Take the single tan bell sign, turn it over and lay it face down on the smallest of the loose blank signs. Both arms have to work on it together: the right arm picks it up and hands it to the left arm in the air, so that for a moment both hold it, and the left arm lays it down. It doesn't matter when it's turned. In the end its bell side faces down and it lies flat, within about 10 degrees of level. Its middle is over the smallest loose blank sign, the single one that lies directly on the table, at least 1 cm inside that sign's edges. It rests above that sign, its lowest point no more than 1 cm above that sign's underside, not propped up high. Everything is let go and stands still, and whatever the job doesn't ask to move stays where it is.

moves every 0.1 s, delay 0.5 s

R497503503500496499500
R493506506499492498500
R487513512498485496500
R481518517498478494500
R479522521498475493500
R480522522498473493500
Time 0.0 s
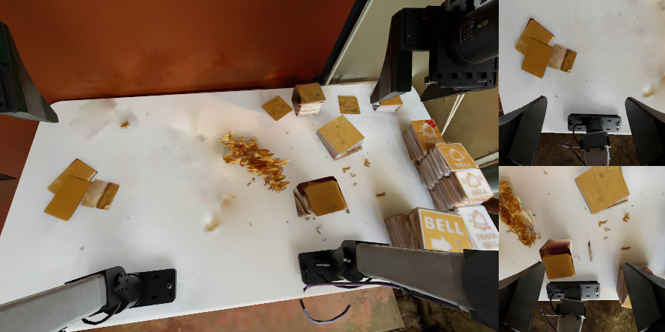C568 R569568308496589545600501508087 L421568291494590544599500514087

R481521523499473493500
R481521523499472493500
R480522522499471493500
R479522522499471493500
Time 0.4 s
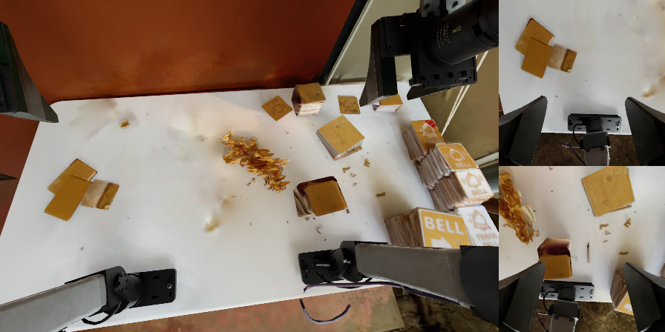C568 R564573311492591541597498525087 L421568291494590544599500514087

R479522522499471494500
R479523522498471494500
R479523522498470494500
R478522522498470494500
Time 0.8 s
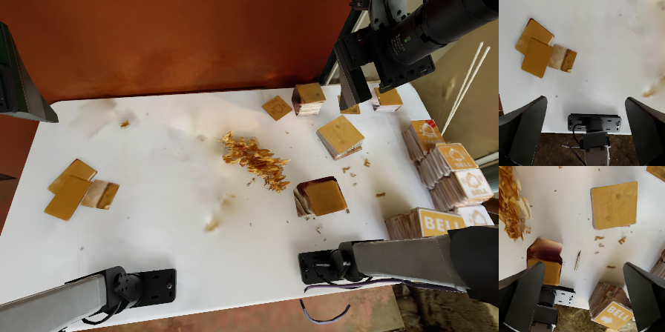C568 R558580317489593536587492549087 L421568291494590544599500514087

R478520522499470495500
R478517523500470495500
R479515524501470496500
R479516525501470496500
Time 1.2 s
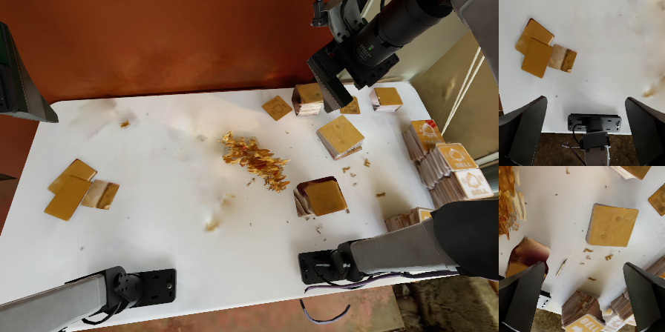C568 R553587323487595528570489570087 L421568291494590544599500514087

R479517524500470496500
R479518523499470495500
R479519523499469495500
R480520521498469495500
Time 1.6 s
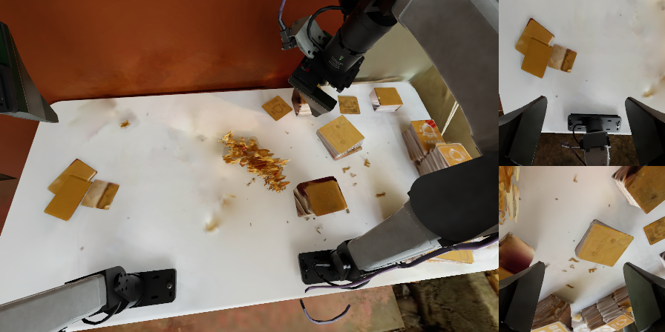C568 R547596329486597520548488587087 L421568291494590544599500514087

R482520520498470494500
R484521519497470494500
R485522518497470493500
R487523517497470493500
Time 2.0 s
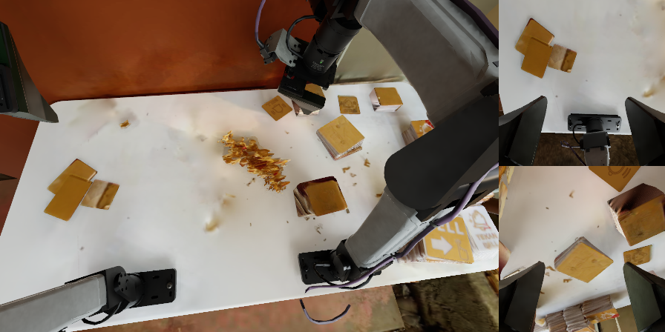C568 R542603336486598515521488597087 L421568291494590544599500514087

R489525514496470492500
R490525513495470491500
R491526512495470491500
R493527510494470490500
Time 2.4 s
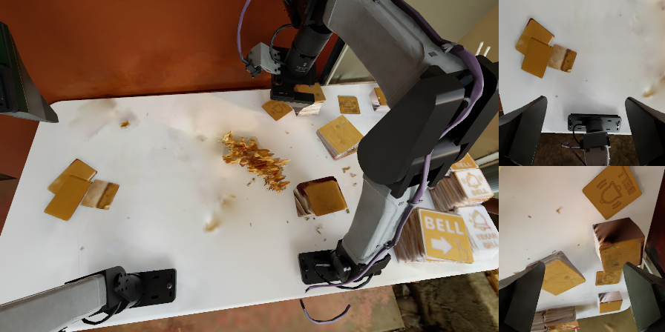C568 R536610344487599511494488599087 L421568291494590544599500514087

R495528507493470490500
R496528507493470490500
R499520501494477492500
R501518499494485493500
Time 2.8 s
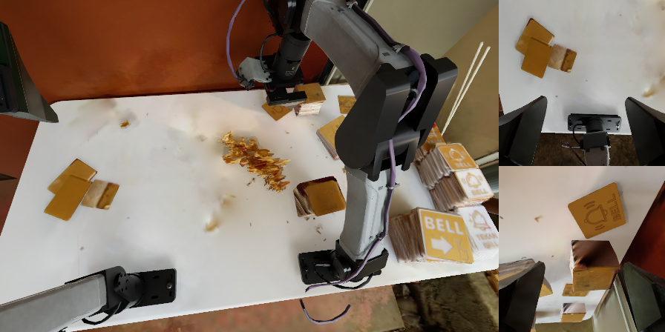C568 R531618351490599507467490594087 L421568291494590544599500514087

R501516498495491495500
R501518499495494496500
R501519498495496496500
R501516499496497497500
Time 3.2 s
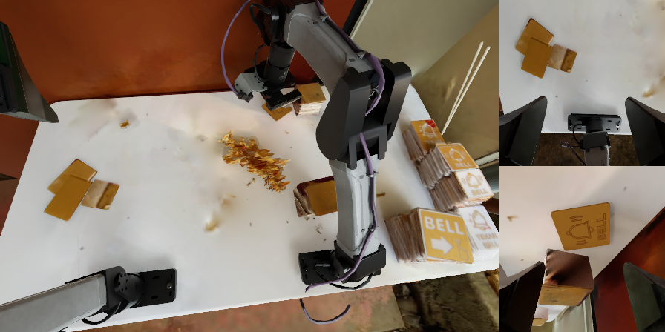C568 R529627356496600503444495583087 L421568291494590544599500514087

R501511500497497498500
R500509500498497498500
R501509501499498498500
R501511502499498498500
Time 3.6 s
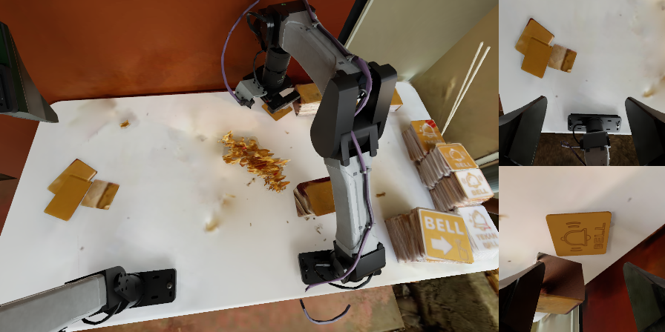C568 R529632357498600501439498579087 L421568291494590544599500514087

R502514501498498498500
R503514498497498498500
R503513497496498498500
R503511495496498497500
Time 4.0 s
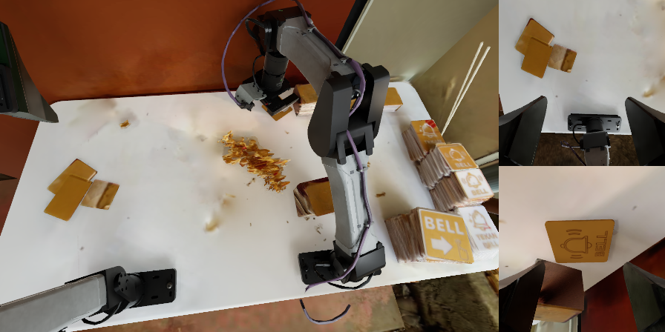C568 R529633358498600500438499579087 L421568291494590544599500514087

R503511494496498497500
R503509495496499497500
R504509495496499498500
R503508495496499498500
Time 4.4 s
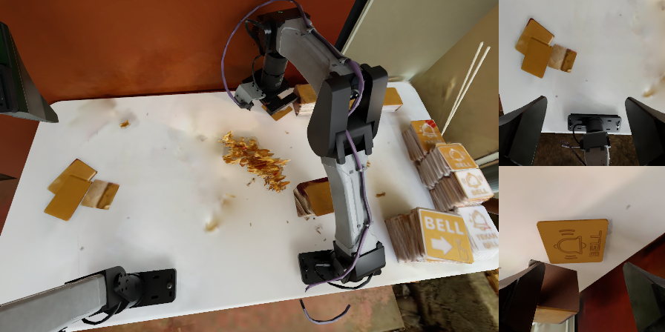C568 R528634359498600502438497578087 L421568291494590544599500514087

R503503495497499498500
R502499496
R502496497
R501497498
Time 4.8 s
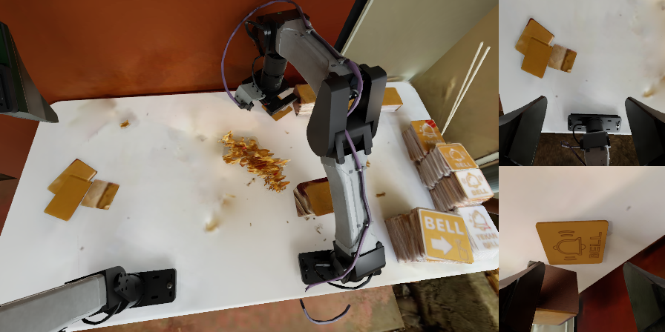C568 R529636359498600501438498578087 L421568291494590544599500514087

R500498498
hold
hold
hold
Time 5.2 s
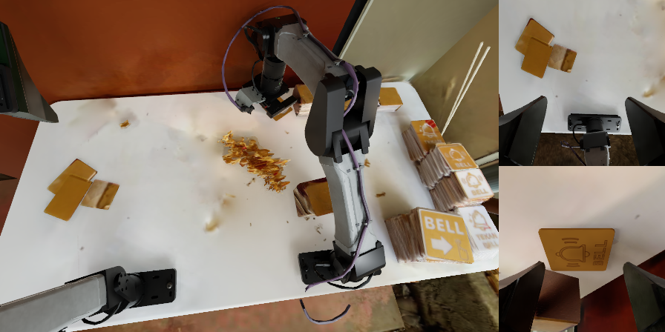C568 R529637358500600499437501578087 L421568291494590544599500514087

hold
hold
R501502500
R501504500
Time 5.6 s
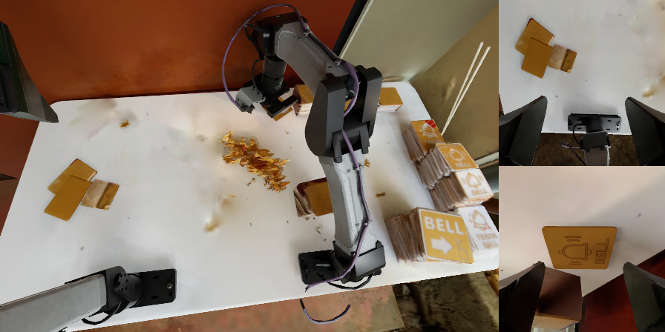C568 R529637358500600498437502578087 L421568291494590544599500514087

R502507500
R503509499
R503511499
R502510501
R500506504503499501500
R500503505504499502500
R500501505504499502500
R500499505504500502500
R500497506504500502500
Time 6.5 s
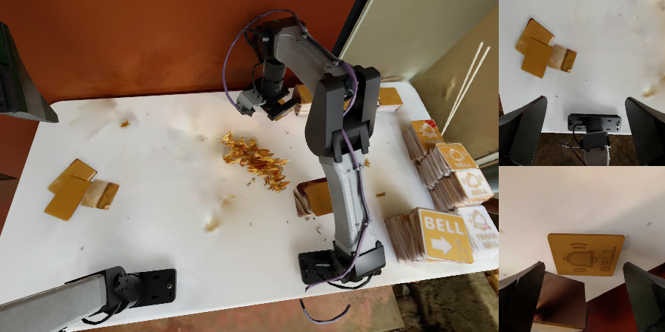C568 R530640356501600495437504577087 L421568291494590544599500514087

R500498506504500502500
R500498506504500502500
R500498505504500502500
R500498505503500502500
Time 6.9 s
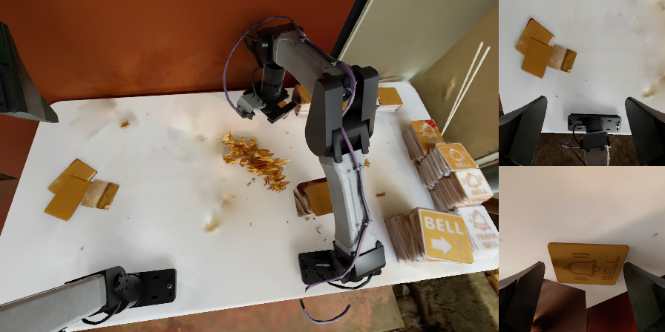C568 R530642356501600495436505577087 L421568291494590544599500514087

R500497504503500502500
R500496504503500502500
R501496504
R501496504
R501496503
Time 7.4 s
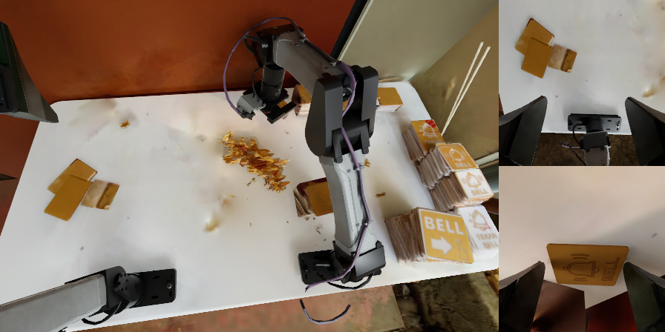C568 R530643356501600496436504577087 L421568291494590544599500514087

R500495501
R499496499
R499495499
R499495499
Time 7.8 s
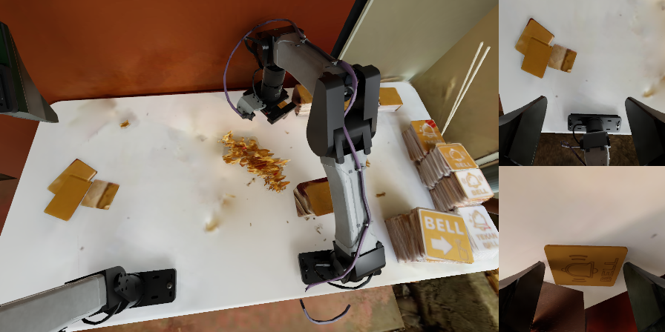C568 R530643357501600498436502577087 L421568291494590544599500514087

R499496499
R499496499
R499497499
R499499498
R499500498
R499500498
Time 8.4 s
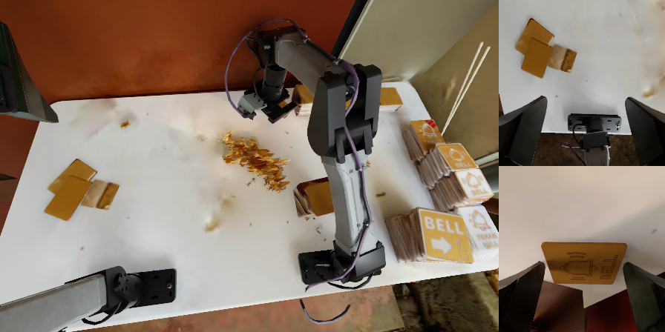C568 R531643357500600499436501577087 L421568291494590544599500514087

hold
hold
hold
hold
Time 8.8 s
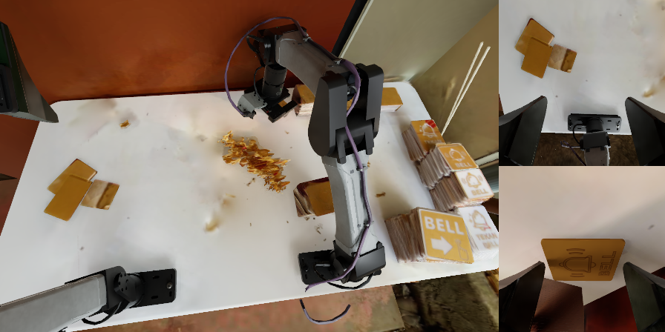C568 R531642358500600499436501577087 L421568291494590544599500514087

R500501499
R500501500
R500502500
R500503501
R500504501
R500504501
R499506501
R499507501
R499508501
R499510501
R500510501
R499509501
R499508503
R498507504
R499507504
R499507504
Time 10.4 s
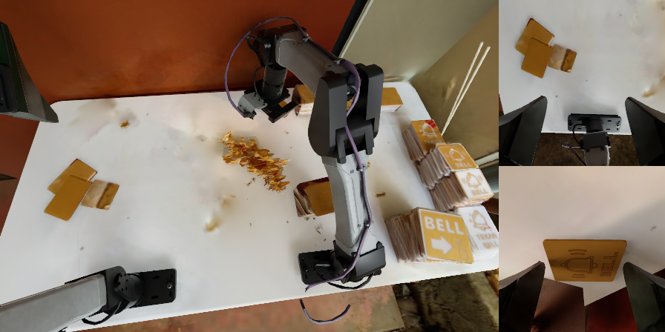C568 R531643357501600498436502577087 L421568291494590544599500514087

R498507504
R499507503
R499507501
R500507500
R500506499
R501505499
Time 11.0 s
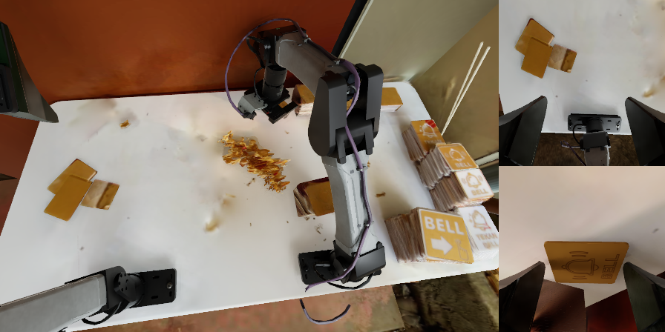C568 R531643357500600499436501577087 L421568291494590544599500514087

R501505498
R501505498
R501505498
R501504499
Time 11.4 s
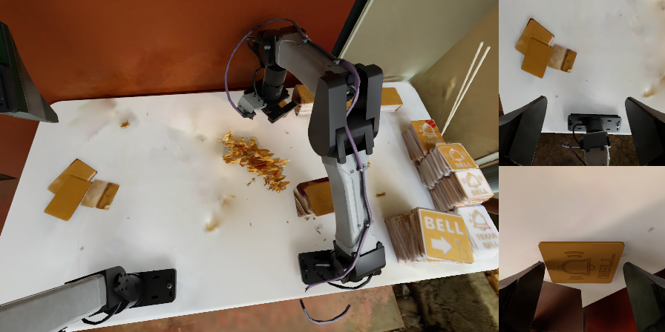C568 R530643358500600500436500577087 L421568291494590544599500514087

R500504499
R500503499
R500503499
R500503499
R500503499499500499495
R500503499499500499495
R500503499499500499492
R501503499499500499492
R501502499499500500492
R501502499499500500492
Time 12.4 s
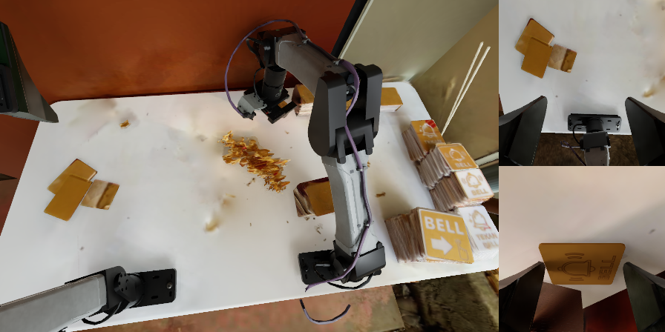C568 R530643358500600500436500577086 L421568291494590544599500514087

R500502499499500500495
R500502499499500500495
R500502498499500500506
R500502499
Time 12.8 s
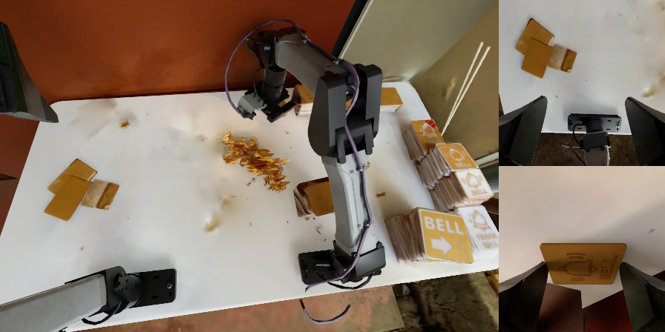C568 R531643358500600500436500577079 L421568291494590544599500514087

R500502498
R500502499
R500502499
R500502499
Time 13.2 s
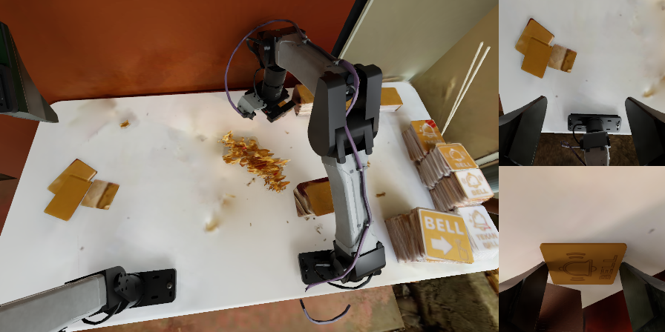C568 R530643358500600500436500577078 L421568291494590544599500514087

R500502499
R500502499
R497498495 L504501502502499497500
R493493491 L508502504505498495500
R491479489 L516504508508497490500
R490465486 L524502511513496486500
R490464486 L522495510514497487500
R491450490502502501500 L523492511515497486500
R495439496504504503500 L524492513515497485500
R498436499506505504500 L524495512513497485500
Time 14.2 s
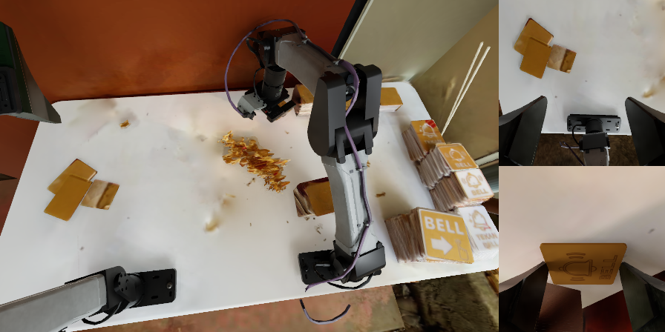C568 R530643358500600500436500577078 L422571292496590543599498515087

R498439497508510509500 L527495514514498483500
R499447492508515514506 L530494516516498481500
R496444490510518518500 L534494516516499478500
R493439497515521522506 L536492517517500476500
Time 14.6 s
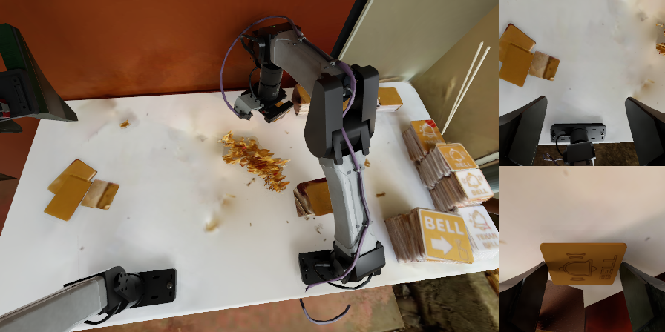C568 R528638355501600496436504577078 L427572294504585552597485518087

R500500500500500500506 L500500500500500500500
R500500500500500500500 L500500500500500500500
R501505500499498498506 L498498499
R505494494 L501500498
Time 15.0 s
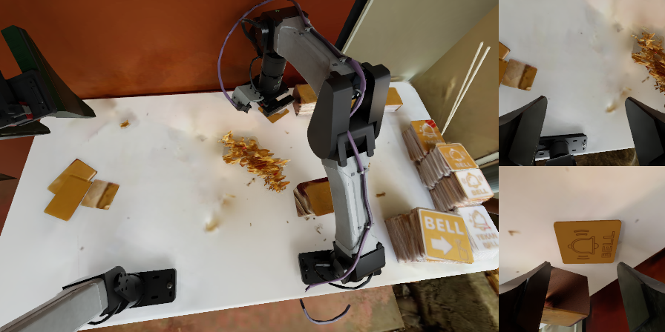C568 R527631351494600496443500582071 L433576297514580559593469520087

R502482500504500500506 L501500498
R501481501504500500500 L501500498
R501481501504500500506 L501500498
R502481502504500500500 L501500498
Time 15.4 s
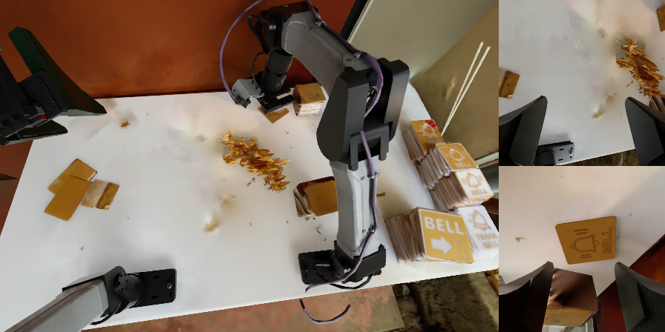C568 R527633350489599495448499585067 L435576298517577562591464520087

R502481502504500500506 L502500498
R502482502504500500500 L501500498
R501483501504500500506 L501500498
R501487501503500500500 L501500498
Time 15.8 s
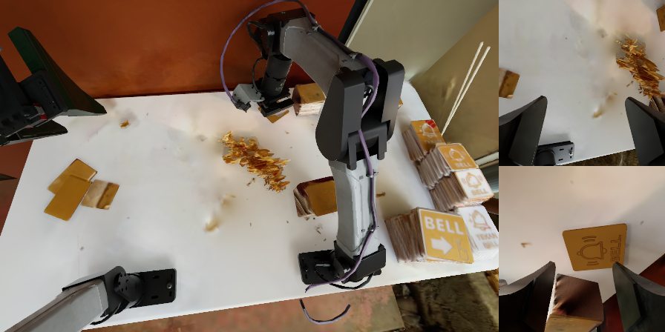C568 R527633350490599494448499585063 L435576298517577562591464520087

R502494500501500500506 L501500498
R502502499 L501499498
R501505498499500499506 L501499498
R500505499 L501499498
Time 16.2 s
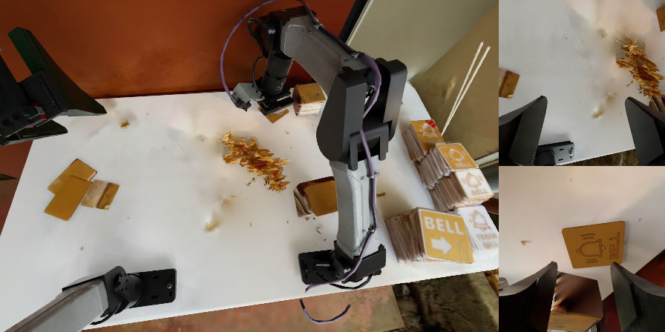C568 R527630350489599497448497585058 L435576298517577562591464520087

R500505499499500500506 L501499499
R500503501
R499503500500500500506
R499503500
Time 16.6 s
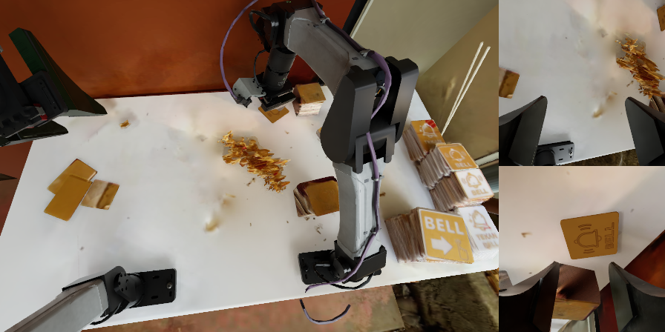C568 R527627350489599499448495585054 L435576298517577561591464520087

R500503500500500500506
R500501502
R499500503501500500506
R499500503
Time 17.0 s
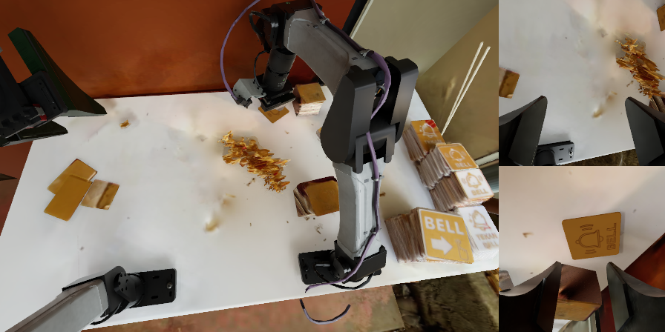C568 R527628350489599498448496585049 L435576298517577561591464520087

R499500503501500500506
R499500503
R499500503501500501506
R499500502
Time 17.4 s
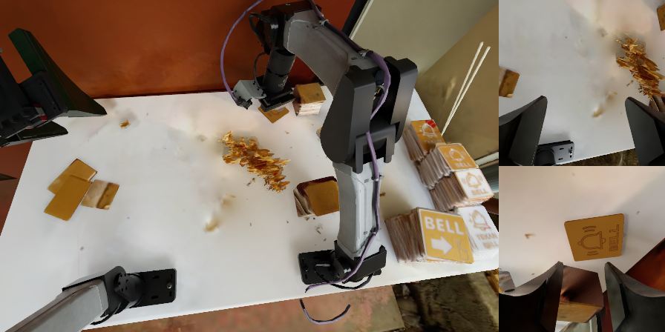C568 R527628349489599497448497585045 L435576298517577561591464520087

R499500502501500500506
R499500502
R500500501500500500506
hold
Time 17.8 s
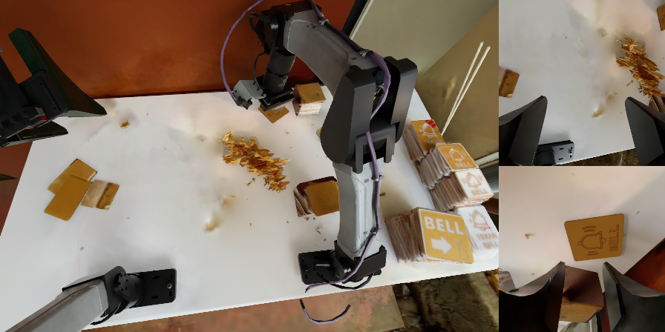C568 R527628349489599497448497585040 L435576298517577561591464520087

R499500501500500500506
hold
R500500501500500500506
hold
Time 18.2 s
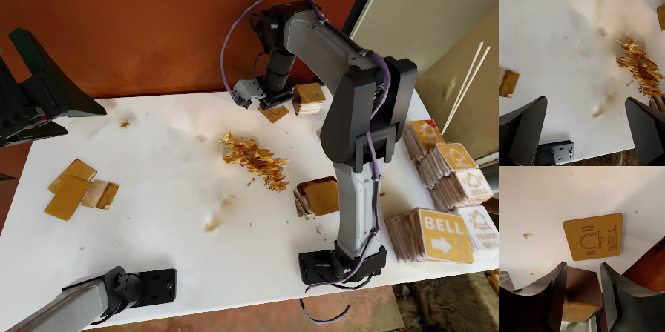C568 R527628350489599498448496585036 L435576298517577561591464520087

R500500500500500500506
hold
R500501500499500500506
hold
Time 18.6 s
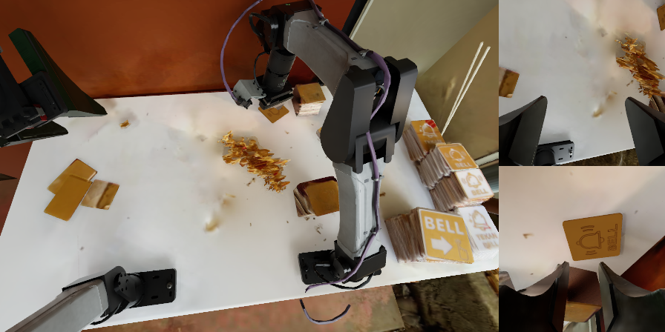C568 R527628350489599498448496585032 L435576298517577561591464520087

R500502499499500500506
R501505496
R501506496498500499506
R502506496
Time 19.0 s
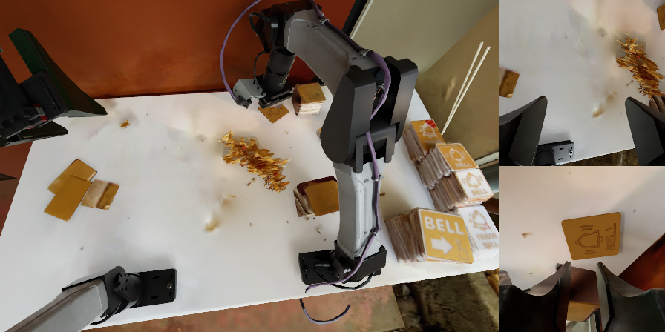C568 R527628350489599499448495585027 L435576298517577561591464520087

R502506496498500499506
R502506496
R501505496498500499506
R501503498
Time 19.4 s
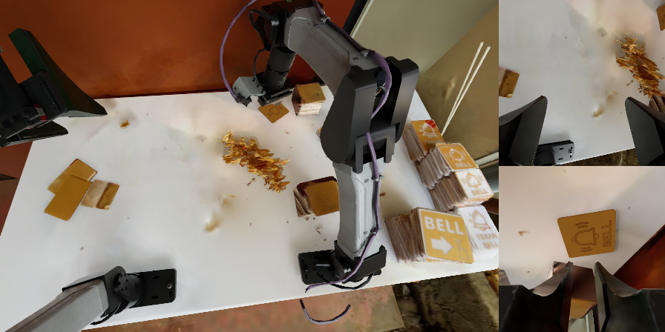C568 R527627351488599500448494585023 L435576298517577561591464520087

R500502499499500500506
hold
R500500499500500500506
hold
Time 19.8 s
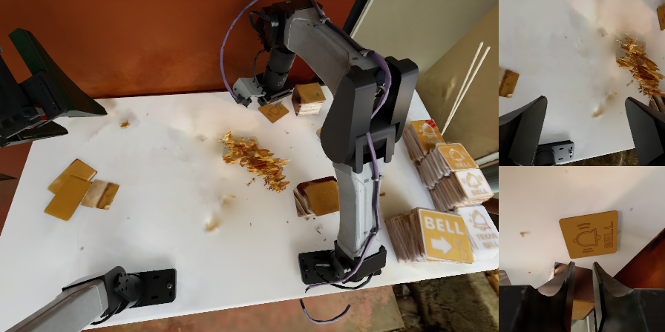C568 R527628350489599499448495585018 L435576298517577561591464520087

R501499499500500500506
R500498501
R500498501500500500506
R499498501
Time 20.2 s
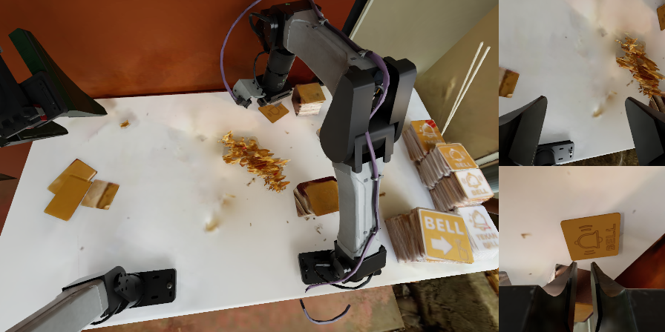C568 R527628350489599498448496585014 L435576298517577561591464520087

R500498501501500500506
R500498501
R501501506501498499540
R502504511501495497540
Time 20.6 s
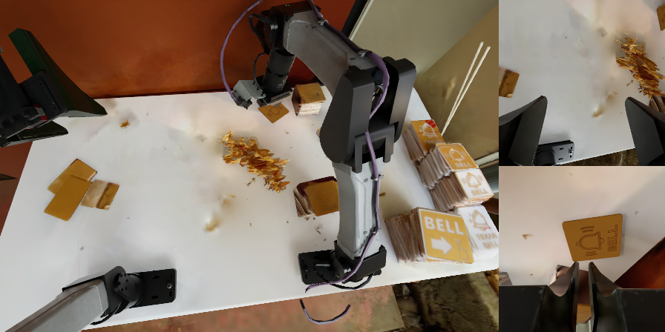C568 R527629350489599498448496585010 L435576298517577561591464520087

R503510515501492495540
R503514515501490493540
R504514511501490493536
R504509509501492494517
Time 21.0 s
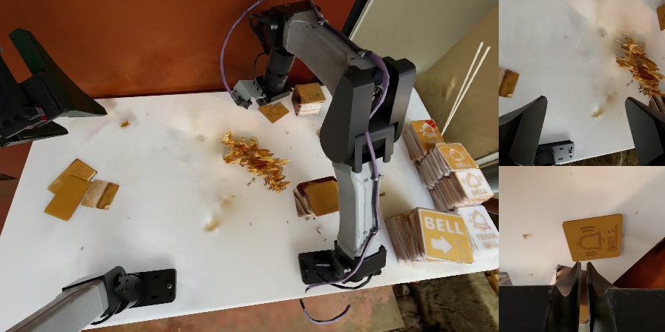C568 R527629350489599498448496585021 L435576298517577561591464520087

R502506508502494496500
R501504507502495497500
R500506506502495498500
R499508506501495498500
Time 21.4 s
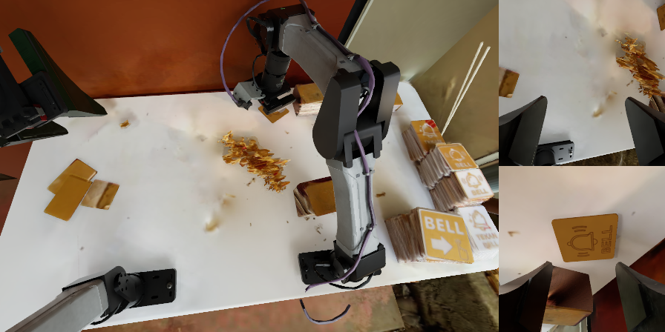C568 R528633354495600497442499581086 L435576298517577561591464520087

R498511505501496499500
R498512505501497499500
R497508506502498500500
R497506505
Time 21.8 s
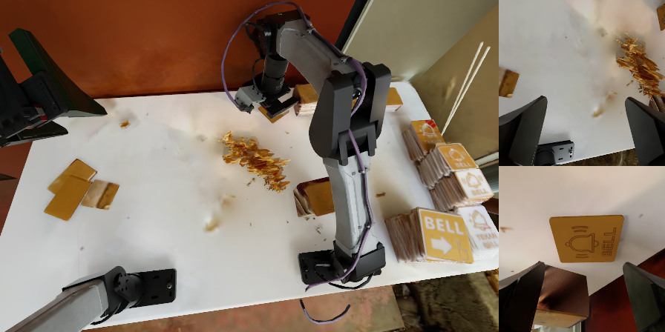C568 R529635355498600498439501579086 L435576298517577561591464520087

R497506504
R498507504
R498507503
R498506503
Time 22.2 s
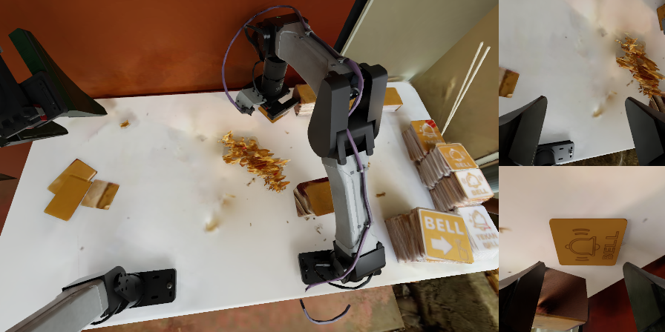C568 R529637355500600497437502578086 L435576298517577561591464520087

R498505502
R498503502
R498502501
hold
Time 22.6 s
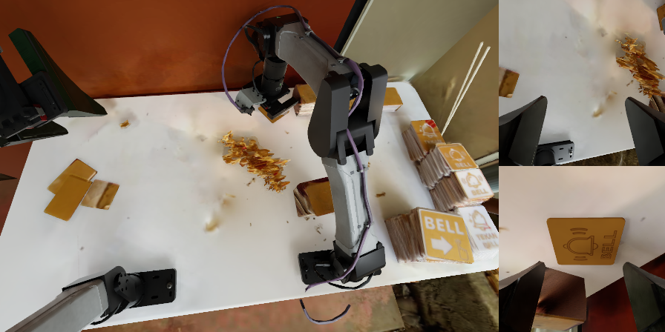C568 R529637356499600498437501578087 L435576298517577561591464520087

hold
hold
hold
R500501500
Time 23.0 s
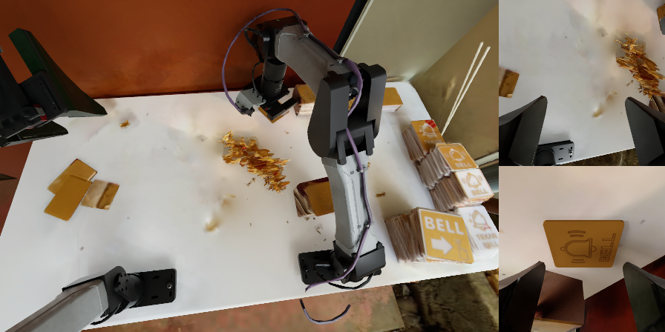C568 R529638356499600499436501577087 L435576298517577561591464520087

R500503500
R500504500
R500506500
R500506499
R500506499
R499505500
R499504501
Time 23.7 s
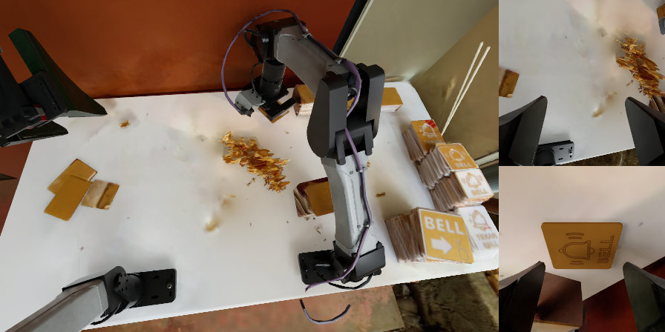C568 R529639356499600499436501577087 L435576298517577561591464520087

R499503501
R499503500
R500503499
R500503499
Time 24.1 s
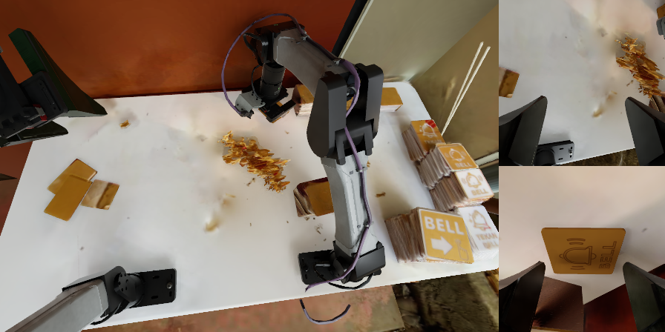C568 R529641356500600498436501577087 L435576298517577561591464520087

R500502500
hold
hold
hold
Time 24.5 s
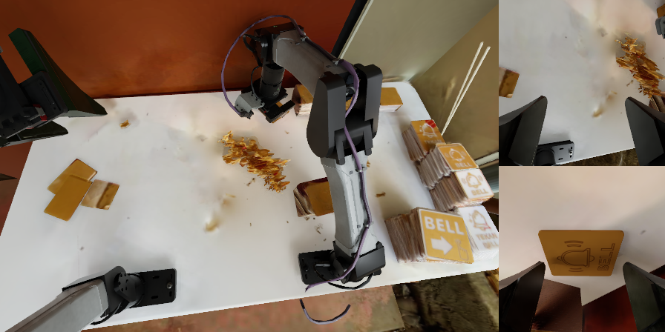C568 R528641356499600499436501577087 L435576298517577561591464520087

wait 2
R500501500
hold
R500502499
R500503499
R500504499
R500503500
R500503500
R500504499
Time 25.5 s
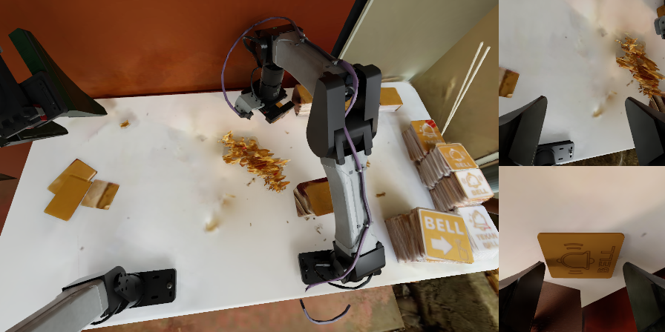C568 R528642357499600499436500577087 L435576298517577561591464520087

R500506499
R500506499
R500505499
R501504499
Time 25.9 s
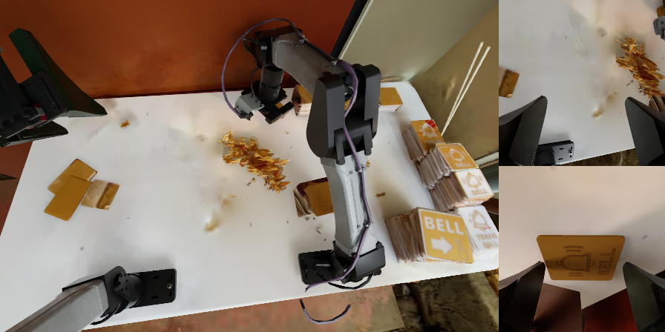C568 R528643357499600499436500577087 L435576298517577561591464520087

R501504498
R501504498
R501504498
R501504498
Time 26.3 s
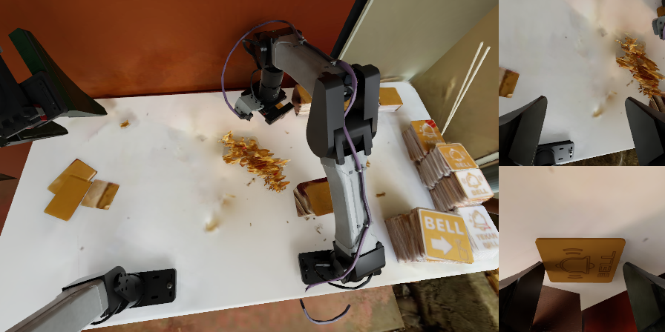C568 R528643357500600499436500577087 L435576298517577561591464520087

R501504498
R501504498
R501504498
R501504498500500501500
R501504498
R501504498
R502504498
R501504498
R501504498
R501504498
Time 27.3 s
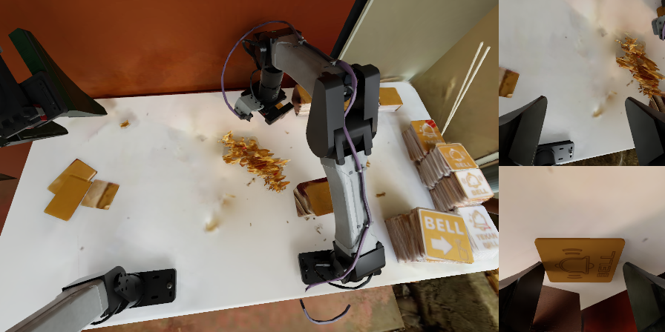C568 R528643357500600500435500576087 L435576298517577561591464520087

R501504498
R500504497
R500504497499500502495
R500504497499500502495
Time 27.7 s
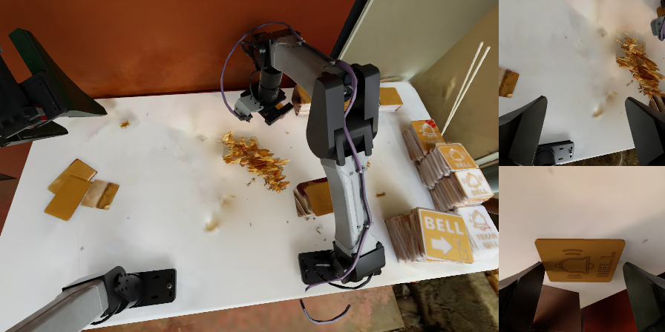C568 R528643357501600501435500576087 L435576298517577561591464520087

R500504498499501502492
R500504498499501502492
R500504498499501502492
R500504498499501502492
R500504498498501502495
R500504498498501502495
R500504498499501502506
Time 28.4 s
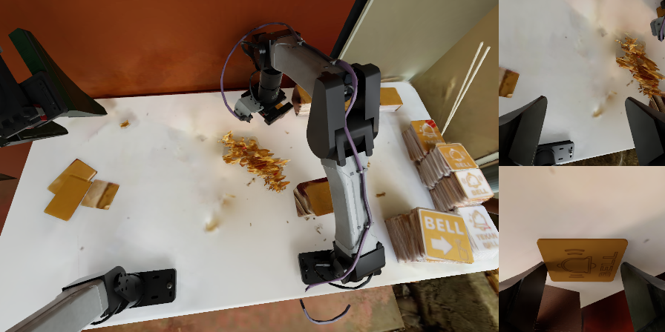C568 R528643357502600501435500576079 L435576298517577561591464520087

R500504498
R499504498
R499504498
R499504498
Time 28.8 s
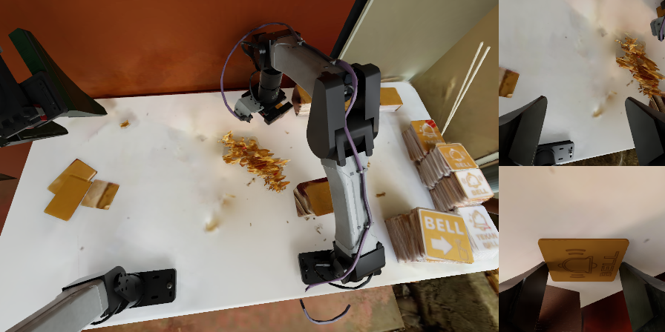C568 R528643357502600501435500576078 L435576298517577561591464520087

R499504498
R499504498
R500504498
R500501498
R499499498
R499495498
R499491498
R499491498
R499491498
R499491498
R500492498
R500491498
R499492498
R499492498
R500493500
R501493502
R501494503
R501496503
R502497502
R502497502
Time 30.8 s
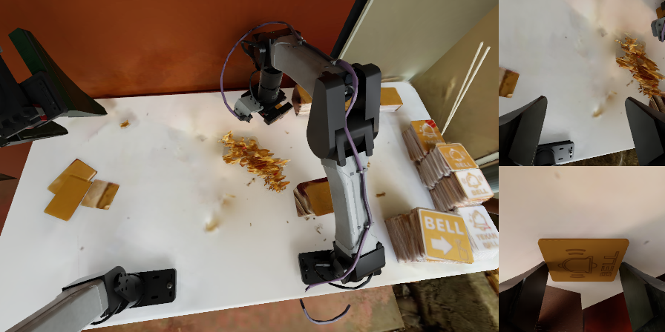C568 R528643355500600499435501576078 L435576298517577561591464520087

R502497502
R501497502
R501497502
R500497501
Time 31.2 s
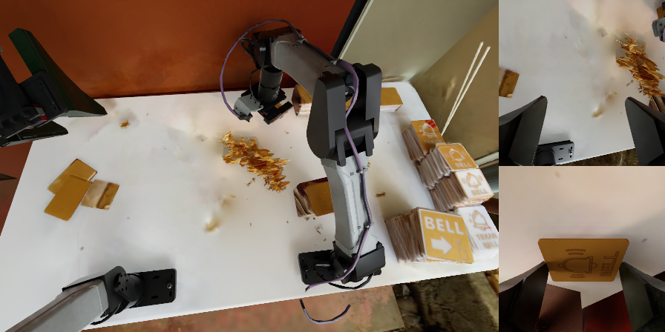C568 R528642356500600499435501576078 L435576298517577561591464520087

R500497501
R500497501
R500497501
R500497501
R500498501
R500498501
R500498501
R500498501
R500491501 L503500501501500498500
R500486501 L507501503503500495500
R500473500500500501500 L514502506505500490500
R500461500500501502500 L520503509507499486500
R500460497502506506500 L523506510508500483500
R501466493503511511500 L525506513508500482500
R499473488502515516500 L525504514509501481500
R495479490503517519500 L525502515509501481500
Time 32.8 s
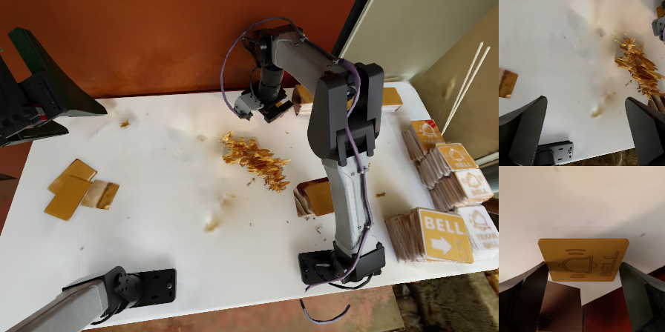C568 R528639356499600501435499576078 L436576298519575563590461518087

R488484494504517521500 L525501514508502480500
R484486496505517523500 L525500514508503480500
R481485496505516525500 L526500513507504480500
R480483496505516526500 L526500512507505480500
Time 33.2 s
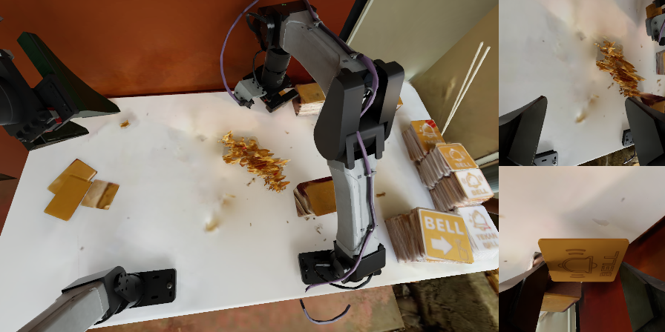C568 R529626356493600506442491581078 L443578300530567567583447516087

R479481497505515527500 L526499511506506480500
R477480497505515528500 L525499510506506480500
R475481495504513529500 L525499509505507480500
R474481494503512529500 L525500508504508480500
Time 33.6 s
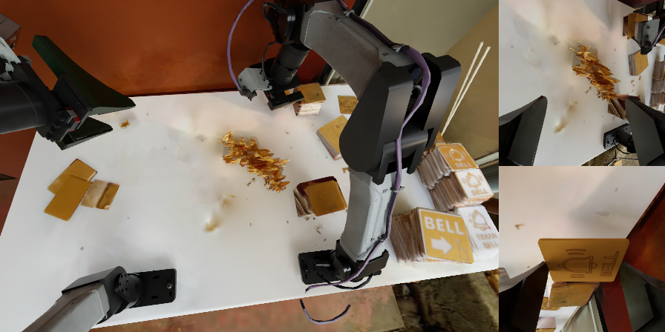C568 R528620351477597511459480589078 L450579303542557571573432511087

R474480494503511530500 L524499507504509481500
R473479494502510531500 L524501507503510481500
R472478493501508531500 L523504507501511482500
R472477492501506532500 L523507507499512482500
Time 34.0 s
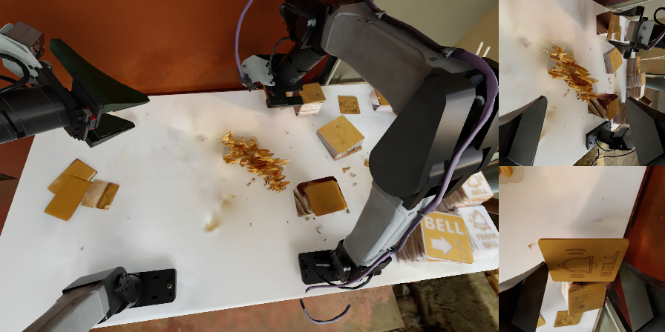C568 R526613346459589520479470593078 L457579305555545570560420504087

R471476490500504532500 L522507506498512483500
R471475488500503533500 L522507504498513483500
R470473488499501533500 L522506503497514484500
R470472487499499533500 L522507502497514484500
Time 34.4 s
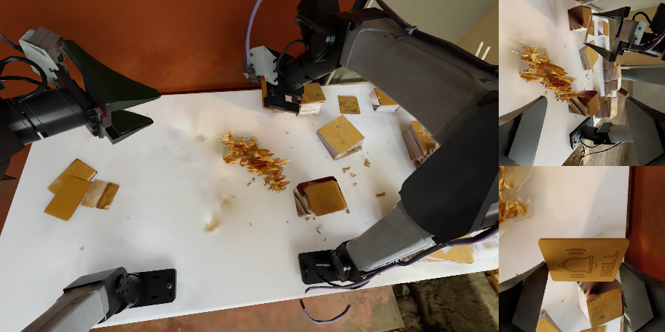C568 R521608340442577526499467594078 L464578307567532567546411496087

R469470485498496533500 L521507501496515486500
R470469483497494532500 L521508499495515486500
R470468480497491531500 L520508498495516488500
R470467478497488530500 L520508497494516488500
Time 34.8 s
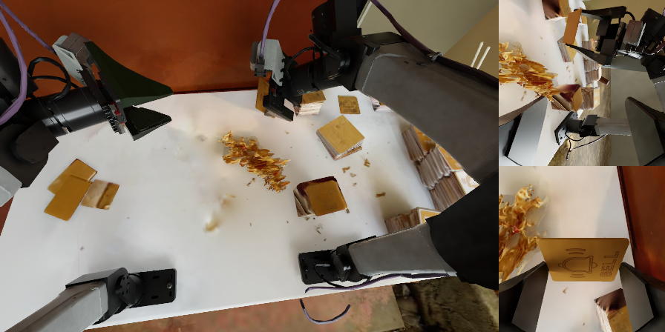C568 R516603333426561529514472595078 L470579309579521558531405493087

R470467474496485529500 L519509496494517490500
R470466472496483528500 L519509496493517491500
R471467470496481524500 L517508496494516492500
R475469472497481520500 L514504497495514494500
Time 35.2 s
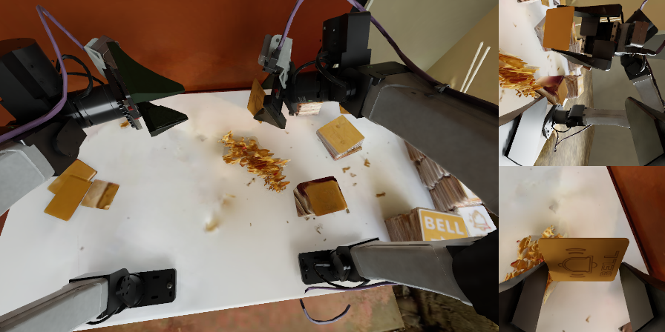C568 R510598327412540527521482596078 L477579310588512545517402492087

R477472473499482516500 L511501499497512495500
R482480478500485511500 L507500500498508497500
R485486480500486508500 L505502500497507498500
R487489483501488506500 L504505500496506498500
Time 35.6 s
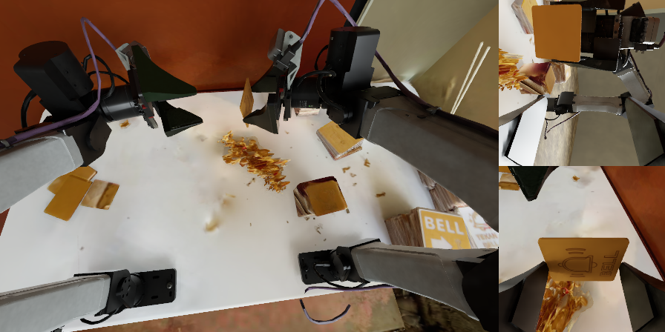C568 R503591320403519517516496599078 L483582309595505530507400497087

R488493484500489505500 L504507501496505499500
R489496486500490505500 L505509502496504499500
R490498487500490504500 L504508502496504499500
R491499488500491503500 L504508503496504499500
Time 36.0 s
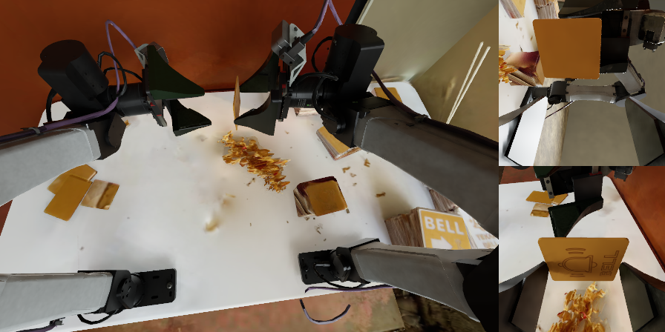C568 R499584315400507505505500600078 L486580309598502520503400497087

R490501489500491503500 L503508503496503499500
R491503490499492502500 L503508502496503499500
R492505493500493501500 L502507502496502500500
R494508495499494501500 L501508503496501500500
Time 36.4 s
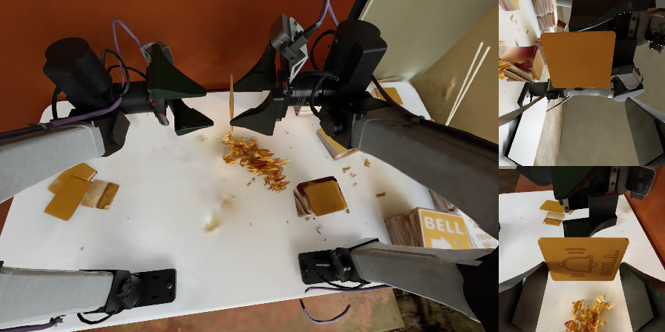C568 R497581311400503499499501600078 L488580308599501515501400498087

R494509497500495500500 L501508503496500500500
R494509498500496500500 L501510503496500500500
R494511498500496500500 L501510503496500500500
R495511498500496500500 L501509503496500500500
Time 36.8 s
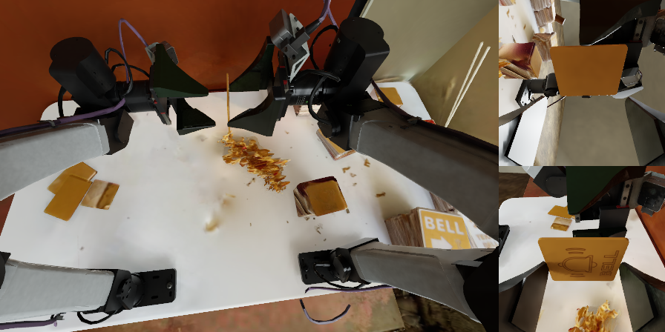C568 R495579309400500494494501600078 L488580308599500512501400499087

R496509499500497500500 L500507502497500500500
R498507500 L500503501
R499503500
R499502500
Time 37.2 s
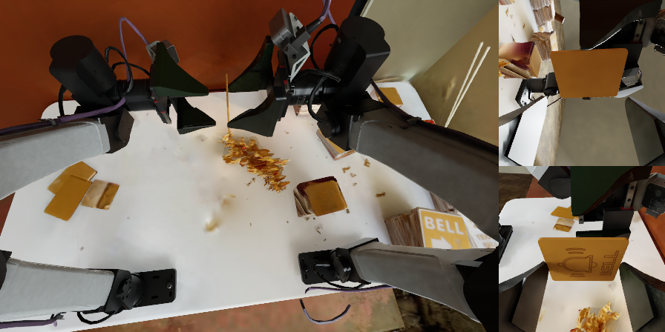C568 R495578308400500492492501600078 L489580308599500511501400499087

hold
hold
hold
hold
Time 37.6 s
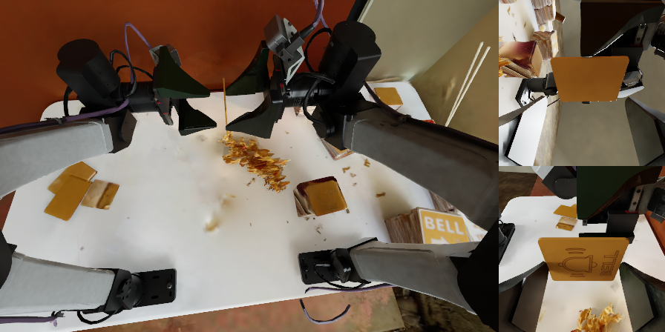C568 R494580308401500490490501599078 L489582309599501511501400501087

hold
L503499500
L505497500
L508497500
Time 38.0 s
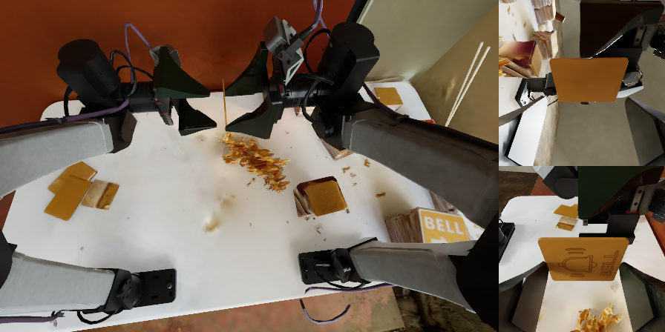C568 R494581308401500490490501599078 L489582309599501511501400501087

L509496501
L506496503
L505496504501497500500
L505496505501497500500
L505496506501497500500
L504496506501497500500
L502496507501496500500
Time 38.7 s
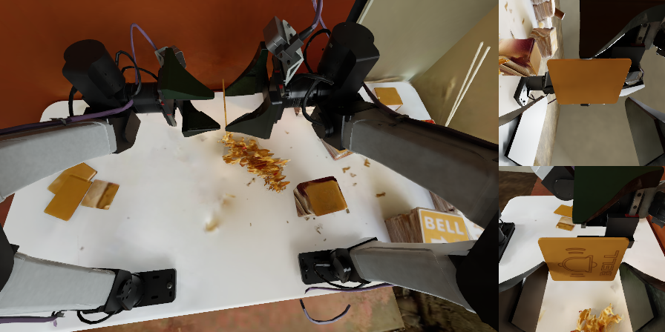C568 R494581308401500490490501599078 L491582307600501508501400502087

L501496507501496500500
L501496507501496500500
L501496506501497500500
L501497504
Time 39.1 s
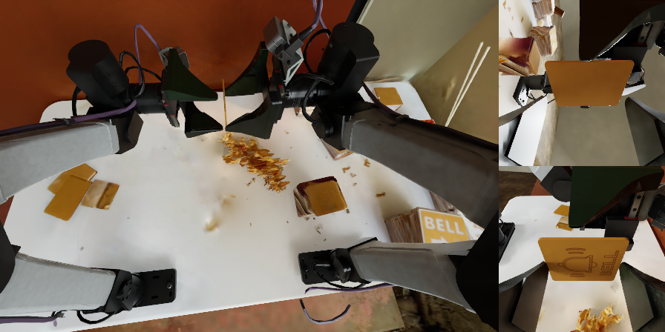C568 R494581308401500490490501599078 L492582307600501507501400502087

L500498501
hold
hold
hold
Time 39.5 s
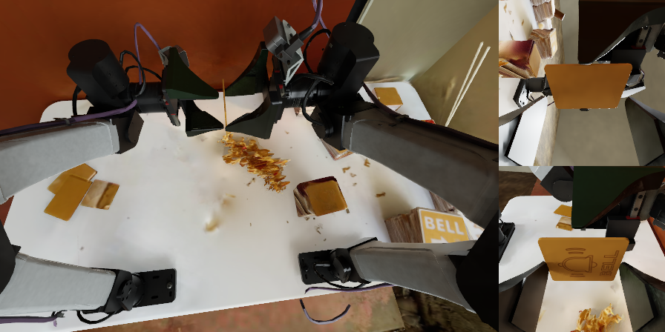C568 R494581308401500490490501599078 L492581308599501510501400501087

hold
hold
hold
hold
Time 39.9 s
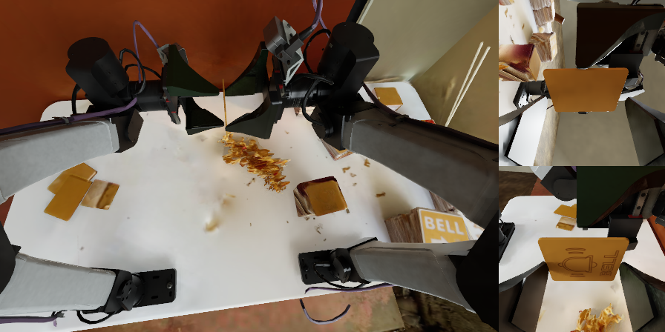C568 R494581308401500490490501599078 L493581309599501511501400501087

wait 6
L501499500
L502499500
L504499501
L505499501
L505499501
L505499502
L505499503
L505499504
L503499504
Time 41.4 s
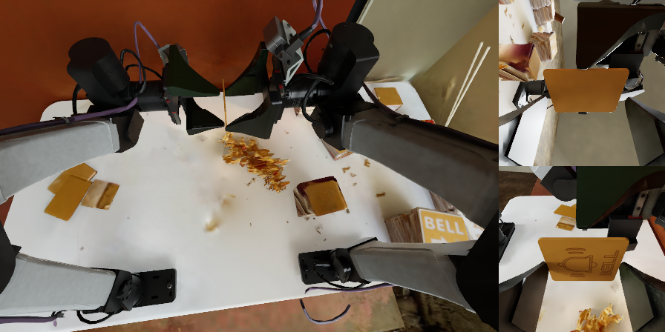C568 R494581308401500490490501599078 L493581309599501510501400501087

L502499504
L501499504
L501499504
L501499504
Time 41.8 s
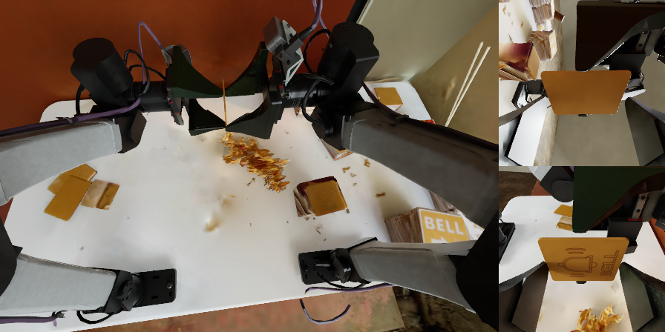C568 R494581308401500490490501599078 L495581308600501510501400501087

L501499504
L501499503
L501500502
hold
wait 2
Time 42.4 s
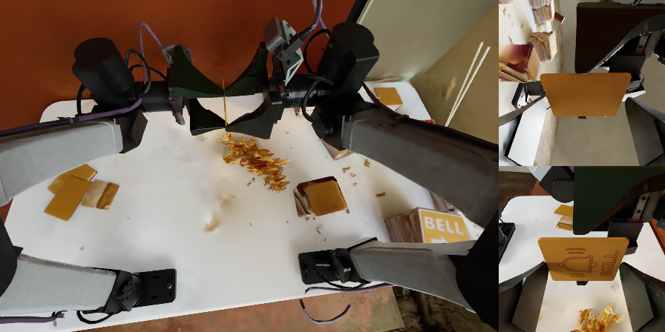C568 R494581308401500490490501599078 L495581309599501511501400501087

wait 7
L500501501500500500495
L500501501500500500495
L500501500500500500490
L500500500501500500490
L500499500501500500490
L500498500501500500490
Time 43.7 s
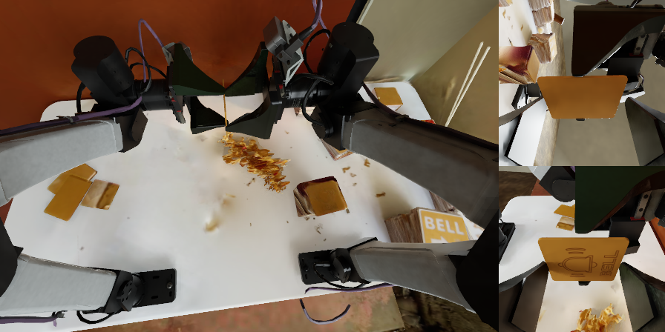C568 R494581308401500490490501599078 L495581309599501511501400501086

L500498500501500500495
L500498500501500500495
L500499500501500500495
L500498500501500500505
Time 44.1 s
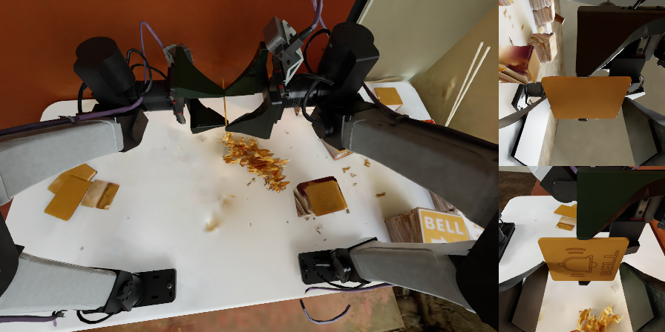C568 R494581308401500490490501599078 L495581309599501511501400502079

hold
hold
R500500500500500500514
R500500500500500500509
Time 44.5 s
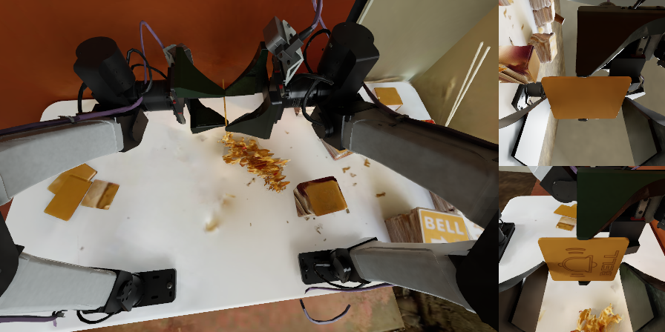C568 R494581308401500490490501599078 L495581309599501511501400502079

R500500500500500500507
L500501499
L500502498
L500502498
R506500500 L489502497498496500500
R511500501 L478503496497493501500
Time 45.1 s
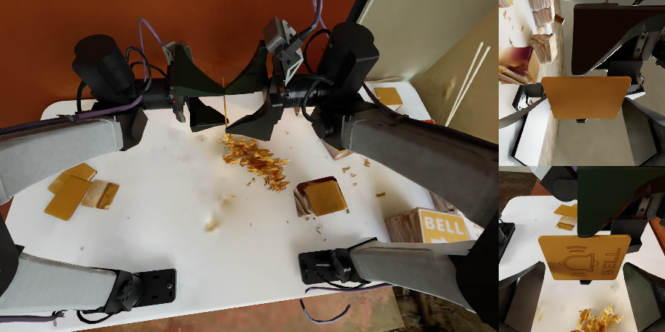C568 R494581308401500490490501599087 L495581310599501511501400500079

R517500501 L465504493494487502500
R522500501 L455503493493483503500
R521499500 L460503492493484503500
R519497498 L461508491492484504500
R517496497 L461515489489483504500
R515496496 L465516490489485504500
R513496496 L464517488488484504500
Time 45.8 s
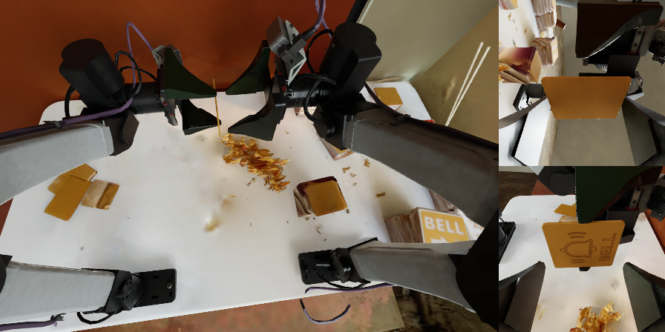C568 R497581309400500490490502599087 L487581309598503521502400503079

R511496495 L463519486488484505500
R510495496 L468519486488486504500
R509495496 L466520484487486505500
R508494496 L466522482486485506500
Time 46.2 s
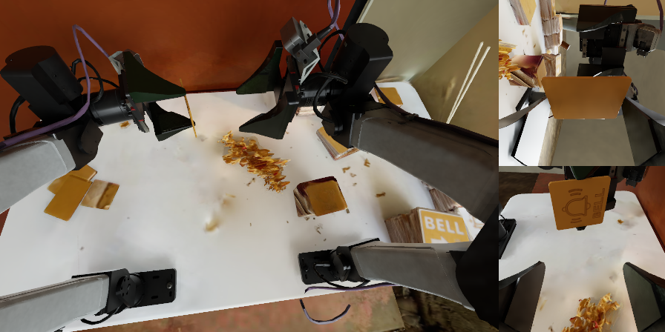C568 R501582310400500490490503599087 L475581308592508539505400507079

R507494496 L470519483488487504500
R506494496 L469516482489487506500
R506494496 L468516481488487507500
R506494497 L473512484490489505500
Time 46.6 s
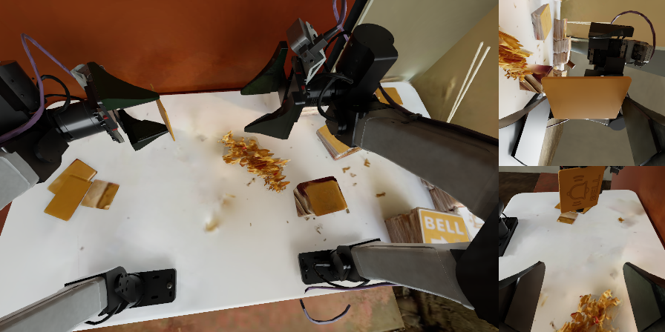C568 R503582310401500490490503599087 L464583306584516552509402515079

R505494497 L471511484490489506500
R502495497 L470512482489488507500
R501498498 L475509484491490506500
L473511483489489507500
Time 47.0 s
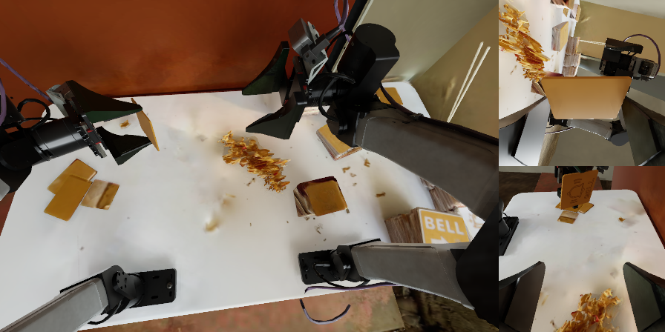C568 R504582310401500489489503599087 L452589302573528563513405528079

L472513482487489508500
L477509485490491506500
L475512484488490507500
L474516482486490508500
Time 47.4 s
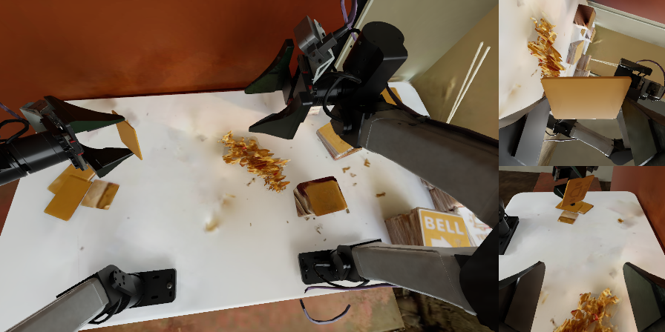C568 R505580309401500489489501599087 L442594299560541569516410540079

L467519481483488510500
L465522480481487511500
L468525481479488510500
L469529480477488509500
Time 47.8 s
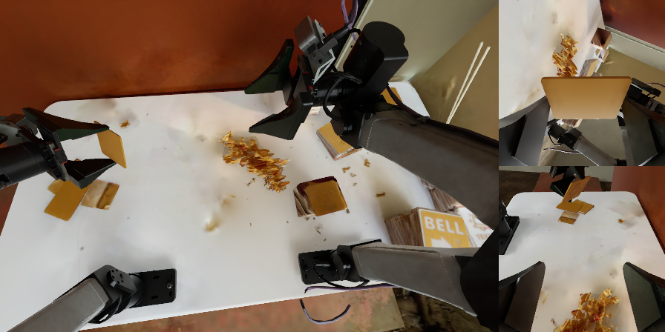C568 R505580309401500489489501599087 L434598296548553570520416550079

L470531481475489509500
L471531481475489509500
L474531481474490508500
L476532482473491508500
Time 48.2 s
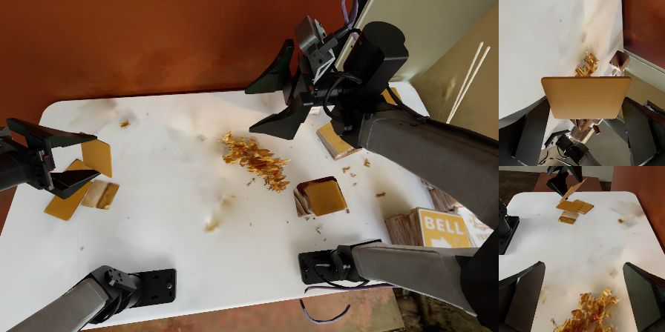C568 R505580309401500489489501599087 L423603292531569566523427565079

L480533483472491507500
L484532484472492506500
L490523487479493503500
L493520488480493502500
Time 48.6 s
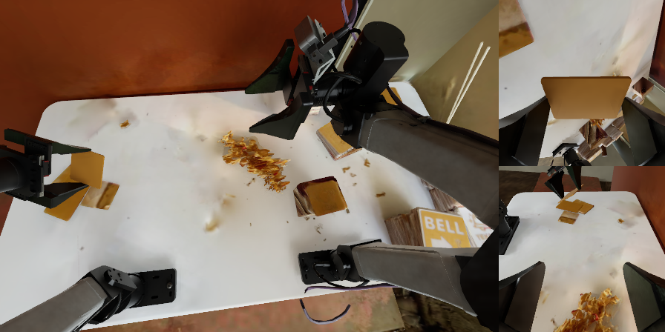C568 R505581309401500489489501599087 L413612287515584551525446581079

L495518488482494501500
L498519489482494500500
L500517489484494499500
L501514490485495499500
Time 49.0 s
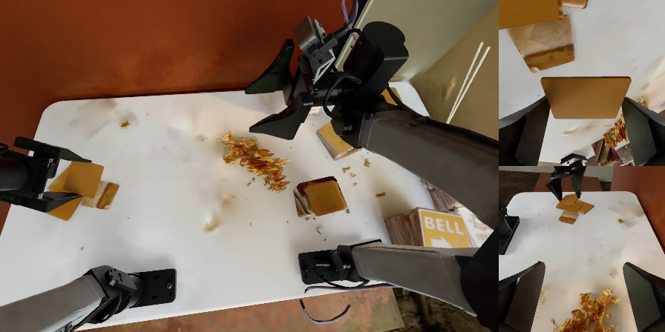C568 R505581309401500489489501599087 L407621285505595530525469592079

L502512491486495499500
L502512491487495498500
L504512489487495498500
L504511489487496497500
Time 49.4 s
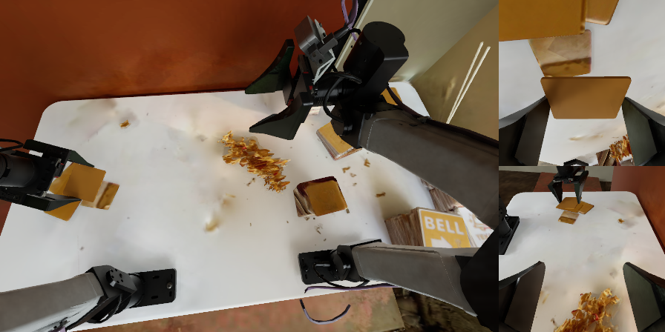C568 R505581309401500489489501599087 L405626284501598518525482595079

L505510490487496497500
L505508490490496497500
L506506489492496497500
L507504489493496496500
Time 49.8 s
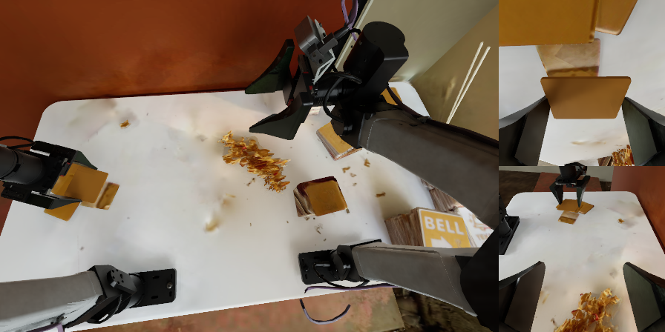C568 R505581309401500489489501599087 L404629283499600510524491597079

L507504489493496496500
L508504490493496496500
L507504490494496496500
L506503491495497496500
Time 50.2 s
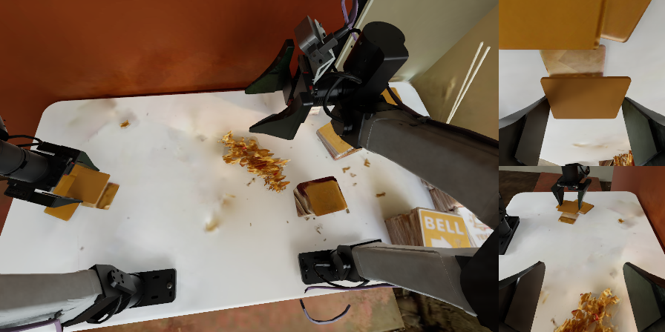C568 R505581309401500489489501599087 L403630284498600505524496597079

L504502494496498497500
L503501496498499499500
hold
hold
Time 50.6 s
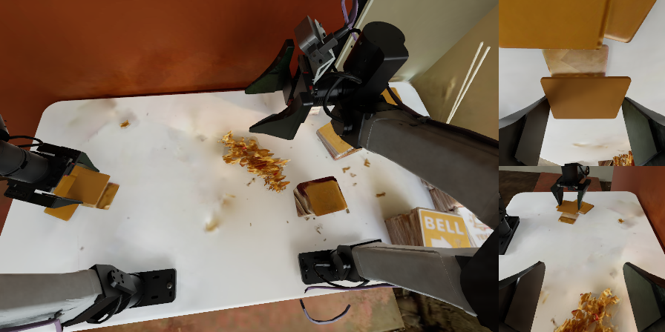C568 R505581309401500489489501599087 L404631282499600502523498597079

hold
L501504499
L502509499
L503516498500502500500
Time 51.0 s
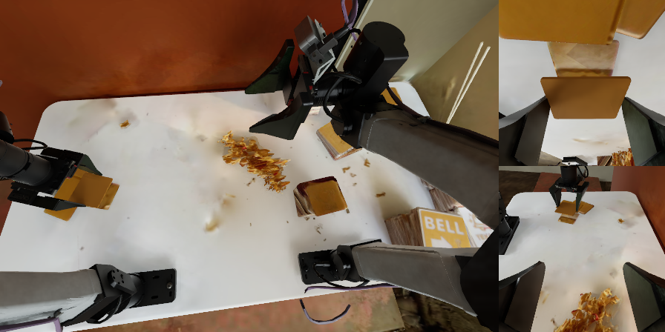C568 R505581309401500489489501599087 L405632281501600499521501598079

L504521498
L502520500
L501519502
L499518503502502501500
L500518502502502501500
L500517502502502501500
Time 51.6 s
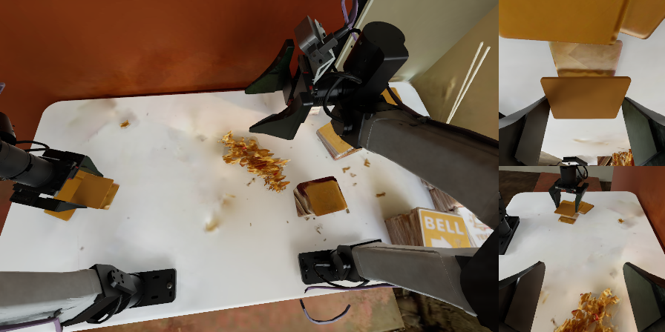C568 R505581309401500489489501599087 L406633280502600498521502598079

L500517502
L499515502
L500514502
L500512502
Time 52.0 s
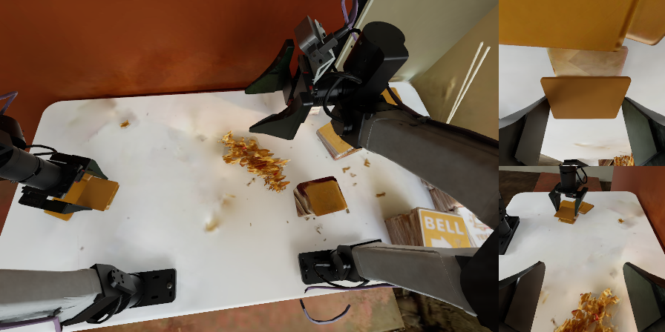C568 R505581309401500489489501599087 L407637280502600498521502598079

L500510501
L500509501
L501509500
L501508500
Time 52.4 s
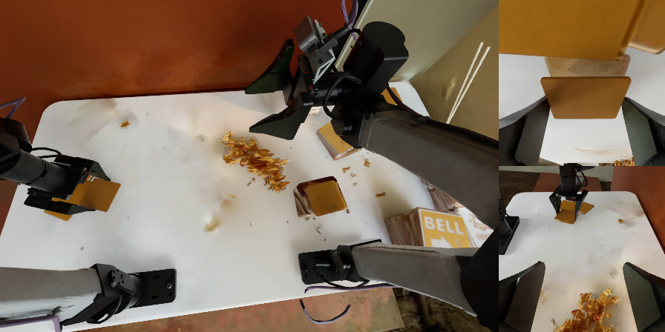C568 R505581309401500489489501599087 L407640280501600498521502598079

L501508500
L501506500
L500504501
L500502501
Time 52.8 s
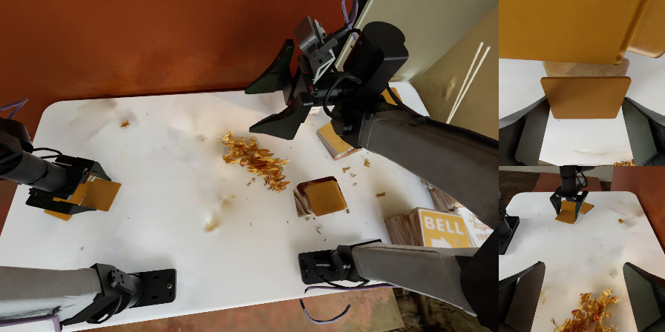C568 R505581309401500489489501599087 L406640280501600499521501598079

hold
hold
L501500500500501500514
L501500499499501500508
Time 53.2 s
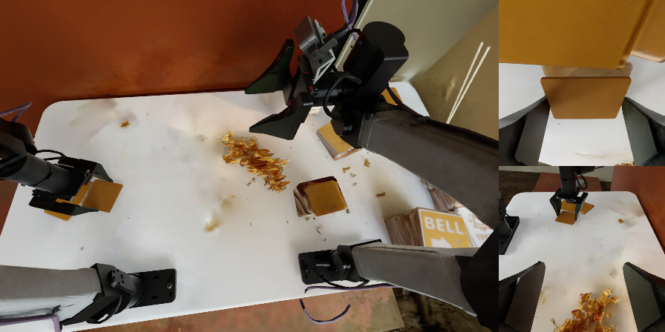C568 R505581309401500489489501599087 L407642280501600499521501598079

L501500499499500499506
hold
hold
hold
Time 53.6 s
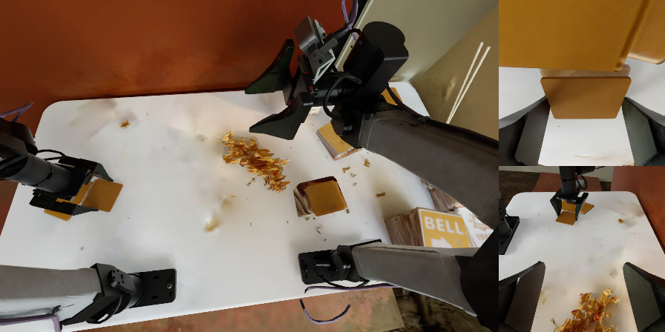C568 R505581309401500489489501599087 L406642280500600499522501597080

L500492500
L500486500
L500471500
L499457501
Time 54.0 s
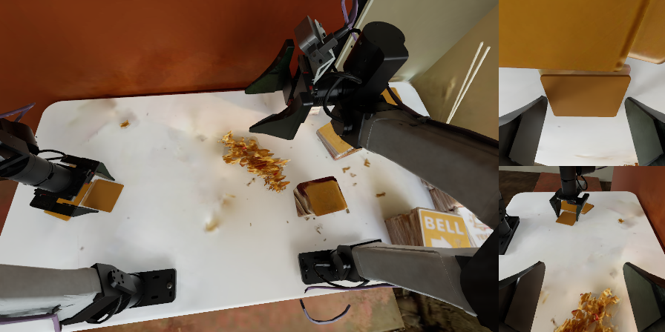C568 R505581309401500489489501599087 L407643280501600499523501597086

L498452502
L500452500
L502462497
L503472495
L503480496
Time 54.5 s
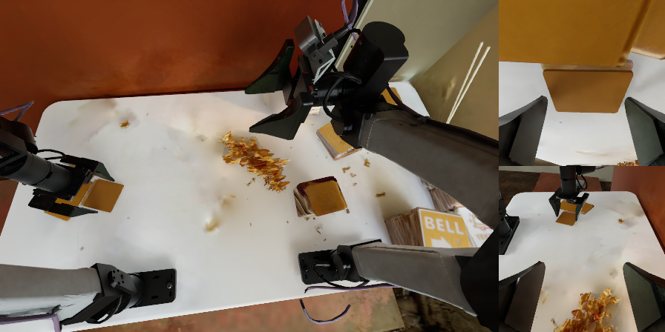C568 R505581309401500489489501599087 L407639280502600497523503597086

L501483498
L499483500503500502500
L498484502503500502500
L498484502504500502500
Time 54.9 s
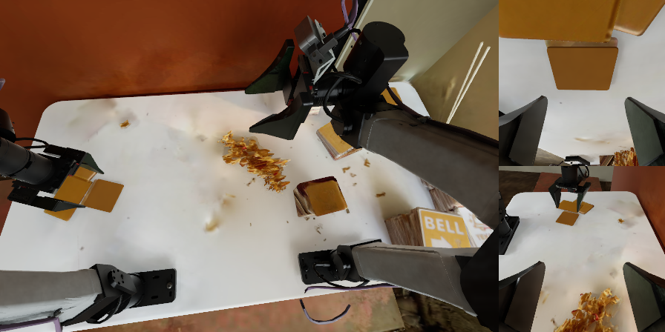C568 R505581309401500489489501599087 L406631281502600497523502597086

L498484502503500502500
L498487502503500502500
L499492502
L500498500
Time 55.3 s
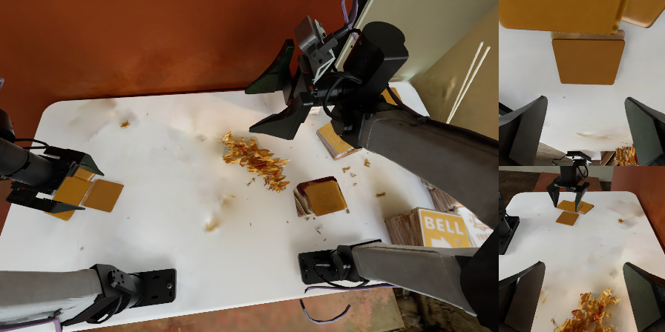C568 R505581309401500489489501599087 L407630280503600496523503597086

hold
hold
hold
hold
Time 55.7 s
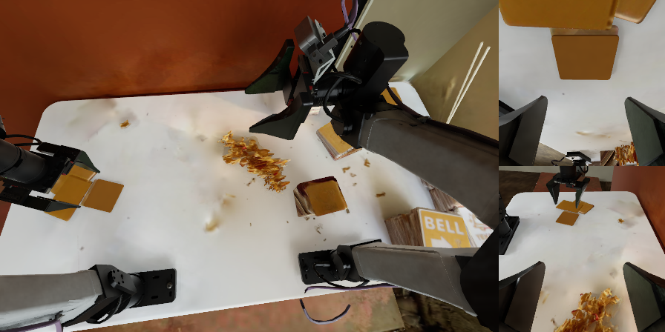C568 R505581309401500489489501599087 L406626280501600499523501597086

hold
hold
hold
hold
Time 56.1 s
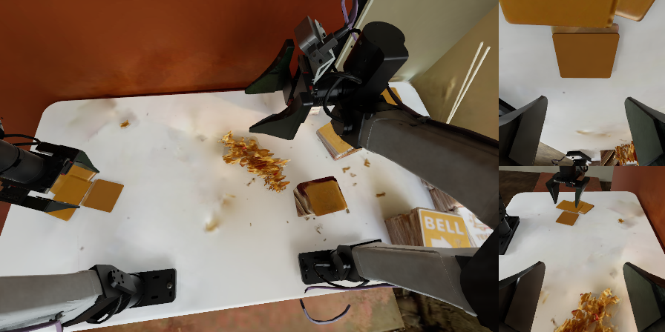C568 R505581309401500489489501599087 L407626280501600498523501597086

hold
hold
hold
hold
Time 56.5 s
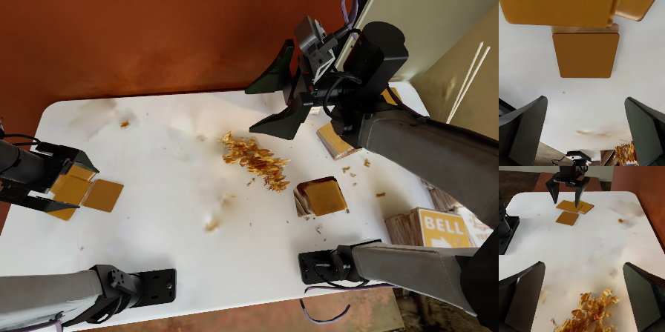C568 R505581309401500489489501599087 L407626280501600498523501597086

hold
hold
hold
hold
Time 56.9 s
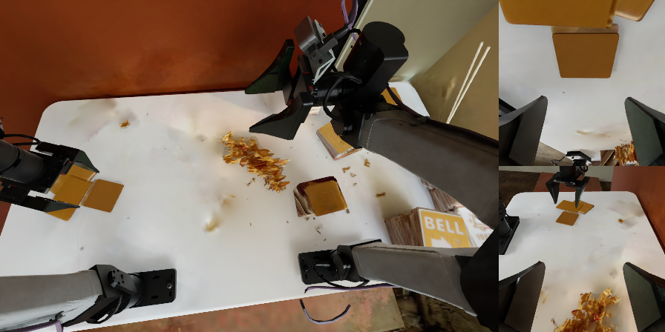C568 R505581309401500489489501599087 L407626280501600498523501597086

done
